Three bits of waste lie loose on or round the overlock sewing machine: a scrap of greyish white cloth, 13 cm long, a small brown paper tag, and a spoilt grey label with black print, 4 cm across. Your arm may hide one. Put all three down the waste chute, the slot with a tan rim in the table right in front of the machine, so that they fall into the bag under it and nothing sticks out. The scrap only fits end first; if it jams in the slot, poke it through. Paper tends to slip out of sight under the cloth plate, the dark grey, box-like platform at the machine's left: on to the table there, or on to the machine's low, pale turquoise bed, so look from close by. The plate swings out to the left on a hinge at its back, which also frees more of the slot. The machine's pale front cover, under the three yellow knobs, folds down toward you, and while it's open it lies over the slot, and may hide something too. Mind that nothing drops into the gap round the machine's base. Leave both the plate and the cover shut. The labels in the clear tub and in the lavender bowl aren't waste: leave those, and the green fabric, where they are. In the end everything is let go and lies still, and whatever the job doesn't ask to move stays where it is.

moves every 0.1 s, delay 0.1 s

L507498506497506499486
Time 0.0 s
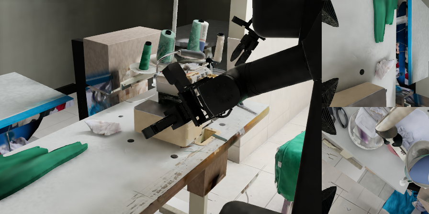C523 R581618654446584496497503600095e628540574 L491617489437560549560499580095e588525415

L514496513495513497486
L518493517495516497474e478494476
L518492517494516497480e476495477
L519494517494517496474
L516492519495517497482
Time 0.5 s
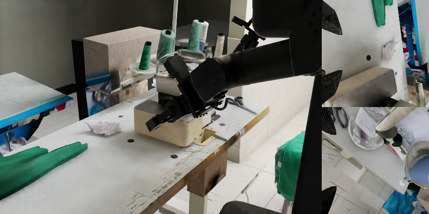C523 R581618654446584496497503600095e628540574 L499615495452568555577501564069e580523407

L515492518494516498475
L516491518494516497482
L516491519495516497475
L514491519495516498482
L515493519495516497474
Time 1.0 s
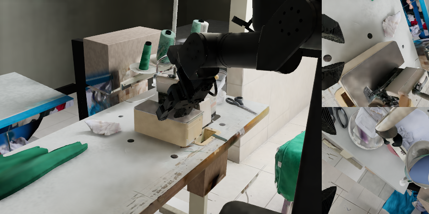C523 R581618654446584496497503600095e628540574 L508613503474577558592502540036e567524403

L514493519495516498481
L514496521496512499481
L515499522498507499489
L514500519500504499494
L511501516500502500491
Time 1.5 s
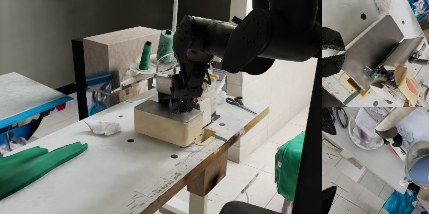C523 R581618654446584496497503600095e628540574 L515612510488582556598500522009e556529405

L508503512500501500493
L508504511
L505503508
L505502508
L504502507
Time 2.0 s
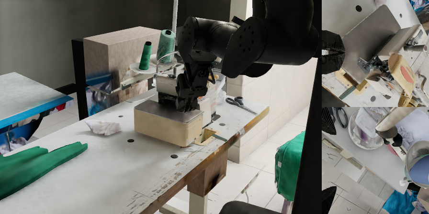C523 R581618654446584496497503600095e628540574 L520613516489582556598500519000e556532409

L504502506
L504502506
L503502505
L502501504
hold
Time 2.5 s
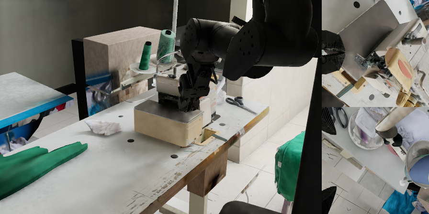C523 R581618654446584496497503600095e628540574 L522614519489582556598500519000e557533410

hold
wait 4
L500503500
L500506500
L500505500
L500505500
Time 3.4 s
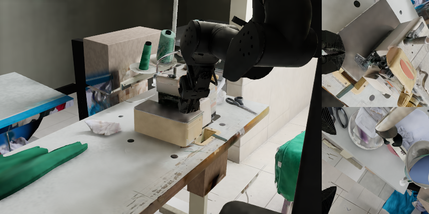C523 R581618654446584496497503600095e628540574 L522615519489582556598500520000e557534411

L500506501
L500505501
L500505501
L500500500
L500500500
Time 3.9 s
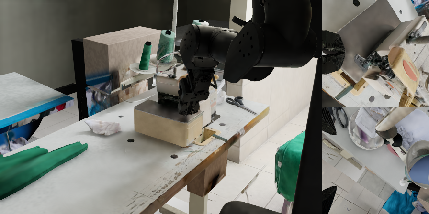C523 R581618654446584496497503600095e628540574 L522617520489582557598500520000e557534411

hold
hold
hold
L500501500
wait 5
L501502500
hold
hold
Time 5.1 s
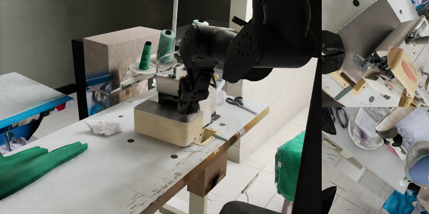C523 R581618654446584496497503600095e628540574 L521617520489582557598500520000e556534411

hold
L492503488500501500500
L483504476
L483504477
L482505477498501501500
L479506473499502500500
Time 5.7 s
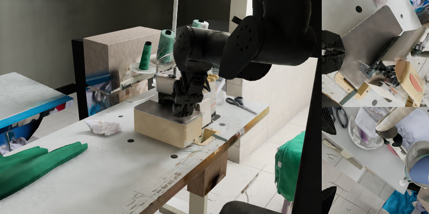C523 R581618654446584496497503600095e628540574 L517617515490581558598500518000e554531408

L481506476
L479506476497501501500
L477505474498502500500
L479506477
L476506479497501500500
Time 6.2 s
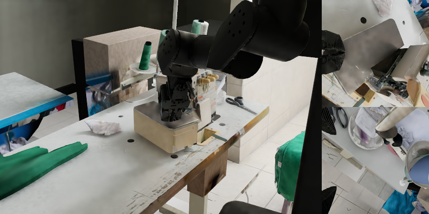C523 R581618654446584496497503600095e628540574 L507617507491580559599500514000e549527403

L474505479
L475505480
L475505483498501501500
L473506484
L474506485
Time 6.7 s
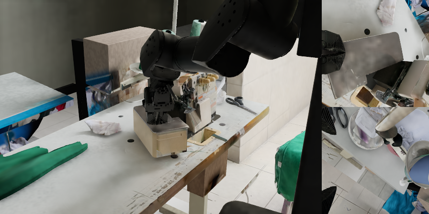C523 R581618654446584496497503600095e628540574 L496617501494580559599500511000e543525401

L477505487498500500500
L479505490498502499500
L475504489
L485504491
L489505493
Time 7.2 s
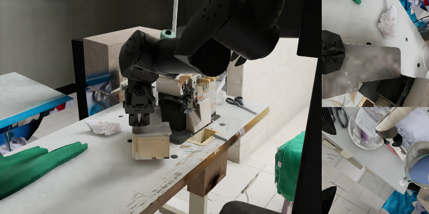C523 R581618654446584496497503600095e628540574 L484617498494581559600500509000e537525402

L488506494
L488506495498501499500
L492506496
L495505495
L497505495
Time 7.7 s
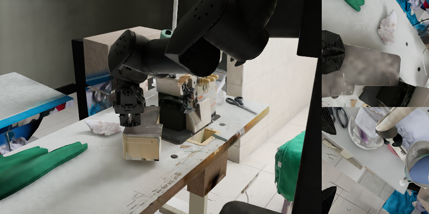C523 R581618654446584496497503600095e628540574 L478617498495581559600500508000e533526404

L497505494
L495505494
L496505494
L498505494
L501506495
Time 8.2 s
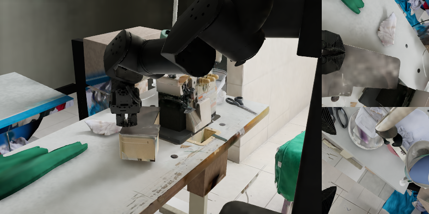C523 R581618654446584496497503600095e628540574 L476617498495581559600500508000e532526405

L501506495
L502506495
L500500500500500500500
hold
L500500499
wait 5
L492488510499493498514
L484476521498486496507
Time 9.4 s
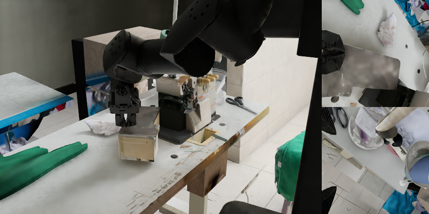C523 R581618654446584496497503600095e628540574 L475617498495582558599499510000e531527406

L477478534500485497516
L474488539501486498511
L484496529501490498509
L485496529501490498516
L480498530499487497514
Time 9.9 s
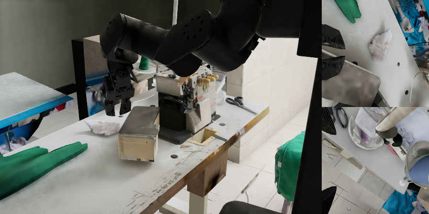C523 R581618654446584496497503600095e628540574 L466613509487584553594494533017e529536419

L485496528500491497511
L483496529501490498517
L480500529499486497514
L486497527500490498510
L484499525500490498515
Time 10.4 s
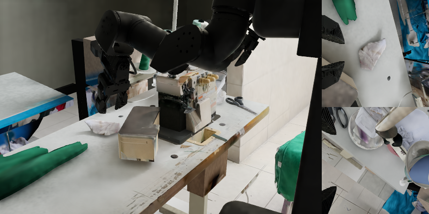C523 R581618654446584496497503600095e628540574 L459614521482586547584489552039e526543439

L482507525499485496513
L486508529500483495516
L488508524500483496510
L490511519499483496512e501499537
L492512519499483495509e498496535
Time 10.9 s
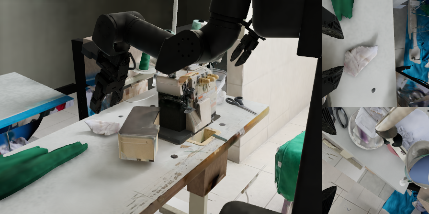C523 R581618654446584496497503600095e628540574 L453619531476589539567486573058e526545460

L491513517499483495512
L493514519500483495509
L493514515499485496512
L492512511499487497509
L494509511500490498506
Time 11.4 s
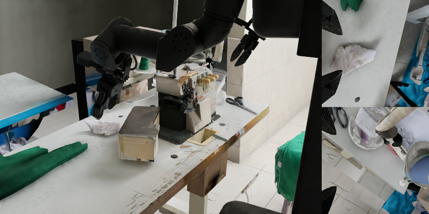C523 R581618654446584496497503600095e628540574 L451627537474592529543484589071e523542470

L497505507500495499500
L497503507499496499507
L496502508500495499507e490495503
L496503508500495499506
L494504503499495500500
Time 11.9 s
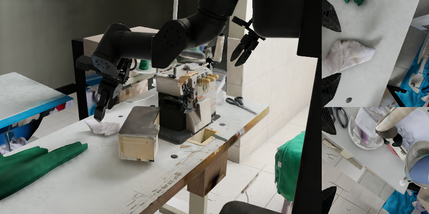C523 R581618654446584496497503600095e628540574 L450631541475593526531483593081e519540473

L495503506500495500500
L496502508500495499500
L497501506500496499500
L497498505
L498498503e496499497
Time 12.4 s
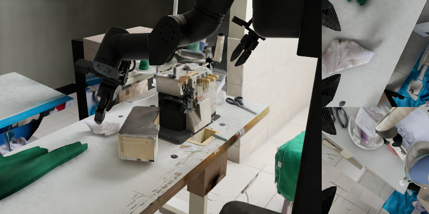C523 R581618654446584496497503600095e628540574 L449634542475594522523484596084e517538475

L498498503e496499497
L495498499
L496497501
L498498502
hold
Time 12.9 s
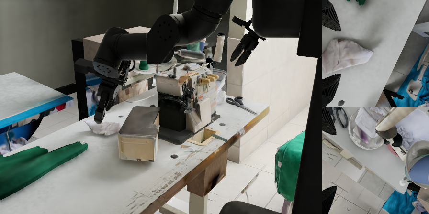C523 R581618654446584496497503600095e628540574 L448634542474594522523484596084e516538474

hold
hold
hold
hold
hold
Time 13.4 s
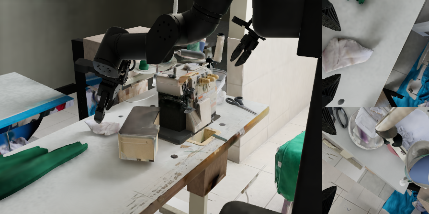C523 R581618654446584496497503600095e628540574 L448633543474594522523483596084e516538474

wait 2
L497508502
L494516505
L494518507
L496515509
L497511506
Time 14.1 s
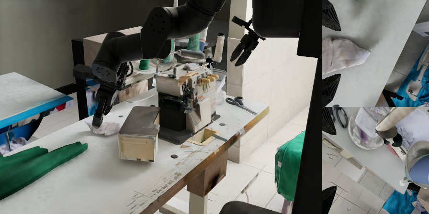C523 R581618654446584496497503600095e628540574 L446639544474594522522483596084e512535478

L497509504
L498508505
L497506504
L496505502498502501500
L496504499498502503500
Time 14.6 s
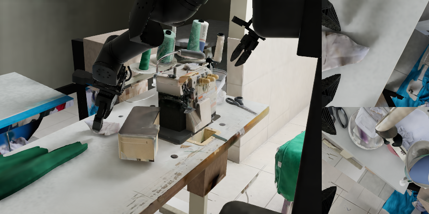C523 R581618654446584496497503600095e628540574 L445644546475594523521482596084e505526486

L498503499498502502500
L502502501
hold
L500500503
L501500503
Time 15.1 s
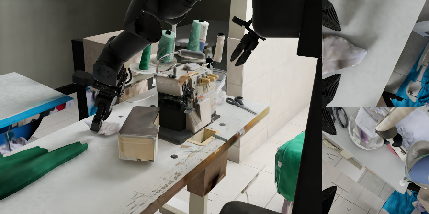C523 R581618654446584496497503600095e628540574 L444645545473594522523484596084e504524488

L501500502
L501500502
hold
hold
hold
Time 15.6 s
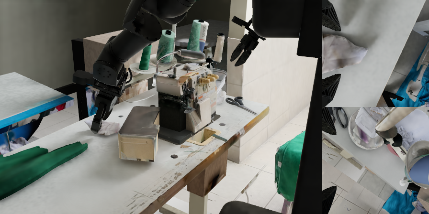C523 R581618654446584496497503600095e628540574 L444645546473594522523484596084e504524488

L500500501500500500493
L500500501500500500493
L500499500500500500486
L500498499500500500486
L501499497500500500486
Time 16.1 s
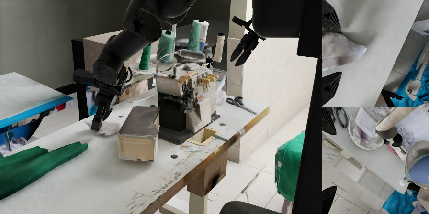C523 R581618654446584496497503600095e628540574 L444644547472593523524484596074e504524488

L503500497500500500486
L503501499500500499486
L502502498500500499486
L500500499500500500486
L500499500500500500486
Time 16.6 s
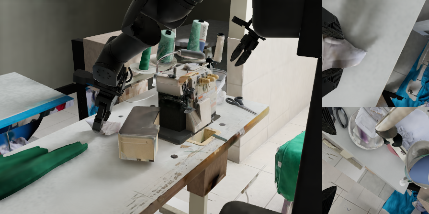C523 R581618654446584496497503600095e628540574 L444644546473593523524484596053e504526484

L501502497500499500486
L501502497499499500486
L502503497499500499486
L502503497499500499486
L503502497499500500486
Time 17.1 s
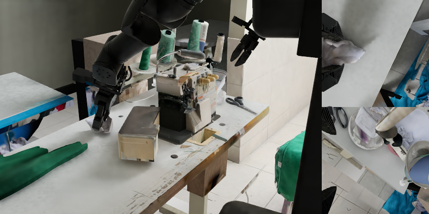C523 R581618654446584496497503600095e628540574 L444643547472593523523483596042e504526484

L503503496499500500486
L503504496500500499486
L503504496499500499486
L504504496499500499493
L504504496499500499493
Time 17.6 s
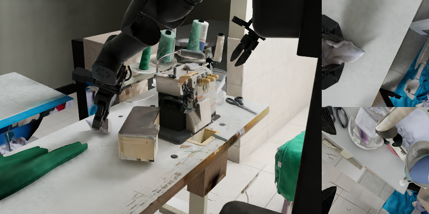C523 R581618654446584496497503600095e628540574 L443643547472593523523483596039e504526484

L504504496499500499493
L504504496
L504504496
L504504496
L504504496
L504504496
L504504496
L504504496
L507494493
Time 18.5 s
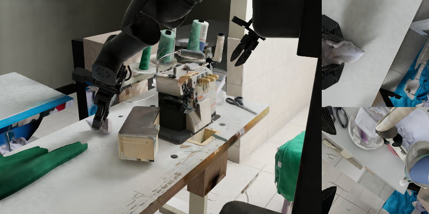C523 R581618654446584496497503600095e628540574 L443643547472593523523483596039e504526483

L510484491498501499490
L509477492
L508474497501501499486
L507469494502502500486
L506464492503502502486
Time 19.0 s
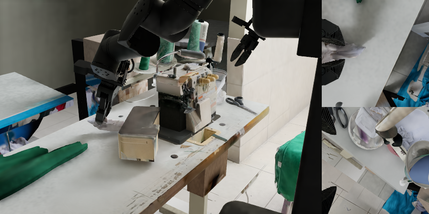C523 R581618654446584496497503600095e628540574 L448634543474594521524485596026e504532468

L507462491503502503486
L509462491503502503488
L508462491504503503490e502500465
L507462490504503503492e501498467
L503477494502501503493
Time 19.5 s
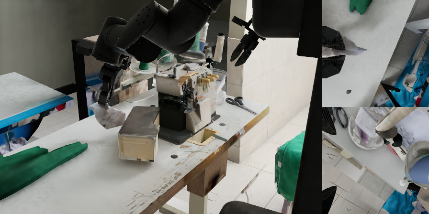C523 R581618654446584496497503600095e628540574 L451615538471592527528481594011e506535451

L502491500501500501495
L501499501500500500495
L500498501
L500497502
L500497502
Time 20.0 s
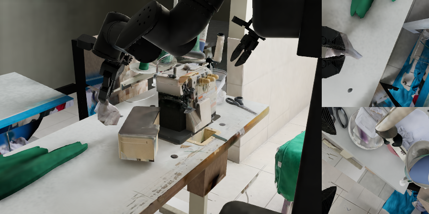C523 R581618654446584496497503600095e628540574 L452612536470591527528481594011e507535446

L499498501
hold
hold
hold
hold
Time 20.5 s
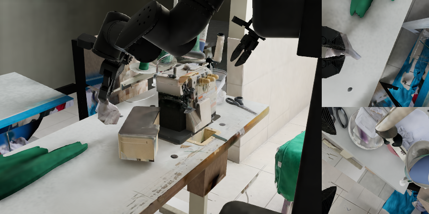C523 R581618654446584496497503600095e628540574 L452612537470591528529481594011e507535446

hold
hold
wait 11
L504484497501501501490
L509469494502502503490
L511463490502502504490
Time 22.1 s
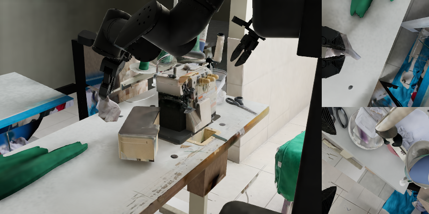C523 R581618654446584496497503600095e628540574 L453607536469591529530480593010e507534444

L514465489502502504490
L519468485503503504490
L525472480503503504490
L530486476502502504490
L532496476502502504490
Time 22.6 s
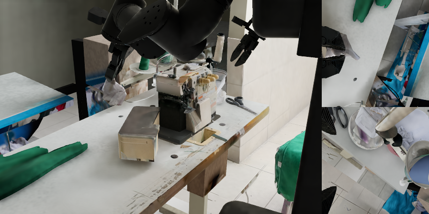C523 R581618654446584496497503600095e628540574 L461590530463586535535479591010e512533429

L533502477502503503490
L532503477502502503490
L532504476502502503490e528492467
L533505477501502502490e528490469
L533505476501502502490
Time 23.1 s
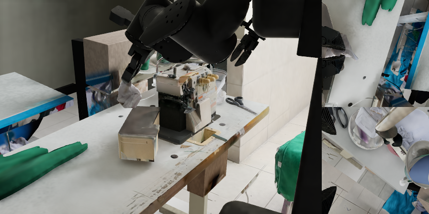C523 R581618654446584496497503600095e628540574 L474589521459582540541477588010e522530414

L534504477502502503490
L534506477501502502490
L537508479501502501490
L537508481502502503490
L538509483502503502490
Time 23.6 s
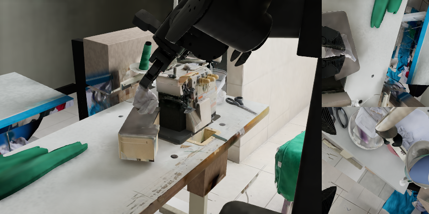C523 R581618654446584496497503600095e628540574 L489589510454577545546477586010e533520399

L542512486502503501490
L540511488502503503490
L543513490502503502490
L542515493502503502490e529496494
L541516496502503503490e532500498
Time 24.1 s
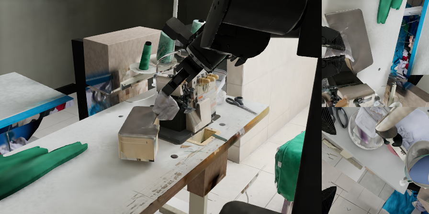C523 R581618654446584496497503600095e628540574 L506593505451570552552477582010e543514392

L540515497502502502490
L540516499502502502490
L539516501503502503490
L539516502503502503490
L536518506502503503490
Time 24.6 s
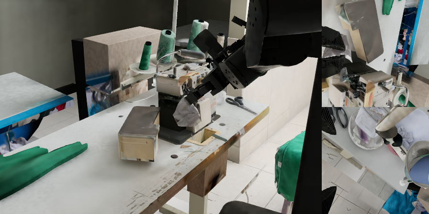C523 R581618654446584496497503600095e628540574 L523599506448563557558477578010e557516394

L534520511502503503490
L526516511502502503490
L521516516503502503490
L518518522503502504490
L516519524503502503490
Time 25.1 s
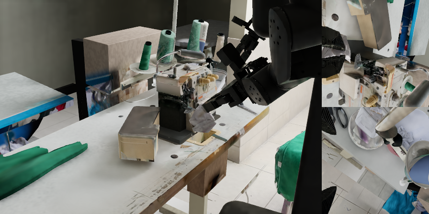C523 R581618654446584496497503600095e628540574 L536607512447557562563478574010e567521400

L512516522502502503490
L508513517502501503490
L506507511
L505506509501501501490
L505505510
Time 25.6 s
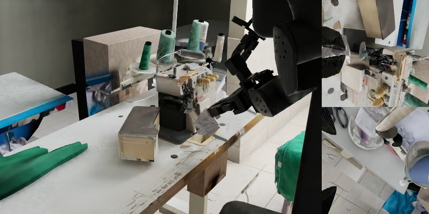C523 R581618654446584496497503600095e628540574 L540613520446553565566479572010e572529409

L505505510
L505504509501501501490
L504503508
L504504507
L504503507501501501490e507503508
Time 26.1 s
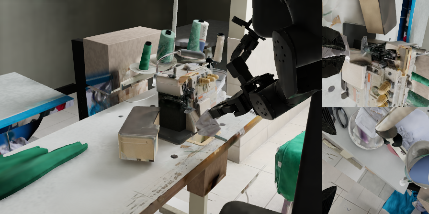C523 R581618654446584496497503600095e628540574 L542616524446552566567479571010e573531413

L504503507
L502503503
L502501501
hold
hold
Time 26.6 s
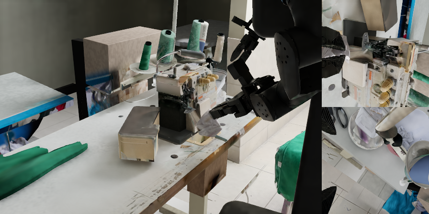C523 R581618654446584496497503600095e628540574 L543617526446551567568479570010e575532416

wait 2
L497500507503496496490
L494502513506492491490
L491502516506490490490
L490503515505490490490
L492507513504491490490
L494511509503493490490
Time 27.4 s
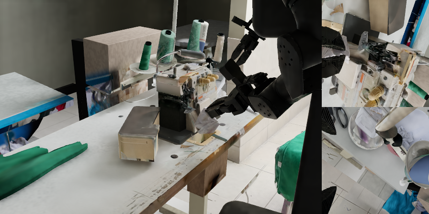C523 R581618654446584496497503600095e628540574 L540619532445554564553463576010e578534421

L497513505501495491490
L498511502499496493490
L499509501499497495490e492505503
L499505501500499497490e489505500
L500505501500500498490
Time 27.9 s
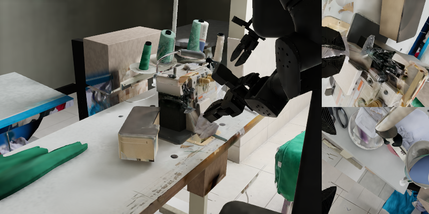C523 R581618654446584496497503600095e628540574 L539624533447560560541456580010e578536425

L501506500499499497490
L502508500499498496490
L501508500499498496490
L500507500500499497490e492504501
L500504500e491503500
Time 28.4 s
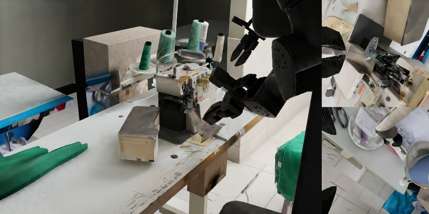C523 R581618654446584496497503600095e628540574 L539627534449563558537455581010e577537425

L500502500
hold
L501501498
L501501498
L501501498
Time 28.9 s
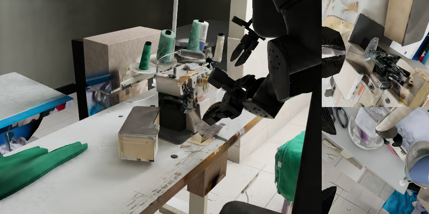C523 R581618654446584496497503600095e628540574 L539627534449563559537454581010e575538426

hold
hold
hold
hold
hold
L494501496498499498490
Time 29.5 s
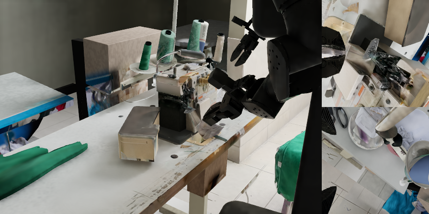C523 R581618654446584496497503600095e628540574 L539627533449563559537454581010e575538425

L487501492496497497490
L482505491495497497490
L483508493494498497490
L490512496494500497490
L496514499495501498491
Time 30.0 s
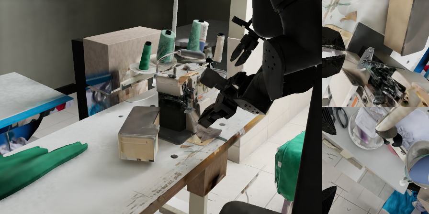C523 R581618654446584496497503600095e628540574 L534630531452570552531459585010e572538424

L499514500496501498491
L501509501
L502508500498500498491e492504503
L500506502499500499491e491504503
L499506503498501500491
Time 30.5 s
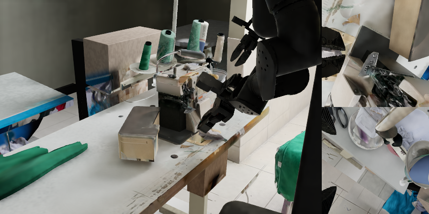C523 R581618654446584496497503600095e628540574 L534635530455575548531462587009e570540426

L499507501
L500507502498501499491
L501506502
L500502502
hold
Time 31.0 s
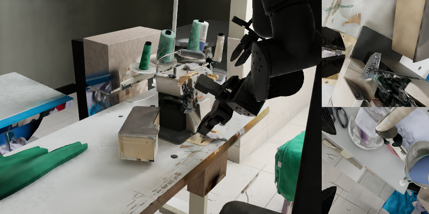C523 R581618654446584496497503600095e628540574 L534638530456577547532465588009e568541428

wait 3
L502503503497503500491
L504506505494507501491
L505507506493509502491
L506508506493509502491
L508509504492509501491
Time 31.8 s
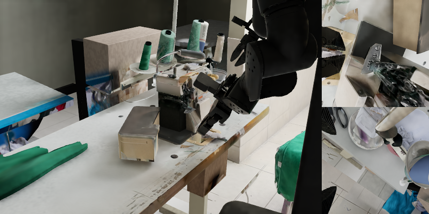C523 R581618654446584496497503600095e628540574 L534639533458579545540472587009e565543430

L508510503492509501491
L507511502493508501491
L508513501493508500491e486505508
L509514499492508500491e485505509
L509515498492508500491
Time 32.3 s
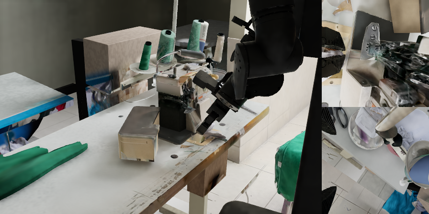C523 R581618654446584496497503600095e628540574 L535642537461582541550482584009e560545434

L500500500500500500491
L500500500
hold
hold
hold
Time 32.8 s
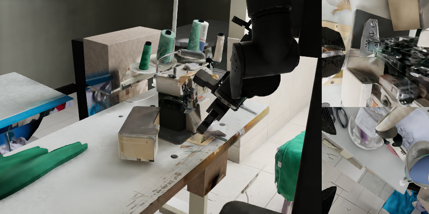C523 R581618654446584496497503600095e628540574 L535642537461583541551483584009e559545435

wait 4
L501504500499503501491
L502508500497506502491
L503510500496507502491
L503513499495506500491
L500500500500500500491
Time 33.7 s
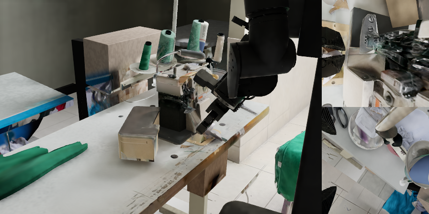C523 R581618654446584496497503600095e628540574 L535642537461583541556486581009e557546435

L500500500500500500491
L500499501
L500497500
L500497500
hold
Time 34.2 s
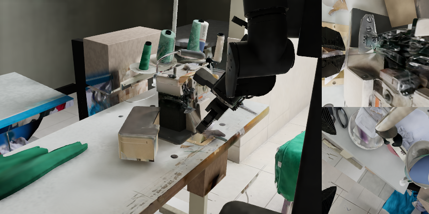C523 R581618654446584496497503600095e628540574 L535641537462583541557487581009e556546435

hold
hold
hold
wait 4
L501494498502501502491
L503488495504501504491
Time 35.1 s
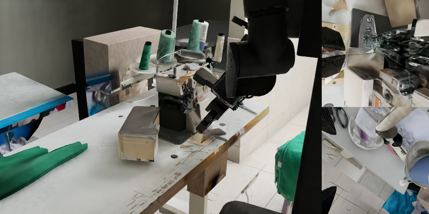C523 R581618654446584496497503600095e628540574 L535641537461583541557487581009e557545434

L505483493507502507491
L508483491509503508491
L510484488510504509491
L510484487511504511491
L511485486511505512491
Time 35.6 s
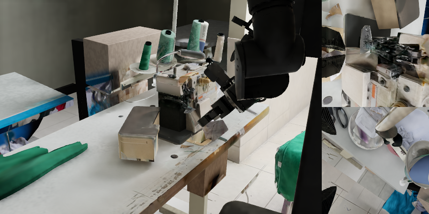C523 R581618654446584496497503600095e628540574 L535630535451567555563483576009e559542425

L512486486511505511491
L510485486511504511491
L509485487511504512491
L509485487510505512491
L508485489511504512491
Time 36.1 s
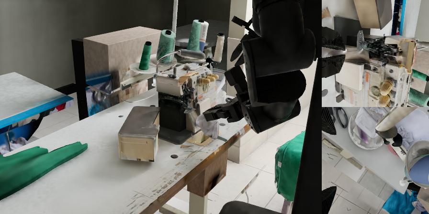C523 R581618654446584496497503600095e628540574 L539620529443541572572482567009e562540421

L506493493506502506491
L503503497
hold
hold
hold
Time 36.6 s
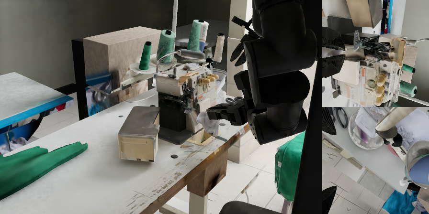C523 R581618654446584496497503600095e628540574 L541616527442531576575483564009e563540423

hold
hold
hold
hold
hold
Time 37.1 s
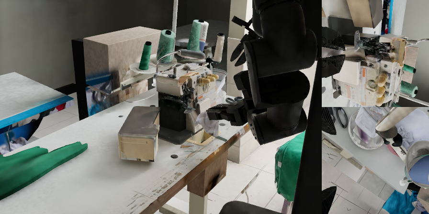C523 R581618654446584496497503600095e628540574 L541617527443531576575483564009e563540423

hold
hold
hold
hold
hold
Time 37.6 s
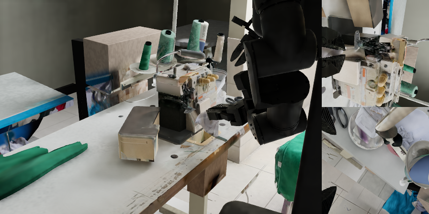C523 R581618654446584496497503600095e628540574 L541617527443531576575483564009e563540423

hold
hold
hold
hold
hold
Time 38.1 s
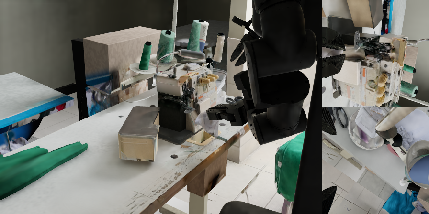C523 R581618654446584496497503600095e628540574 L541617527443531576575483564009e563540423

hold
hold
hold
hold
hold
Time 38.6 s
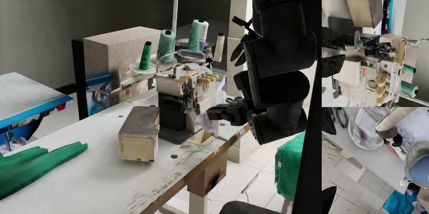C523 R581618654446584496497503600095e628540574 L541617527443531576575483564009e563540423

hold
hold
hold
hold
hold
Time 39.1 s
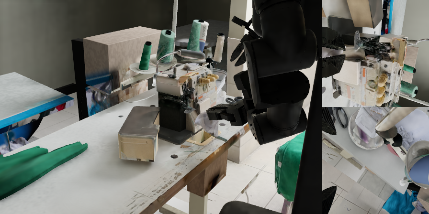C523 R581618654446584496497503600095e628540574 L541617527443531576575483564009e563540423

hold
hold
hold
hold
hold
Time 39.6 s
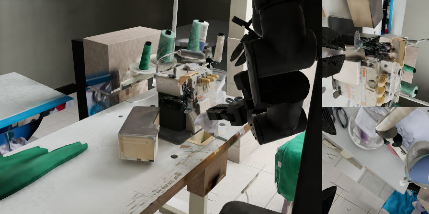C523 R581618654446584496497503600095e628540574 L541617527443531576575483564009e563540423

hold
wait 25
L493495488498501499491
L486491475495502499491
L489492478496502499491
L490490479497501498491
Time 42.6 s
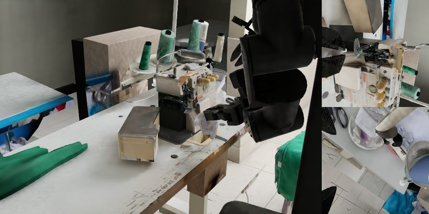C523 R581618654446584496497503600095e628540574 L538616523444534576576485563009e559537417

L487489475496502498491
L489492479496501499491
L488492480496501499491
L486491475495502497491
L487494478496502498491
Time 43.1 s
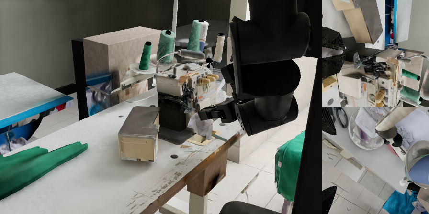C523 R581618654446584496497503600095e628540574 L531612511448542574577487562009e551528404

L487494481496502499491e488481483
L485495476495502498491e484476481
L482495474495502498491
L482495476494502498491
L480496474493502498491
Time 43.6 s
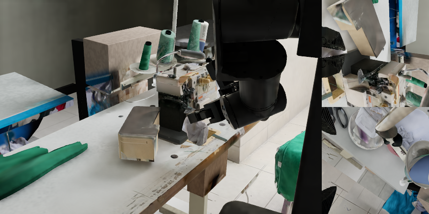C523 R581618654446584496497503600095e628540574 L524610500451549572579490560009e542518395

L482496477495502498491
L482497477495503498491
L480497474494503498491
L481497477494502499491
L480499479494502498491
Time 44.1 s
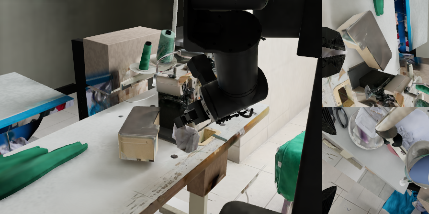C523 R581618654446584496497503600095e628540574 L513609486457560568581493558009e529505390

L478501478494503497491
L476500481495503499491
L475502483494503499491
L472505482493503498491
L472504485494502499491
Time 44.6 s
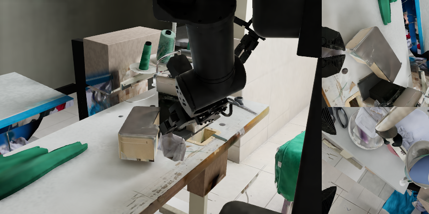C523 R581618654446584496497503600095e628540574 L505610476463568563583495555009e521495389

L472506488494502499491
L471510487493503498491
L470508489494503499491
L469508490495502499491
L468511489494503499491
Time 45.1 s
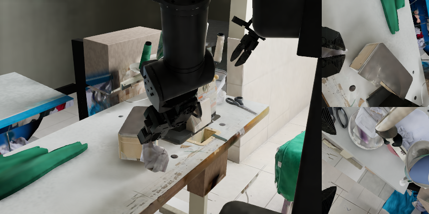C523 R581618654446584496497503600095e628540574 L491615468470577555586497551009e515490390

L469509491494502500491
L475512497495501499491
L481516501496501499491
L485512503
L491510506499501500491
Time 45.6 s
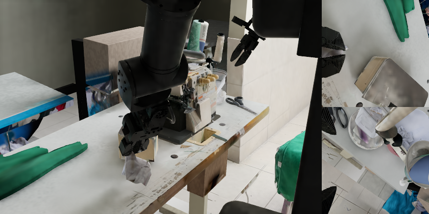C523 R581618654446584496497503600095e628540574 L480622464474583548588500548009e515493392

L495512506
L495510507
L497506505
L498505504
L498506504499500500491
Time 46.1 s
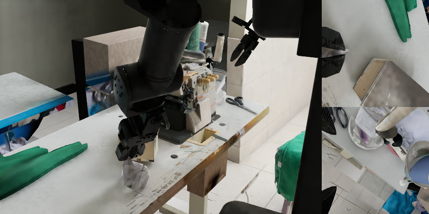C523 R581618654446584496497503600095e628540574 L478627466474584548588500547009e516499393

L499507505
L498506506e507511502
L499506505
L500506503
L501504502
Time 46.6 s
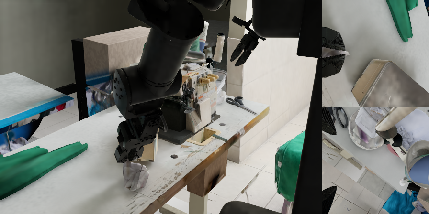C523 R581618654446584496497503600095e628540574 L477630467474585547588501547009e518503394

L500501502
L500500502
hold
hold
hold
hold
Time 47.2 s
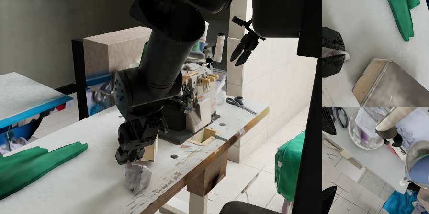C523 R581618654446584496497503600095e628540574 L477631467474585547588501547009e519504394

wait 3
L500500500500500500527
L500500500500501500527
L500500500500501500524
L500500500500500499511
hold
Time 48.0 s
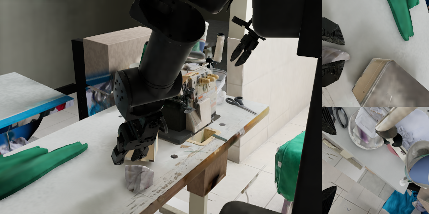C523 R581618654446584496497503600095e628540574 L477631467475585547588501547032e519504394

hold
hold
hold
L503498499496493498510
L506496499493487495510
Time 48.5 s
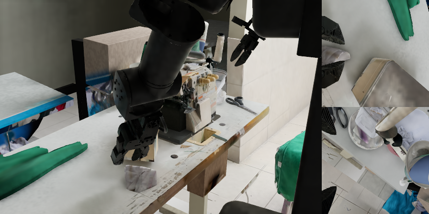C523 R581618654446584496497503600095e628540574 L477631467475585545587500549036e518504394

L509493503493486494518
L507492503493485495514
L509493503494485494519
L510493505494485494514
L504495504496492497509
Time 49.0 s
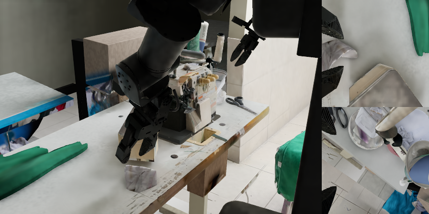C523 R581618654446584496497503600095e628540574 L481629466474593528572500569056e518505395

L500497506
hold
hold
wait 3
L503500499499508500500
L505501499498516500500
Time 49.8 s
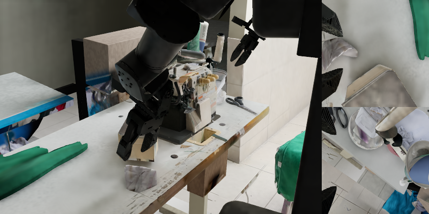C523 R581618654446584496497503600095e628540574 L482628467475594523567500574065e518506396

L505501497497518500500
L505500497498518500500
L505500497498519500500
L506500496497519500500
L506500498497519500495
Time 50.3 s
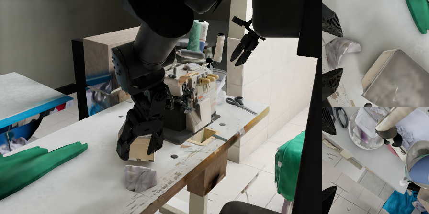C523 R581618654446584496497503600095e628540574 L485628466484595526589502546065e515504396

L505500498497519500495
L505500497497519500494
L505500497498519500500
L506501497498518500500
L506501497497518500500
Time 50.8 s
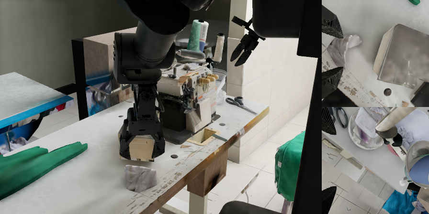C523 R581618654446584496497503600095e628540574 L488629466492596526599503516059e513503397

L507500498497519500500
L506500498498519500500
L507501498498519499495
L506501496497518500495
L505501497498518500495
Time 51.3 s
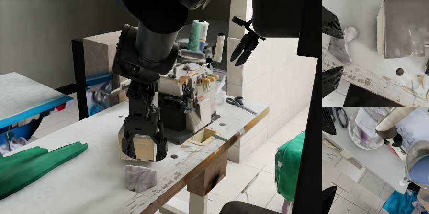C523 R581618654446584496497503600095e628540574 L491629465502597522598503479057e511503398

L507501498498519499500
L505502496497519500500
L505502497498519500500
L506503499498518500500
L505504498498518500500
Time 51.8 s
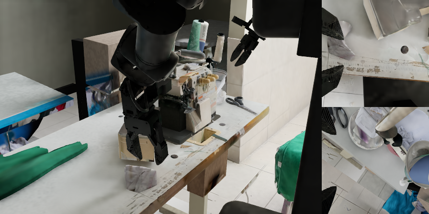C523 R581618654446584496497503600095e628540574 L494630464508598517586501450054e510503398

L506512501499510499500
L504518501
L505518502
L503510501
L503509500
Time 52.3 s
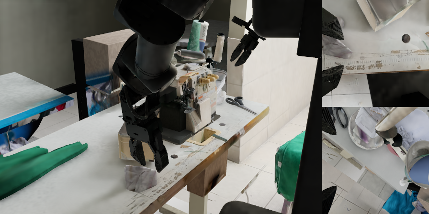C523 R581618654446584496497503600095e628540574 L495636464511598514578500438054e510508401

L503510500
L504510501
L503508500
L503508500
L503508500e506507501
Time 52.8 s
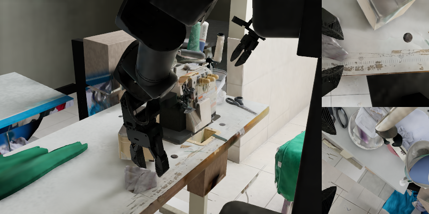C523 R581618654446584496497503600095e628540574 L495640464511598514578500438054e511511403

L503508500e506508501
L504506500
L503503499500500500460
L502501500500501500460
L502501499500501500460
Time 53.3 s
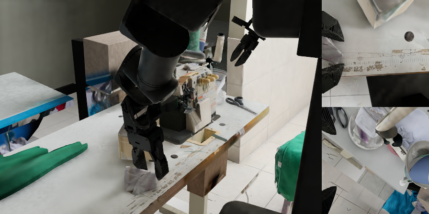C523 R581618654446584496497503600095e628540574 L496642464511598514578500437037e512513404

L502500500500500500472
L502500500500500500484
L502500499500500499495
hold
hold
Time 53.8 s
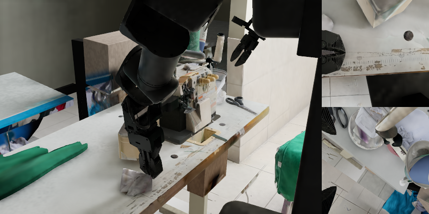C523 R581618654446584496497503600095e628540574 L496642464511598514578500437000e512513404

hold
hold
hold
hold
hold
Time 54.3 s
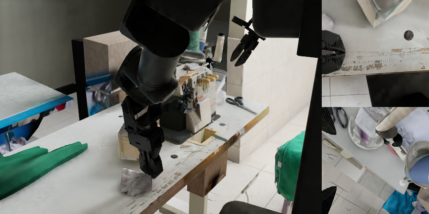C523 R581618654446584496497503600095e628540574 L496642464511598514578500437000e512512403

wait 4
L497489500502499500500
L495479499503499499500
L493473498504499499500
L495473498504499499500
L497470499505498498500
L500467502507497497500
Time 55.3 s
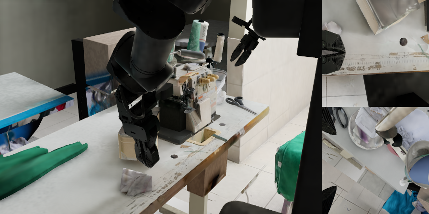C523 R581618654446584496497503600095e628540574 L494631464513597520580502439000e511503399

L501465503508496496500
L503465503508496496500
L503465503508496496500
L505465503508496496500
L502480501504498498500
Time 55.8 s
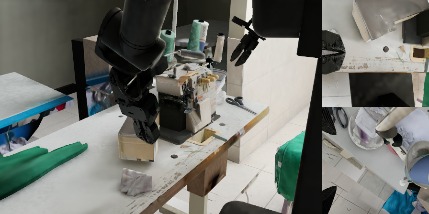C523 R581618654446584496497503600095e628540574 L495613466518592536584504446000e510488394

L501494499
L502500501
hold
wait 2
L499507498496505500514
L497513496491510500509
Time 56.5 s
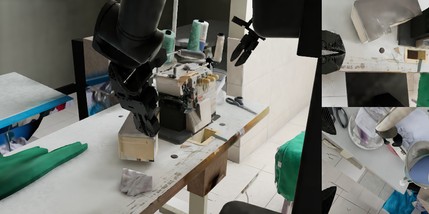C523 R581618654446584496497503600095e628540574 L496610465520591536584503446000e509485393

L493514499490512501514
L492513501490512501508
L492514500490512501514
L492514501490512501510
L493515499490512500515
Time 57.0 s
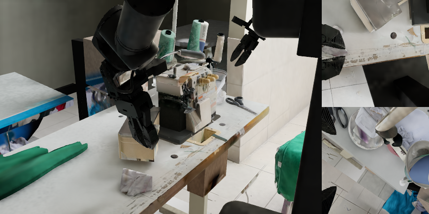C523 R581618654446584496497503600095e628540574 L494618462525596512570491429018e508497398

L493515500490512500511
L493515499490512500515
L495515500490512500511
L495514499491511501515
L496511500493509501511
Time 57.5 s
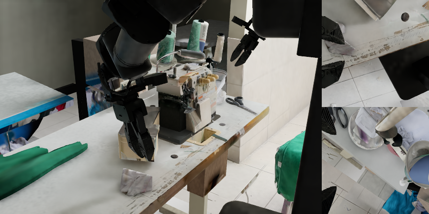C523 R581618654446584496497503600095e628540574 L491625460525596487553476419037e506510406

L496509499494508500507
L497505501496505500500
L497505501497504500509
L497506499496505500508
L498507499495505500507
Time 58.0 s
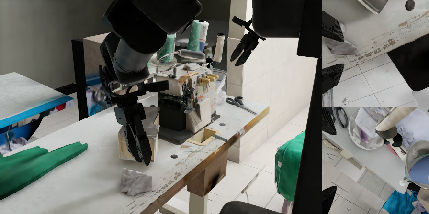C523 R581618654446584496497503600095e628540574 L490629459523594476544468416049e505515412

L498506500495505500500
L498505500496505500500
L498503501499503500500
L499501501
hold
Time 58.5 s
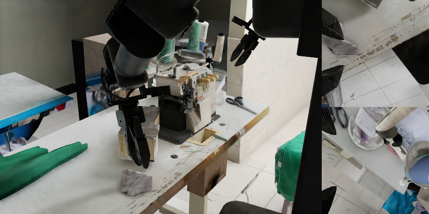C523 R581618654446584496497503600095e628540574 L489631458521593469538463415053e504518416

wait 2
L500507499500500501508
L500514498499500501508
L503516497499500500511
L504514497500501500507
L503512496500501500505
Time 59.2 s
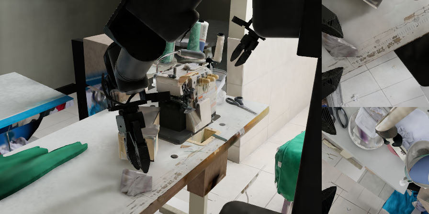C523 R581618654446584496497503600095e628540574 L489635458520593469539463415061e504520418

L504510497
L504509498
L504508498
L504508498
L504508497
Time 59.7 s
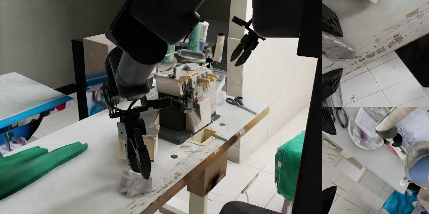C523 R581618654446584496497503600095e628540574 L489639457520593469538463415065e505522419

L504506498
L503503499499500500460
L502501501500500500460
L502501501500500499460
L502501500500500499460
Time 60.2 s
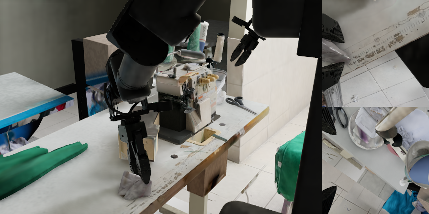C523 R581618654446584496497503600095e628540574 L490641456520593469538463415035e505522419

L501501500500500500471
L501500501500500500483
L501500501500500500490
L501500500500500500490
L501500500500500500490
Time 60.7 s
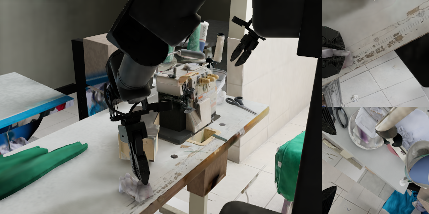C523 R581618654446584496497503600095e628540574 L490641456520593469538463415010e505522419

hold
hold
hold
hold
hold
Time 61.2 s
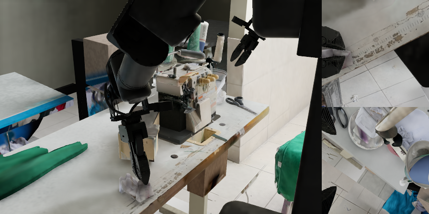C523 R581618654446584496497503600095e628540574 L490641456520593469538463415010e505522419

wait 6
L498490500502498499490
L497480501505495498490
L494474501506494498490
L495474501506494498490
L497474503508493497490
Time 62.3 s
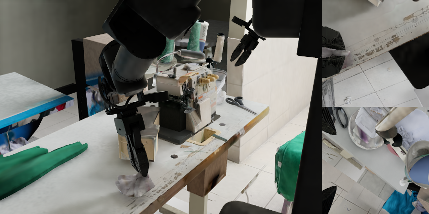C523 R581618654446584496497503600095e628540574 L490634456525594476543467416010e505517414

L498473504509491497490
L500472505510490497490
L502472507511489496490
L502471506512489496490
L502471506511490496490
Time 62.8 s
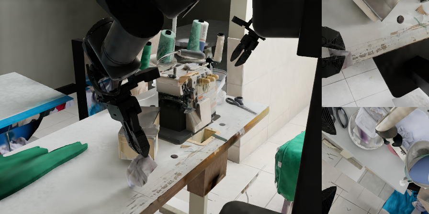C523 R581618654446584496497503600095e628540574 L491620460534594498556479420010e505506404

L503471505511490496491
L503472506511489496491
L501484501506494498491
L500495499
hold
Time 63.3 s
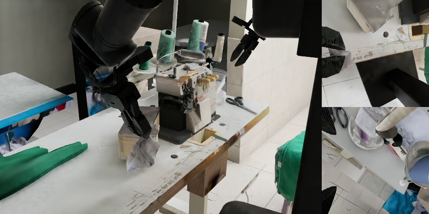C523 R581618654446584496497503600095e628540574 L492609462537591518567487426010e507494397

hold
hold
hold
L505499504504492499491
L510499509507485498491
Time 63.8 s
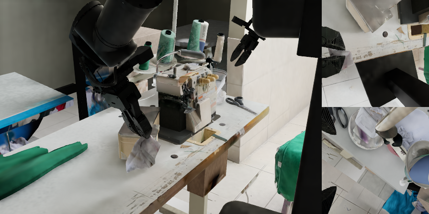C523 R581618654446584496497503600095e628540574 L492609463538591518566488426010e507494397

L514500505507484497491
L517500506507484497491
L518501505507484497491
L518501505507484496491
L518501506507484496491
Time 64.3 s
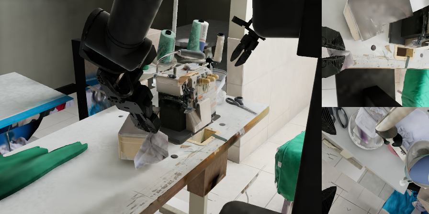C523 R581618654446584496497503600095e628540574 L497608469530584544586495450010e509487394

L516501507508483497491
L520501512508484497491
L523501514507484496491
L526500523506487496491
L526502527505489497491
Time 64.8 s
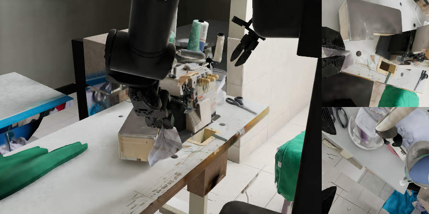C523 R581618654446584496497503600095e628540574 L504607475518576562597497475009e511485392

L523501528505491497491
L523501527505491497491
L521501530506489498491
L522501528505491497491
L523501527505491497491
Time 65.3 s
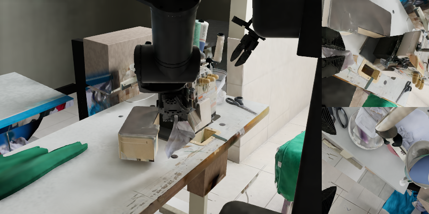C523 R581618654446584496497503600095e628540574 L514608490507569572600496495009e513493393

L521500530506489498491
L523501528505491497491
L522501528505491497491
L520502530505489498491
L522502528505491497491e522529505
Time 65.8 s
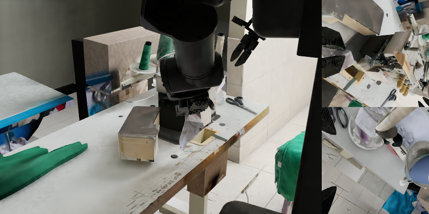C523 R581618654446584496497503600095e628540574 L521608503496563578599494511009e517503394

L522503529504495498491e521528507
L519504530502495499491
L513502520
L514501521502499499491
L515504526501498500491
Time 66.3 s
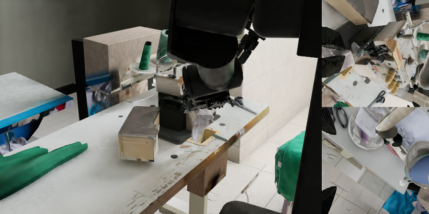C523 R581618654446584496497503600095e628540574 L530609517488558580597490521009e526517399

L518504532502497499491
L514503528502498499491
L510503521501498500491
L505501513
L506501511
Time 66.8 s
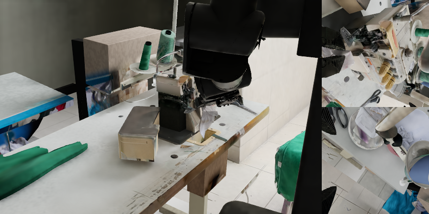C523 R581618654446584496497503600095e628540574 L537611528485557581596489525009e532526405

L505502511501499500491
L506501512e510509506
L505502509
L504502507
L503501507
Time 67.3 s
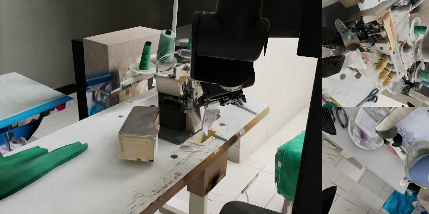C523 R581618654446584496497503600095e628540574 L539611533485556581596489526009e535529407

L503501507500499500491
L503501508
L504501506
L502500503
hold
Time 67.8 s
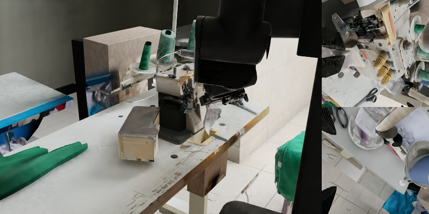C523 R581618654446584496497503600095e628540574 L541612535484556581596489527009e536531409

hold
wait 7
L499501502505500505492
L498502503509500511491
L502507499509500513491
L503508499509500512492
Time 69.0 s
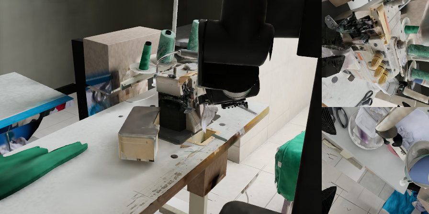C523 R581618654446584496497503600095e628540574 L539611537478546586597498526009e538533411

L502508499509500512492
L501508499509499512492
L501513499505500506492
L500515499
L498512499
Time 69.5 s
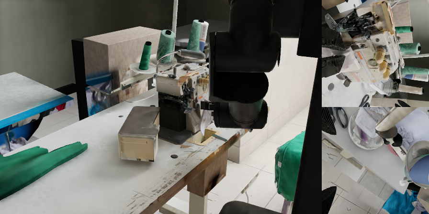C523 R581618654446584496497503600095e628540574 L540614537471530591596511527009e544538417

L499506500
L500505500
L500505500
L500507500
L500507500
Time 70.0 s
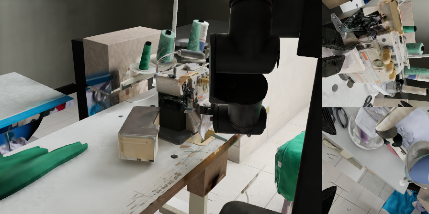C523 R581618654446584496497503600095e628540574 L539618537471530591596511527009e545540420

L499507500
L500505500
hold
hold
hold
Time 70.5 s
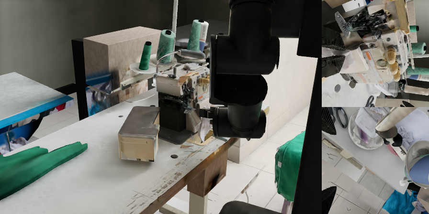C523 R581618654446584496497503600095e628540574 L539621537471530591596511527009e545541422

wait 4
L498506497
L496513495
L496518494
L496518494498499500492
L498517496497499498492
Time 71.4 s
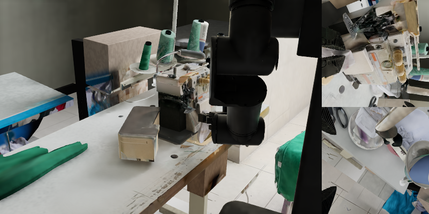C523 R581618654446584496497503600095e628540574 L538626535471530591596511527009e546542425

L499514498498500497492
L499510500498500498492
L498506499
L500505500499500499492
L500506500499500498492
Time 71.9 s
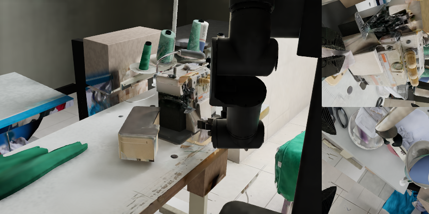C523 R581618654446584496497503600095e628540574 L538631534472534590596509527009e546543427

L499507499
L499507499499500498492
L499508499
L499505500499500499492
L499502500
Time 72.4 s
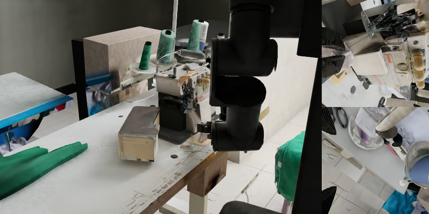C523 R581618654446584496497503600095e628540574 L538634534473536589596506526009e547544429

hold
L499501498
L499502498
L499502498
L499501498
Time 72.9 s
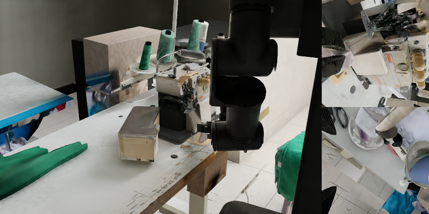C523 R581618654446584496497503600095e628540574 L538634535474537589596505526009e547544429

hold
hold
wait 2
L501500498500500500522
L502500496500500500522
L502500497500500500519
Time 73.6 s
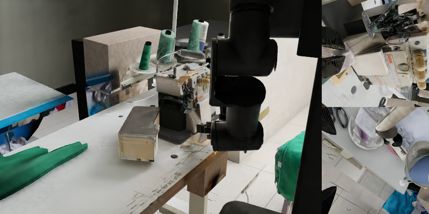C523 R581618654446584496497503600095e628540574 L538635534473537589596506526016e546544429

L503500498500500500508
L502500499
L502500499
L502500500
L502499500
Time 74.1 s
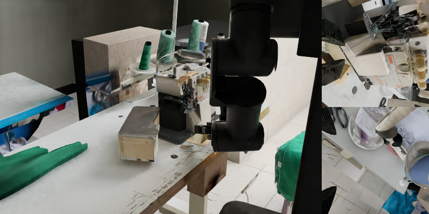C523 R581618654446584496497503600095e628540574 L538635533473537589596506527029e547544429

hold
hold
hold
hold
hold
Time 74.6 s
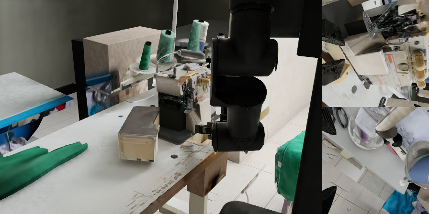C523 R581618654446584496497503600095e628540574 L538634533473537589596506526029e547544429

hold
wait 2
Re501500500
R500497500501500501500e505499498
R501494500501501503500e510497496
R503492499502502504500e516495495
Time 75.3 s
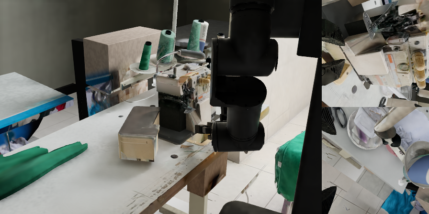C523 R581617654445583496498503600095e630540574 L538634533473537589596506526029e547544429

R504490497502502505500e521493493
R505487493501501505500e525490492
R505485491501502506500e528487492
R503484488500502507500e530485490
R503484483498502507500e532482490
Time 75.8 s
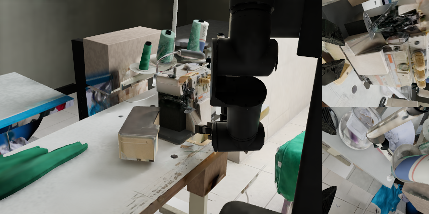C523 R580609652434576501502500600095e640535570 L538634533473537589596506526029e547544429

R502482480497503507500e533479490
R502482475495503508500e534476489
R502483470493504508500e533473490
R503485468491505507500e532471490
R503486464489505506500e530469492
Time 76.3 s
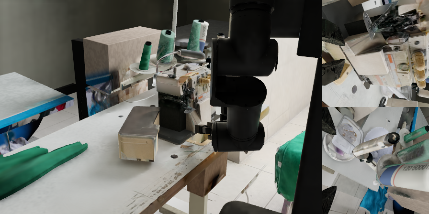C523 R578599642422563501509509599095e655525566 L538634533473537589596506526029e547544429

R503487463487505505500e528467493
R503488461486506504500e525467494
R504490462485507503500e523467494
R505492461484507502500e520467496
R506493463485506501500e517468497
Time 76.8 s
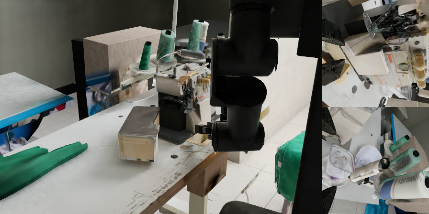C523 R578591625416554498520534592095e668510562 L538634533473537589596506526029e547544429

R506495465485506500500e514471498
R507497468486506500500e512474499
R506497472488506499500e509477499
R505498477490505499500e507481500
R504498482492503499500e505486501
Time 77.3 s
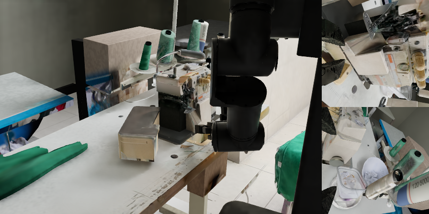C523 R580588611415552496530555578095e674497561 L538634533473537589596506526029e547544429

R503500489495501499500e503492501
R502500495e501497501
hold
hold
hold
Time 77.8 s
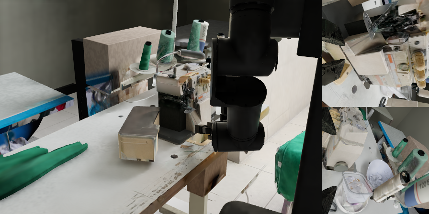C523 R581588607415552495532559574095e675494561 L538634533473537589596506526029e547544428

hold
R495499496501500499490 L500500499499498499500
R490499493503499497490 L499500497498497498500
R487498491504499497491 L499500497498496497500
R488498490504499497495 L497500496497496498500
R488498490503499497500 L498499497498496498500
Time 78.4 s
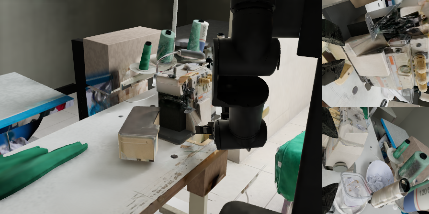C523 R577587605417555496533555577086e675493561 L538635532471539587596504529029e547543427

R488498491503499497500 L497499497498495497500
R488498491504499497500 L498500496497495497500
R491498492503499498500 L498499497498497498500
R491498492502499498490 L498499497499497498500
R490499492503499496490 L497500497498496498500
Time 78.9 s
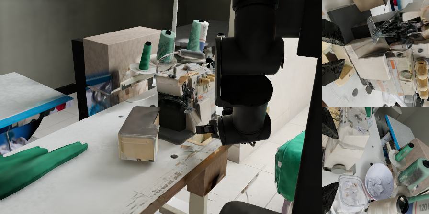C523 R571586601420560498534548581084e675492560 L538634531467544584593501536029e548542423

R487498491504499496492 L498500497497496498500
R486497491504499497500 L498499497498496498500
R487498491503498497500 L498499496498495497500
R486498491503498498500 L498500496497495497500
R486497492504499498500 L498499497498496498500
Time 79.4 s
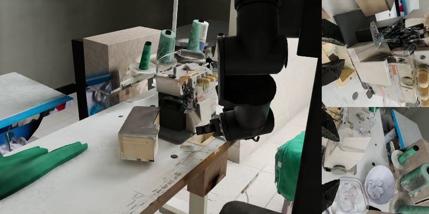C523 R567586597424565501536541584075e675492561 L537635529464548580591500541029e549541421

R489497493503499498500 L498499498499497498500
R488497493503499498489 L498500496498497498506
R487498493504499497489 L497500496497496498506
R485497491504498497491 L498499497498496498505
R485496491504498498500 L498499497498496497500
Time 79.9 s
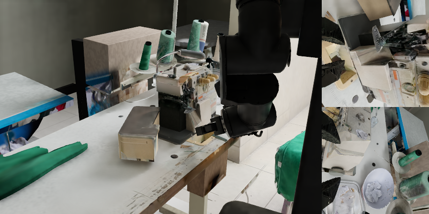C523 R561585594427569504537534587068e675494562 L536635527461553576588498547033e549540420

R485496492504498498500 L498500496497496497500
R486497491503499497500 L497499497498495498500
R485496492504499497500 L498499497498495498500
R487496493503499499500 L499500498498497498500
R487496493503498499490 L499499499499497498500
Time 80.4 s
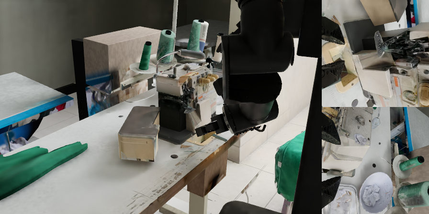C523 R555584589432573507536525590065e672499566 L536635526458558570585497553034e550539418

R488498493503499497490 L497500497498496497500
R484496492504498498492 L498500497497496497500
R483495492504498498500 L497499498498496498500
R484495492504499498500 L497499497498496498500
R483494492504499498500 L498500496497496497500
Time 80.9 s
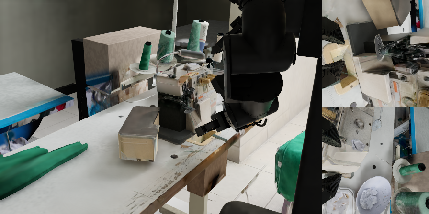C523 R550584586436576510536518592055e669505570 L535635524456562566581495558034e551539417

R484496492504498498500e486517516 L498499497498496497500
R485495495503498499500e488512516 L498499498498496498500
R487496494503498498489 L498500498498496498500
R486496493504499498489 L498500499498496498500
R483495492504499499491 L497500499498496498500
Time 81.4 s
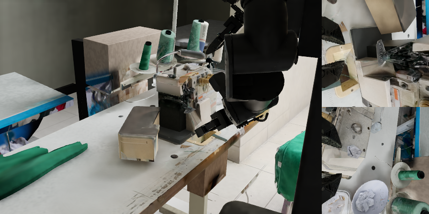C523 R545583582440579513535511593053e664512575 L534635523455566561577495563034e551538417

R483495492503499498500 L498499499498496497500
R483495492503499498500 L497499499498496497500
R481494494504499499500e475523507 L497499499498496498500
R483496493504499499500e475521506 L497499498498496498500
R486497495503498499500 L499499500499497498500
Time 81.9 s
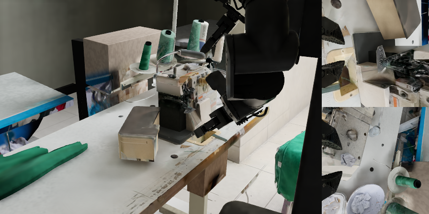C523 R538582578444581518533502594045e653524577 L533635521454570554572495569034e552538417

R491497497 L496500498497493496500
R495498500 L493501495494490493500
L493498498496491494500
L492498499497492496500e509502504
L494500498496492495500e509503506
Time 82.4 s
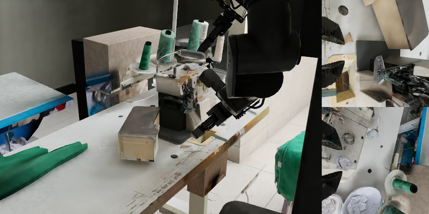C523 R536581577444581518532500595045e649527577 L531635519453577544564494577034e553539418

L494500498496492495500
L493499499496493496500
Re498499506 L494500500497494496500
Re499498507 L493499501498494497500
L493499500498494497500
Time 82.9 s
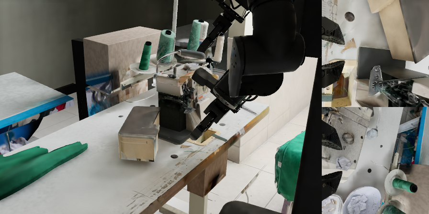C523 R535581577444581519532500595045e649527578 L528637516455584532553496585034e556540420

L495499501498495497500
L494499501498496498500
L494498501498496498500
L495498502499497499500
L495498503499497498500
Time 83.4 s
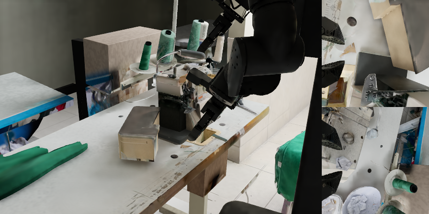C523 R535581577444581519532500595045e649527579 L527637515457587525546498589034e556541422

L495500501498496497500
Re499498507 L493499501498496498500
Re499498508 L494499501498496498500
L495499500498495498500
L494499501498495498500
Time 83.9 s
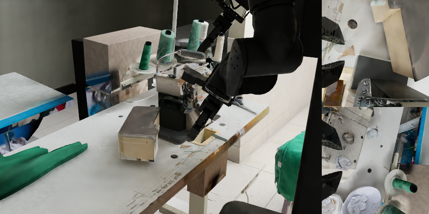C523 R536581577444581519532500595045e649526580 L525637514459589518540500592034e556542425

L495500501498496497500
L496499501
L496498502
L499499502
L499499502
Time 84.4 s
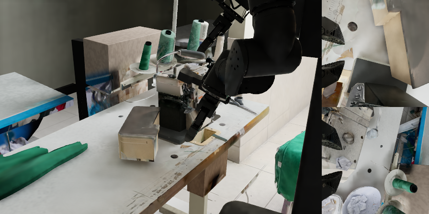C523 R535581577444581519532500595045e649526581 L524637514461591514536501593034e557543427

L499498502
L499498502
L499499502
hold
hold
hold
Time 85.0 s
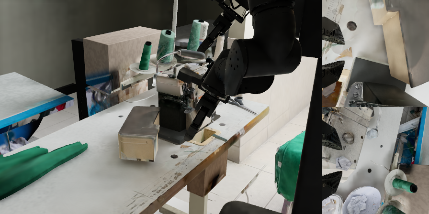C523 R535581577444581519532500595045e649526581 L523637515461591515536500593034e557543427

hold
L498505501500499500506
L496508502500498500506
L495508502501498501505
L495506502501498501500
L497507500
L496506502500498500500
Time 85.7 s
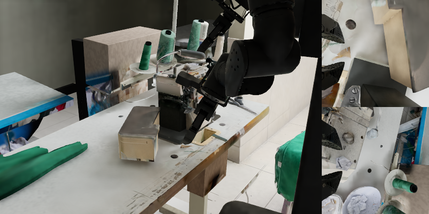C523 R535581577444581519532500595045e649526581 L522640515460591514533500594040e557544429

L495506501
L496504502500498501500
L498502500
hold
hold
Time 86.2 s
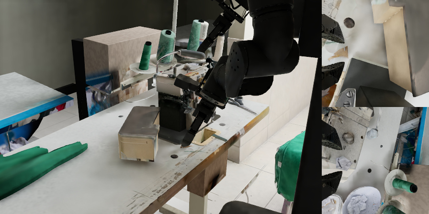C523 R535581577444581519532500595045e649526581 L521643516460591513531500595040e557544431

hold
L500503500
L500506500
L501505501
L500504501
L500505501
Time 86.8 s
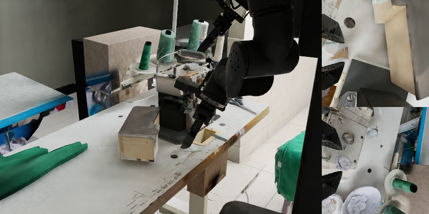C523 R535581577444581519532500595045e649526581 L521644515459591512531501595040e558545432

L500504501
L500500500
L500500500
hold
hold
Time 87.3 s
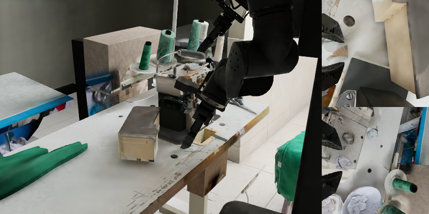C523 R535581577444581519532500595045e649526581 L521645516459590513531500595041e558545433

hold
L500500499500500500460
L499502500500500500460
L500503500500500500466
L502504498500500500476
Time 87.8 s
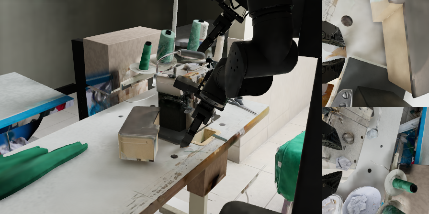C523 R535581577444581519532500595045e649526581 L520644517459590513530500595024e557545433

L503503497500500500476
L503503497499500499476
L504503496
L504503496
L505502496
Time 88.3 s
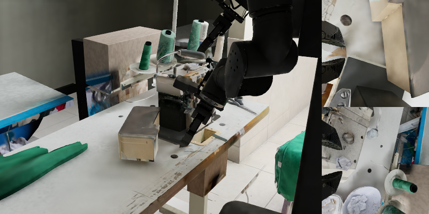C523 R535581577444581519532500595045e649526581 L519644517458590514530500595024e557545433

L505501496
L500500500500500500490
L500500500
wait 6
L510488500499504500490
L519476501499507499490
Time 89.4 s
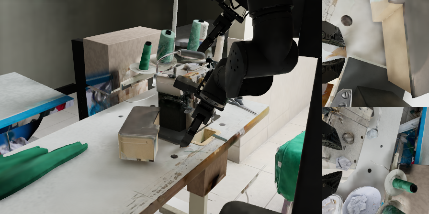C523 R535581577444581519532500595045e649526581 L520643517458590513531500595024e557545432

L523481508501511500490
L520492512502512502490
L517498511501511502490
L509498507501506501490
L504498506501505501490
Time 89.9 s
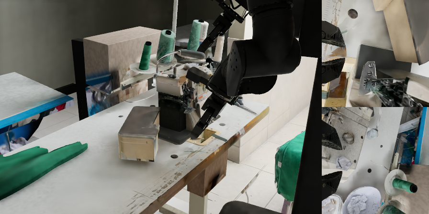C523 R535581577444581519532500595045e649526581 L529638520460589521546500589024e557544429

L505498507501506501490
L506498507500506501490
L505498506500505502490
L504497506501504502490
L505498506501504501490
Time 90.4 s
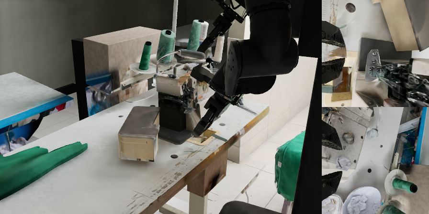C523 R535581577444581519532500595045e649526581 L532637522460588525554500584024e556544428

L504498505501504501490
L503498505501503501490
L501499502
L499499502
L498499501
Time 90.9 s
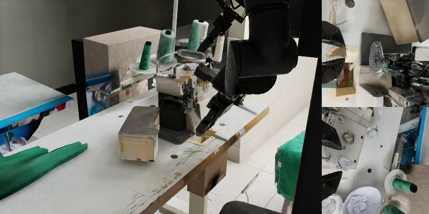C523 R535581577444581519532500595045e649526581 L534637524460588528557500582024e555544429

L499499501
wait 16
L504502512502506502490
L508504523504513505490
L510507526505515506490
L509507522505512505490
L506506514503508503490
L504508509501504501490
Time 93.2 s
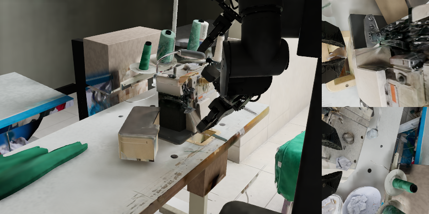C523 R535581577444581519532500595045e649526581 L537639533460582541572500570024e552545431

L502509508
L502509507
L501505505
L501505503
L501506503
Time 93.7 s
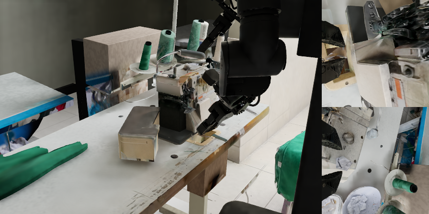C523 R535581577444581519532500595045e649526581 L537643536460581542573501568024e552546434

L501507503
L501507504
L501507504
L501504503
L501501502
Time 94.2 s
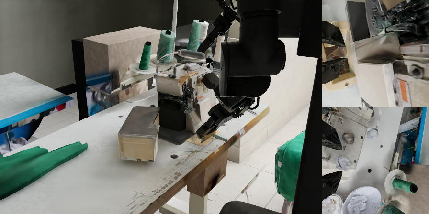C523 R535581577444581519532500595045e649526581 L537646537460581542573501568024e553546437

L502500502
L502500502
hold
hold
hold
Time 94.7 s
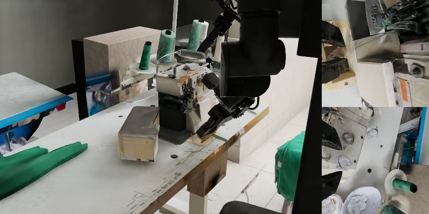C523 R535581577444581519532500595045e649526581 L537646537460581543573500568024e553547437

L500500500500500500515
L500500500500500500515
L500500500500500500513
L500500500500500500506
hold
hold
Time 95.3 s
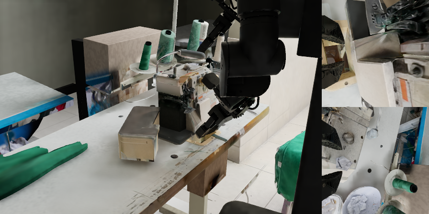C523 R535581577444581519532500595045e649526581 L537646537460581543573500568037e553547437

hold
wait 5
R499503501499502499500
R498506502499504499500
R496507502499505499500
R497507501498504499500
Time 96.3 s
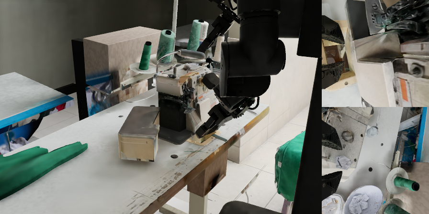C523 R535582578446582520535500594045e648527579 L537646537460581543573500568037e553547437

R496506501498503500500
R497505502499503500500
R498504500
R498503500499502500500
R498503500498503499500
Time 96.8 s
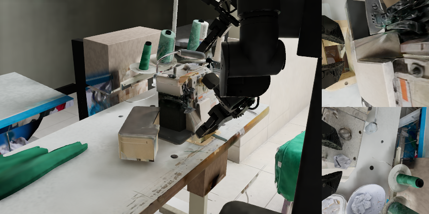C523 R534585578447582521540502592045e646530577 L537646537460581543573500568037e553547437

R498504501498503499500
R497504502e497502500
R498504502500502500500
R499504501499503500500
R499504500499503500500
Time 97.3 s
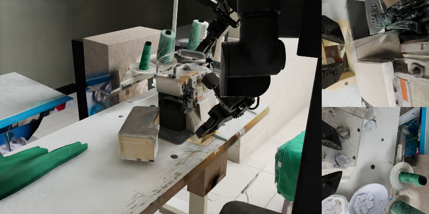C523 R533587579449583522543503590045e644531576 L537646537460581543573500568037e553547437

R498504500499502499500
R498504500499502499500
R497503501499503500500
R499503500
hold
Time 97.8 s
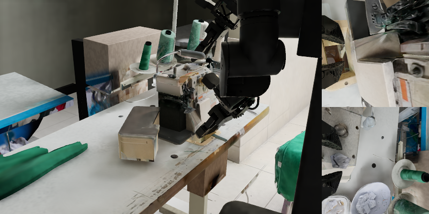C523 R533588580451584523547504588045e643533574 L537646537460581543573500568037e553547437

hold
hold
hold
R500502499
R500504500
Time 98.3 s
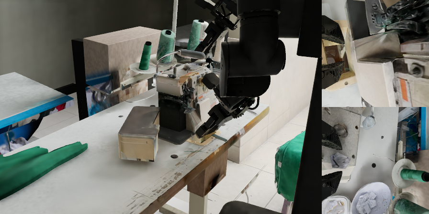C523 R533589580451584523548504588045e643533574 L537646537460581543573500568037e553547437

R500505500
R500504500
R501504500
R500504500
R501505500
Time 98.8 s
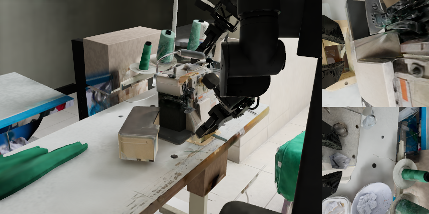C523 R532590579451584523548504588045e643533574 L537646537460581543573500568037e553547437

R500504500
R501504500
R501505500
R500500500
R500500500500500500500
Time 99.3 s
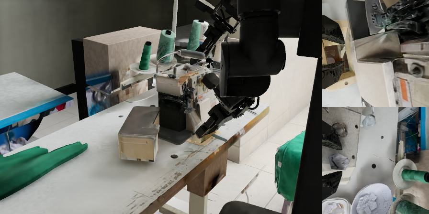C523 R532591579450583523548505588045e643533573 L537646537460581543573500568037e553547437

hold
hold
hold
R500500500500500500460
R500501500500500500460
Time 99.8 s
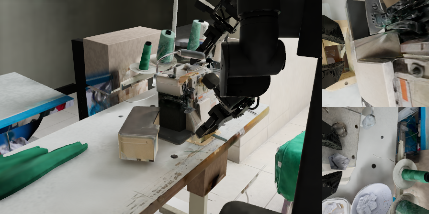C523 R531591579450583523548505588041e643533573 L537646537460581543573500568037e553547437

R501502502501500499464
R502503502501500499471
R502503502500500499471
R502503502500500499471
R503503502
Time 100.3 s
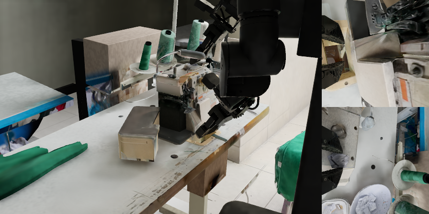C523 R531591579449583523548505588030e643533573 L537646537460581543573500568037e553547437

R503503502
R503503501
R503502501
R500500500500500500490
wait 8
R504491500
R508482499500499499490
R508476500
R508475502502500499490
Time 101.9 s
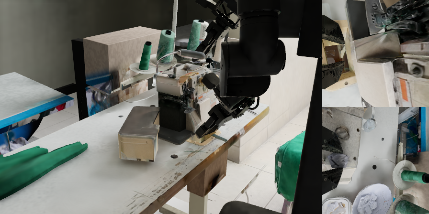C523 R533587578450584521547505588030e644532573 L537646537460581543573500568037e553547437

R505485502
R499493501
R498497501
R498498501
R498498501
R498498501
R498498500
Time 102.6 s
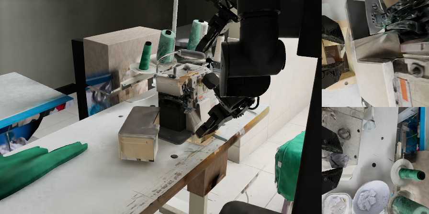C523 R535582579451584523547503588030e644532574 L537646537460581543573500568037e553547437

hold
hold
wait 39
R505499499 L502495497
R510499497499499499490 L503490493
R514500496 L505489489
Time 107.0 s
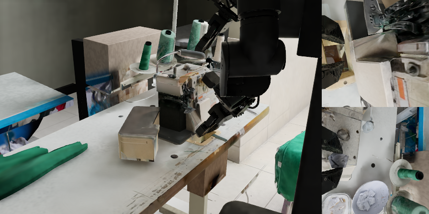C523 R536581578451584523547504588030e645532574 L537645537460581543573500568037e553546436

R514500497500499497490 L506490489
R514499496500499497490 L506490490
R513499497 L506489490
R514499497500499498490 L506489489
R514500496500499497490 L506491490
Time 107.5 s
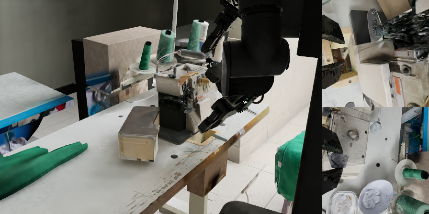C523 R541580576453585521546504589030e649529573 L539639533460581543573500568037e552544430

R513501497500499497490 L502493489499502499493
R513501496 L499493487499504499493
R514501497500499497490 L496492486499504499494
R514501496500499497490 L495492486499504500500
R513501497 L494492487499504500500
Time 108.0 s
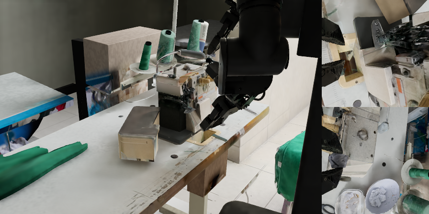C523 R547580574456587520545502589030e652526573 L540634528463582544576500565031e550542424

R514501495500499498490 L495493487498504499500
R515502495500499497490e509490504 L494492488499504500500
R513502497500499497490e507491505 L493492489499504500500
R513504495500498497490 L494493487499504500492
R514506495 L493492488499504500492
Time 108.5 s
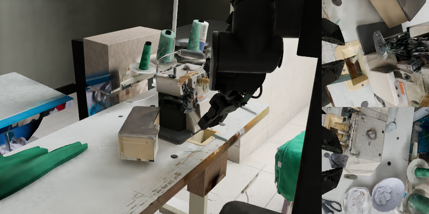C523 R553580572458589520544501590030e657522573 L538631522467583545581500559030e544538418

R515507493499499498490 L493493487499504500494
R516507492498499497490 L492493488499504500500
R514507494499499497490 L492493487498504500500
R514507495499499497490 L492492487499503500500
R514508493499499497490 L492492488499503500500
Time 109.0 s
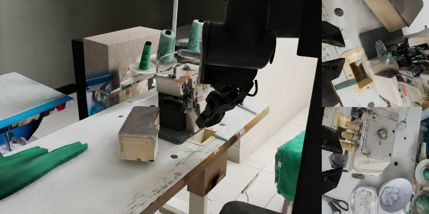C523 R559583569461590518543501590030e661517571 L536627516471584545585501553024e539534412

R513507494 L494494488499504499500
R511509492499499498490e507489505 L493493489499504499491
R511511491498499498490e505491507 L490493487499504500491
R511513493499498497490 L490493488499504500493
R511513492499498497490 L490493487498504500500
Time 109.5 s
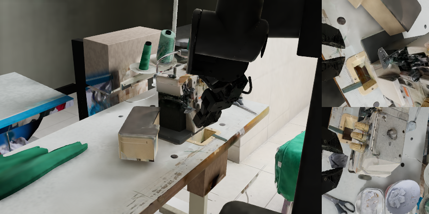C523 R563587567463591517542501591030e664513572 L534624511475585546588500548018e534529407

R510513493 L490493488498505500500
R510513492499499498490 L490493488499505500500
R511513491499499497490 L490493488499504500500e493487490
R509512493 L491493489499503500500e494489492
R506513494e500498506 L491494490499503500494
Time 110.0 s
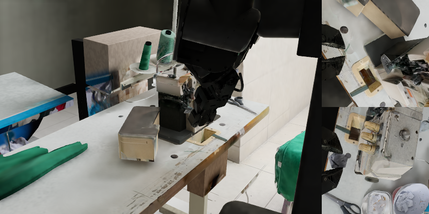C523 R567593563465593515541500591030e665512571 L529620505480587546591500541016e528523403

R504515493e498500507 L489495490498504500494
R502515493 L486495491498504500495
R500515494500498500490 L485494492499504500500
R499515494 L485494491499504500500
R500515494 L485494491499504500500
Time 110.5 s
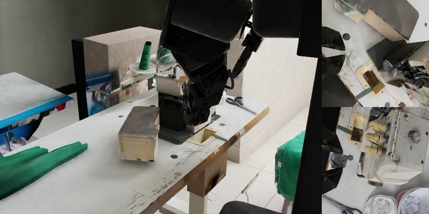C523 R568599561465593515540500592030e664512572 L526618501484588545594499535010e524518400

R499515494500500501490 L485494492499504501500
R500513495 L487495492499503501500
R501513493 L486496494499503500500
R498514494500499500490 L484497496
R497515494 L481497497500502501500
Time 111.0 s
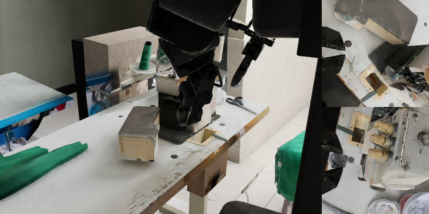C523 R567606558464592515540500592030e663514571 L520616497488589545596499528010e519512398

R497515495 L482497495
R497514494500499501490 L481497495499502501500
R497514495 L482497496
R499515494 L481497496499502500500
R498513495 L483498496
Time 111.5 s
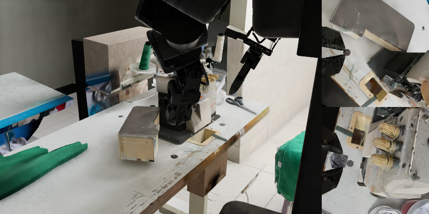C523 R566612555463592515539501592030e661517570 L513614496489589545597499525010e516509398

R496512494500500501490 L482498498
R494513494 L483499498499501500500
R495514493500499501490 L482499499499502500500
R494513494 L480499499
R495513494 L481499499500502501500
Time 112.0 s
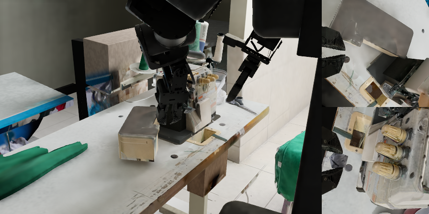C523 R563619552461591515538501592030e659521567 L506614495492589545597497522010e513507399

R494513494501500500490 L481499499
R494513494 L480499499499501501500
R495512493500499501490 L482499499499502501500
R494509494500500501490 L482498501
R494508495501501501490 L483498501
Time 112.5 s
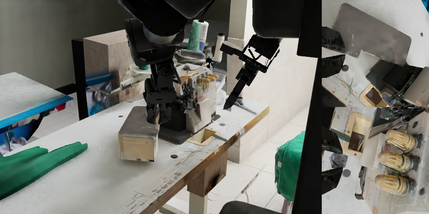C523 R560624550460591516538501593030e656525565 L499614495493589544598498519010e512506399

R493508495 L482499501500501500500
R494508494500501501490 L482499501500502500500
R493508495 L481499500
R493508494500501501490 L482498501499502501500
R493508495501501502490 L482499501
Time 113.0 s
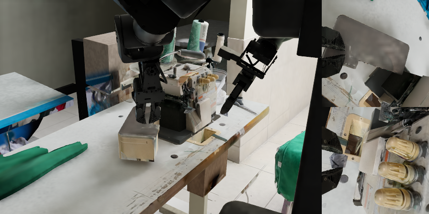C523 R557628547459590517540501592030e653528561 L491613495495590544599497516010e510506401

R494507494 L483498502
R495507494500501501490 L484499500500501500500
R492505495 L483499501500502500500
R492506494501501501490 L482499501
R491506494 L483499501500502500500
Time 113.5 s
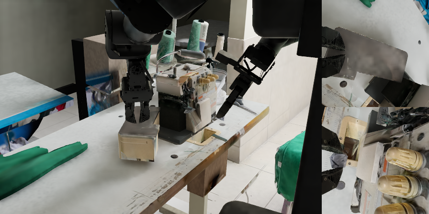C523 R553631545457588519541501591030e650530558 L483613496496590544599497514010e508507403

R493506493500501501490 L484499501
R492505495 L482498501500501500500e499505505
R492506494501501501490 L484499501499502500500
R492505495 L485500500
R493505494500501501490 L485500502500501500490
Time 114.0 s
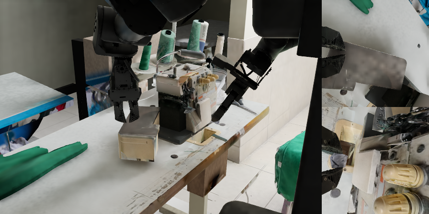C523 R549633542455587521543501590030e647533554 L476613496499590543599497510010e506508405

R492506496e491506502 L484500501500501500490
R492506494501501501490e489507503 L483500501500502500494
R491506496 L483499502
R492506495501501501490 L483499502500501501500
R491505495 L484500502500502501500
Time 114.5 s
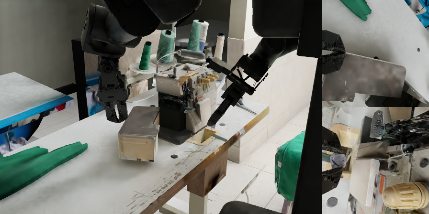C523 R545636539454586522545501589030e643536554 L469613496500590543600496508000e504510408

R492506494500501501490e490506501 L484500501
R493505496e490506505 L485500501500501500500
R495506498501500501490 L489505503
R497507500 L493510504
R499507499 L496512504
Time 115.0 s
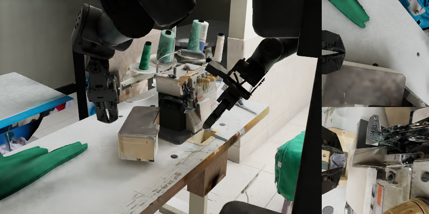C523 R541638537453585524547501588030e639538553 L462614497501590543600497505000e503511411

R498505499e493504508 L495511504
R498505499e492504510 L496510504
R498505502 L496509503
R499505502 L497508502
R500505501 L497507502
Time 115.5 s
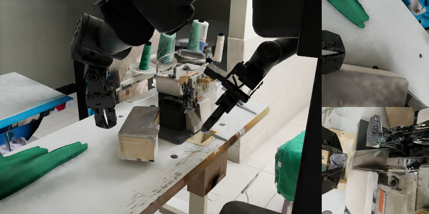C523 R540640536453585524547501588030e636540555 L461619498501590543600496505000e502515414

R500504499 L497506503
R499503499e494503507 L497506502500501500500
R499503499e494503509 L497505502
R499504502 L498505502
R501503502 L498503502
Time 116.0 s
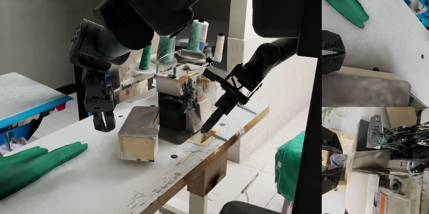C523 R539641536453585524547502588030e634540556 L459622499501590543600496505000e502517416

R501504502
R501504501
R500505501
R500505500e493503507
R500505501e493503508
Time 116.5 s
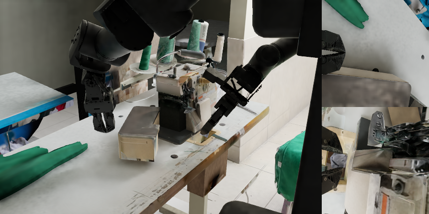C523 R539643536453585524547501588030e633541557 L459623500501590543600496505000e502517417

R500506503
R500506503
R500505501
R500504500
R500505500
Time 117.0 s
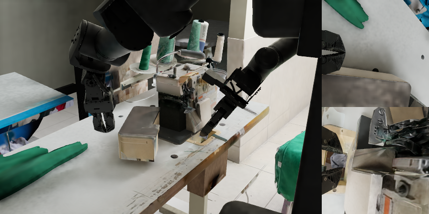C523 R539645537453585524547501588030e631542559 L459623500501590543600496505000e502517417

R500504500e494502506
R500502500e495502506
R500501503
R502502503
R502502502
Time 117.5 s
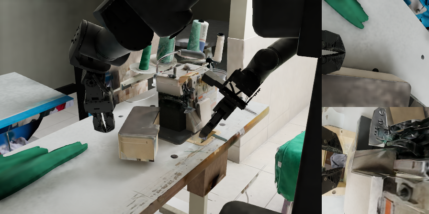C523 R538646536453585524547501588030e630542560 L459623500501590543600496505000e502517417

R502502502
hold
hold
hold
R500500500501501500515
R500500500501501500515
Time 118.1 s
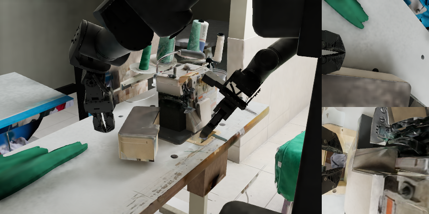C523 R539646537453585524547501588030e630542560 L459623500501590543600496505000e502517417

R500500498500500500513
R500500499500500500506
hold
hold
hold
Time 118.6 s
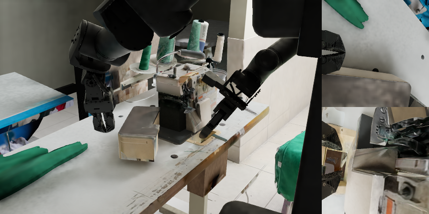C523 R539646537453585525547500588043e630542560 L459623500501590543600496505000e502517417

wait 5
R503495499 L505500499
R507490499 L510499498
R510487498 L514500495
R511488499 L513501494
R510488498 L513501494
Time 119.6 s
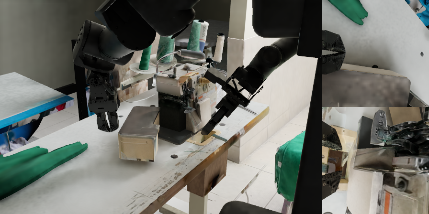C523 R541642537453584525547500588043e632541561 L462623500501590543600497504000e503517415

R510488499 L513500494
R510488498 L513500494
R508492499 L511501495
R509496502499499500518 L511502495
R511497507499500500518 L512501495
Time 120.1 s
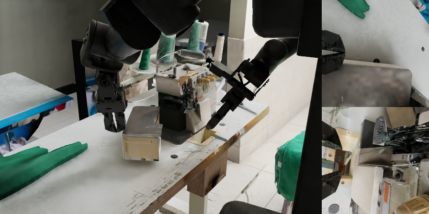C523 R544637536453585525547501588045e637539563 L468622499501590543600497504000e505516412

R513497510500500500514 L514501495
R513496509500500500506 L514501495
R513496509 L514501495
R513496509 L514501495
R513497510 L515501495
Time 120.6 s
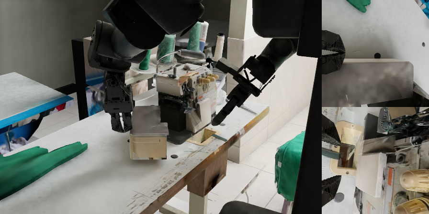C523 R550635540453585525547501588061e641536567 L473622498501590543600497504000e506515410

R511498507 L512501495
R510498507500499499515 L512502496
R511497508500500500515 L512501496
R512496510500500500512 L514501497
R514497509500499500505 L515501497
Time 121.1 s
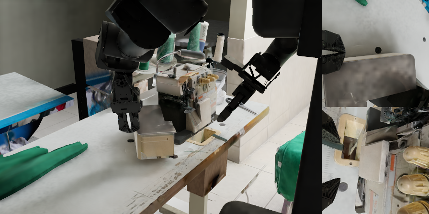C523 R555634544453585525547501588073e645532571 L478622498501590543600497504000e507514408

R512497510 L515501497
R513497510 L515501496
R513496510 L514501496
R510497507 L512501497
R506499504 L513501498
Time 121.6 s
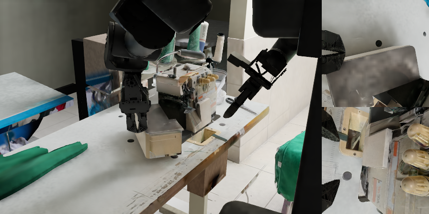C523 R561632548453585524547501588075e649528575 L484622498501590543600497504000e509514407

L515501499
L518501500
L518501500
L519502501
L519502501
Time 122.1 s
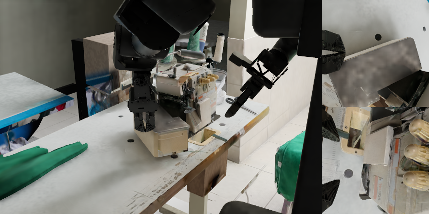C523 R562632549453585524547501588075e650527576 L490622498500590543600498505000e510514406

L520501503
L519501504
L519501505
L519501505e508508501
L518501504e508508501
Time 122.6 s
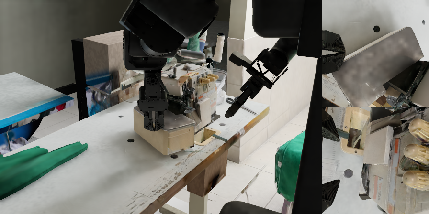C523 R562632549453585524547501589075e650527576 L497622500500590543600497505000e512516406

L515501504
L512501503
L511500504
L511500504
L511500504
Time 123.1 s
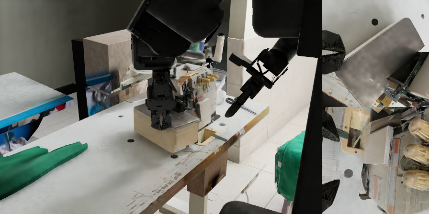C523 R562632549453585524547501589075e650527576 L502622502500590543600497505000e514518407

L510501503
L510501503
L509501502
L509500502
L508500502
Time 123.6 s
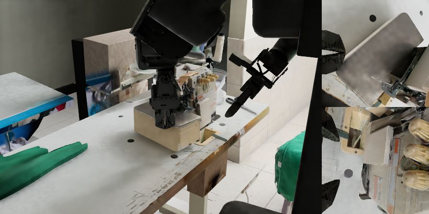C523 R562632549453585524547501589075e650527576 L505622505500590543600497505000e515520408

L508501502
L508501502
L508501501
L508500501
L508500501
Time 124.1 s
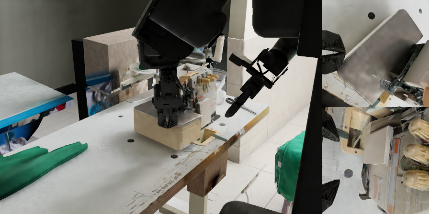C523 R562632549453585524547501589075e650527576 L507622506500590543600497505000e515521408

L508500502
L508501502
L508501502
L508501501
L506500500
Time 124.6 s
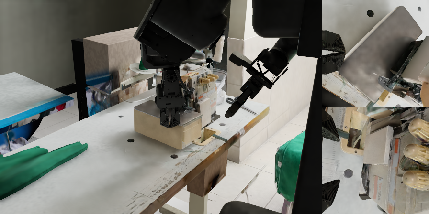C523 R562632549453585524547501589075e650527576 L509622507500590543600497505000e516522409

L505500500
L504501499
L503501499
L503501499
L503500499
L503500500
L501500500
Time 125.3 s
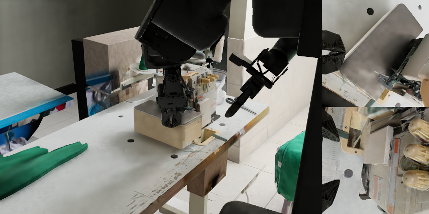C523 R562632549453585524547501589075e650527576 L510622507501590543600497505000e516522409

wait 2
L502500502
L504500504
L504500505
L504500506
L503499506
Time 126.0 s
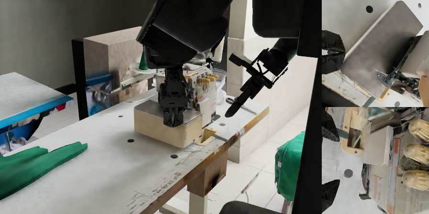C523 R562632549453585524547501589075e650527576 L511623508501590543600496505000e516523410

L503499506
L502499506
L502499507
L502499506
L503498507
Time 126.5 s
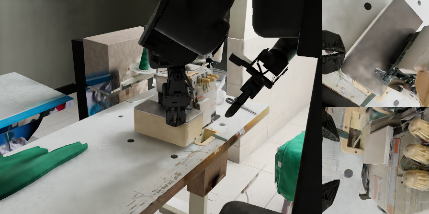C523 R562632549453585524547501589075e650527576 L513623510501591542600496505000e517525412

L505498509
L500500500500500500500
hold
hold
hold
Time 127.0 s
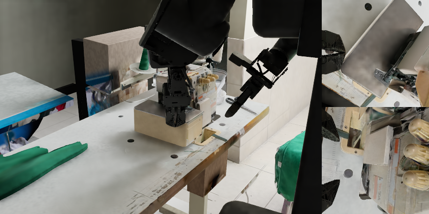C523 R562632549453585524547501589075e650527576 L513623510500591541600497505000e517526412

hold
L496494488
L491487475
L485486468
L488490477
L486484470499500501540
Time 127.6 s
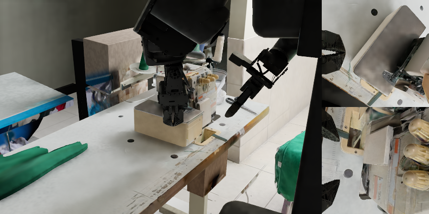C523 R562632549453585524547501589075e650527576 L511619502501591542600496505000e516517405

L483474458499500501540
L483483468498500502540
L493495487499500501523
L499500499500500500511
L497500498
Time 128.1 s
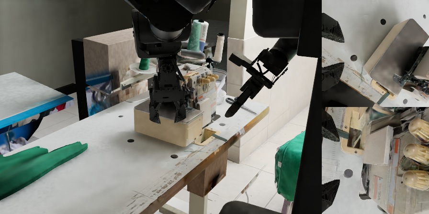C523 R562632549453585524547501589075e650527576 L507612491501591542600496505044e513504397

L497500498
L496500499
L497500499
L498500499
hold
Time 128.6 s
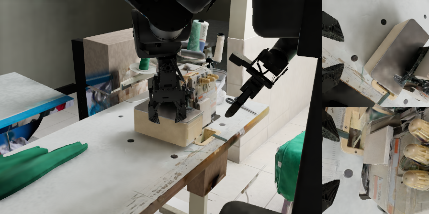C523 R562632549453585524547501589075e650527576 L506612491501591541600496505046e513504397

hold
hold
hold
hold
hold
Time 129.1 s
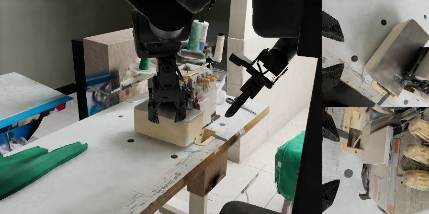C523 R562632549453585524547501589075e650527576 L506612490501591541600497505046e513504397

hold
hold
hold
hold
hold
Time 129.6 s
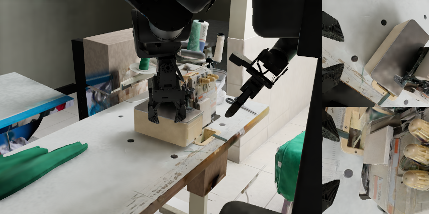C523 R562632549453585524547501589075e650527576 L506612490501591541600497505046e513504397

done
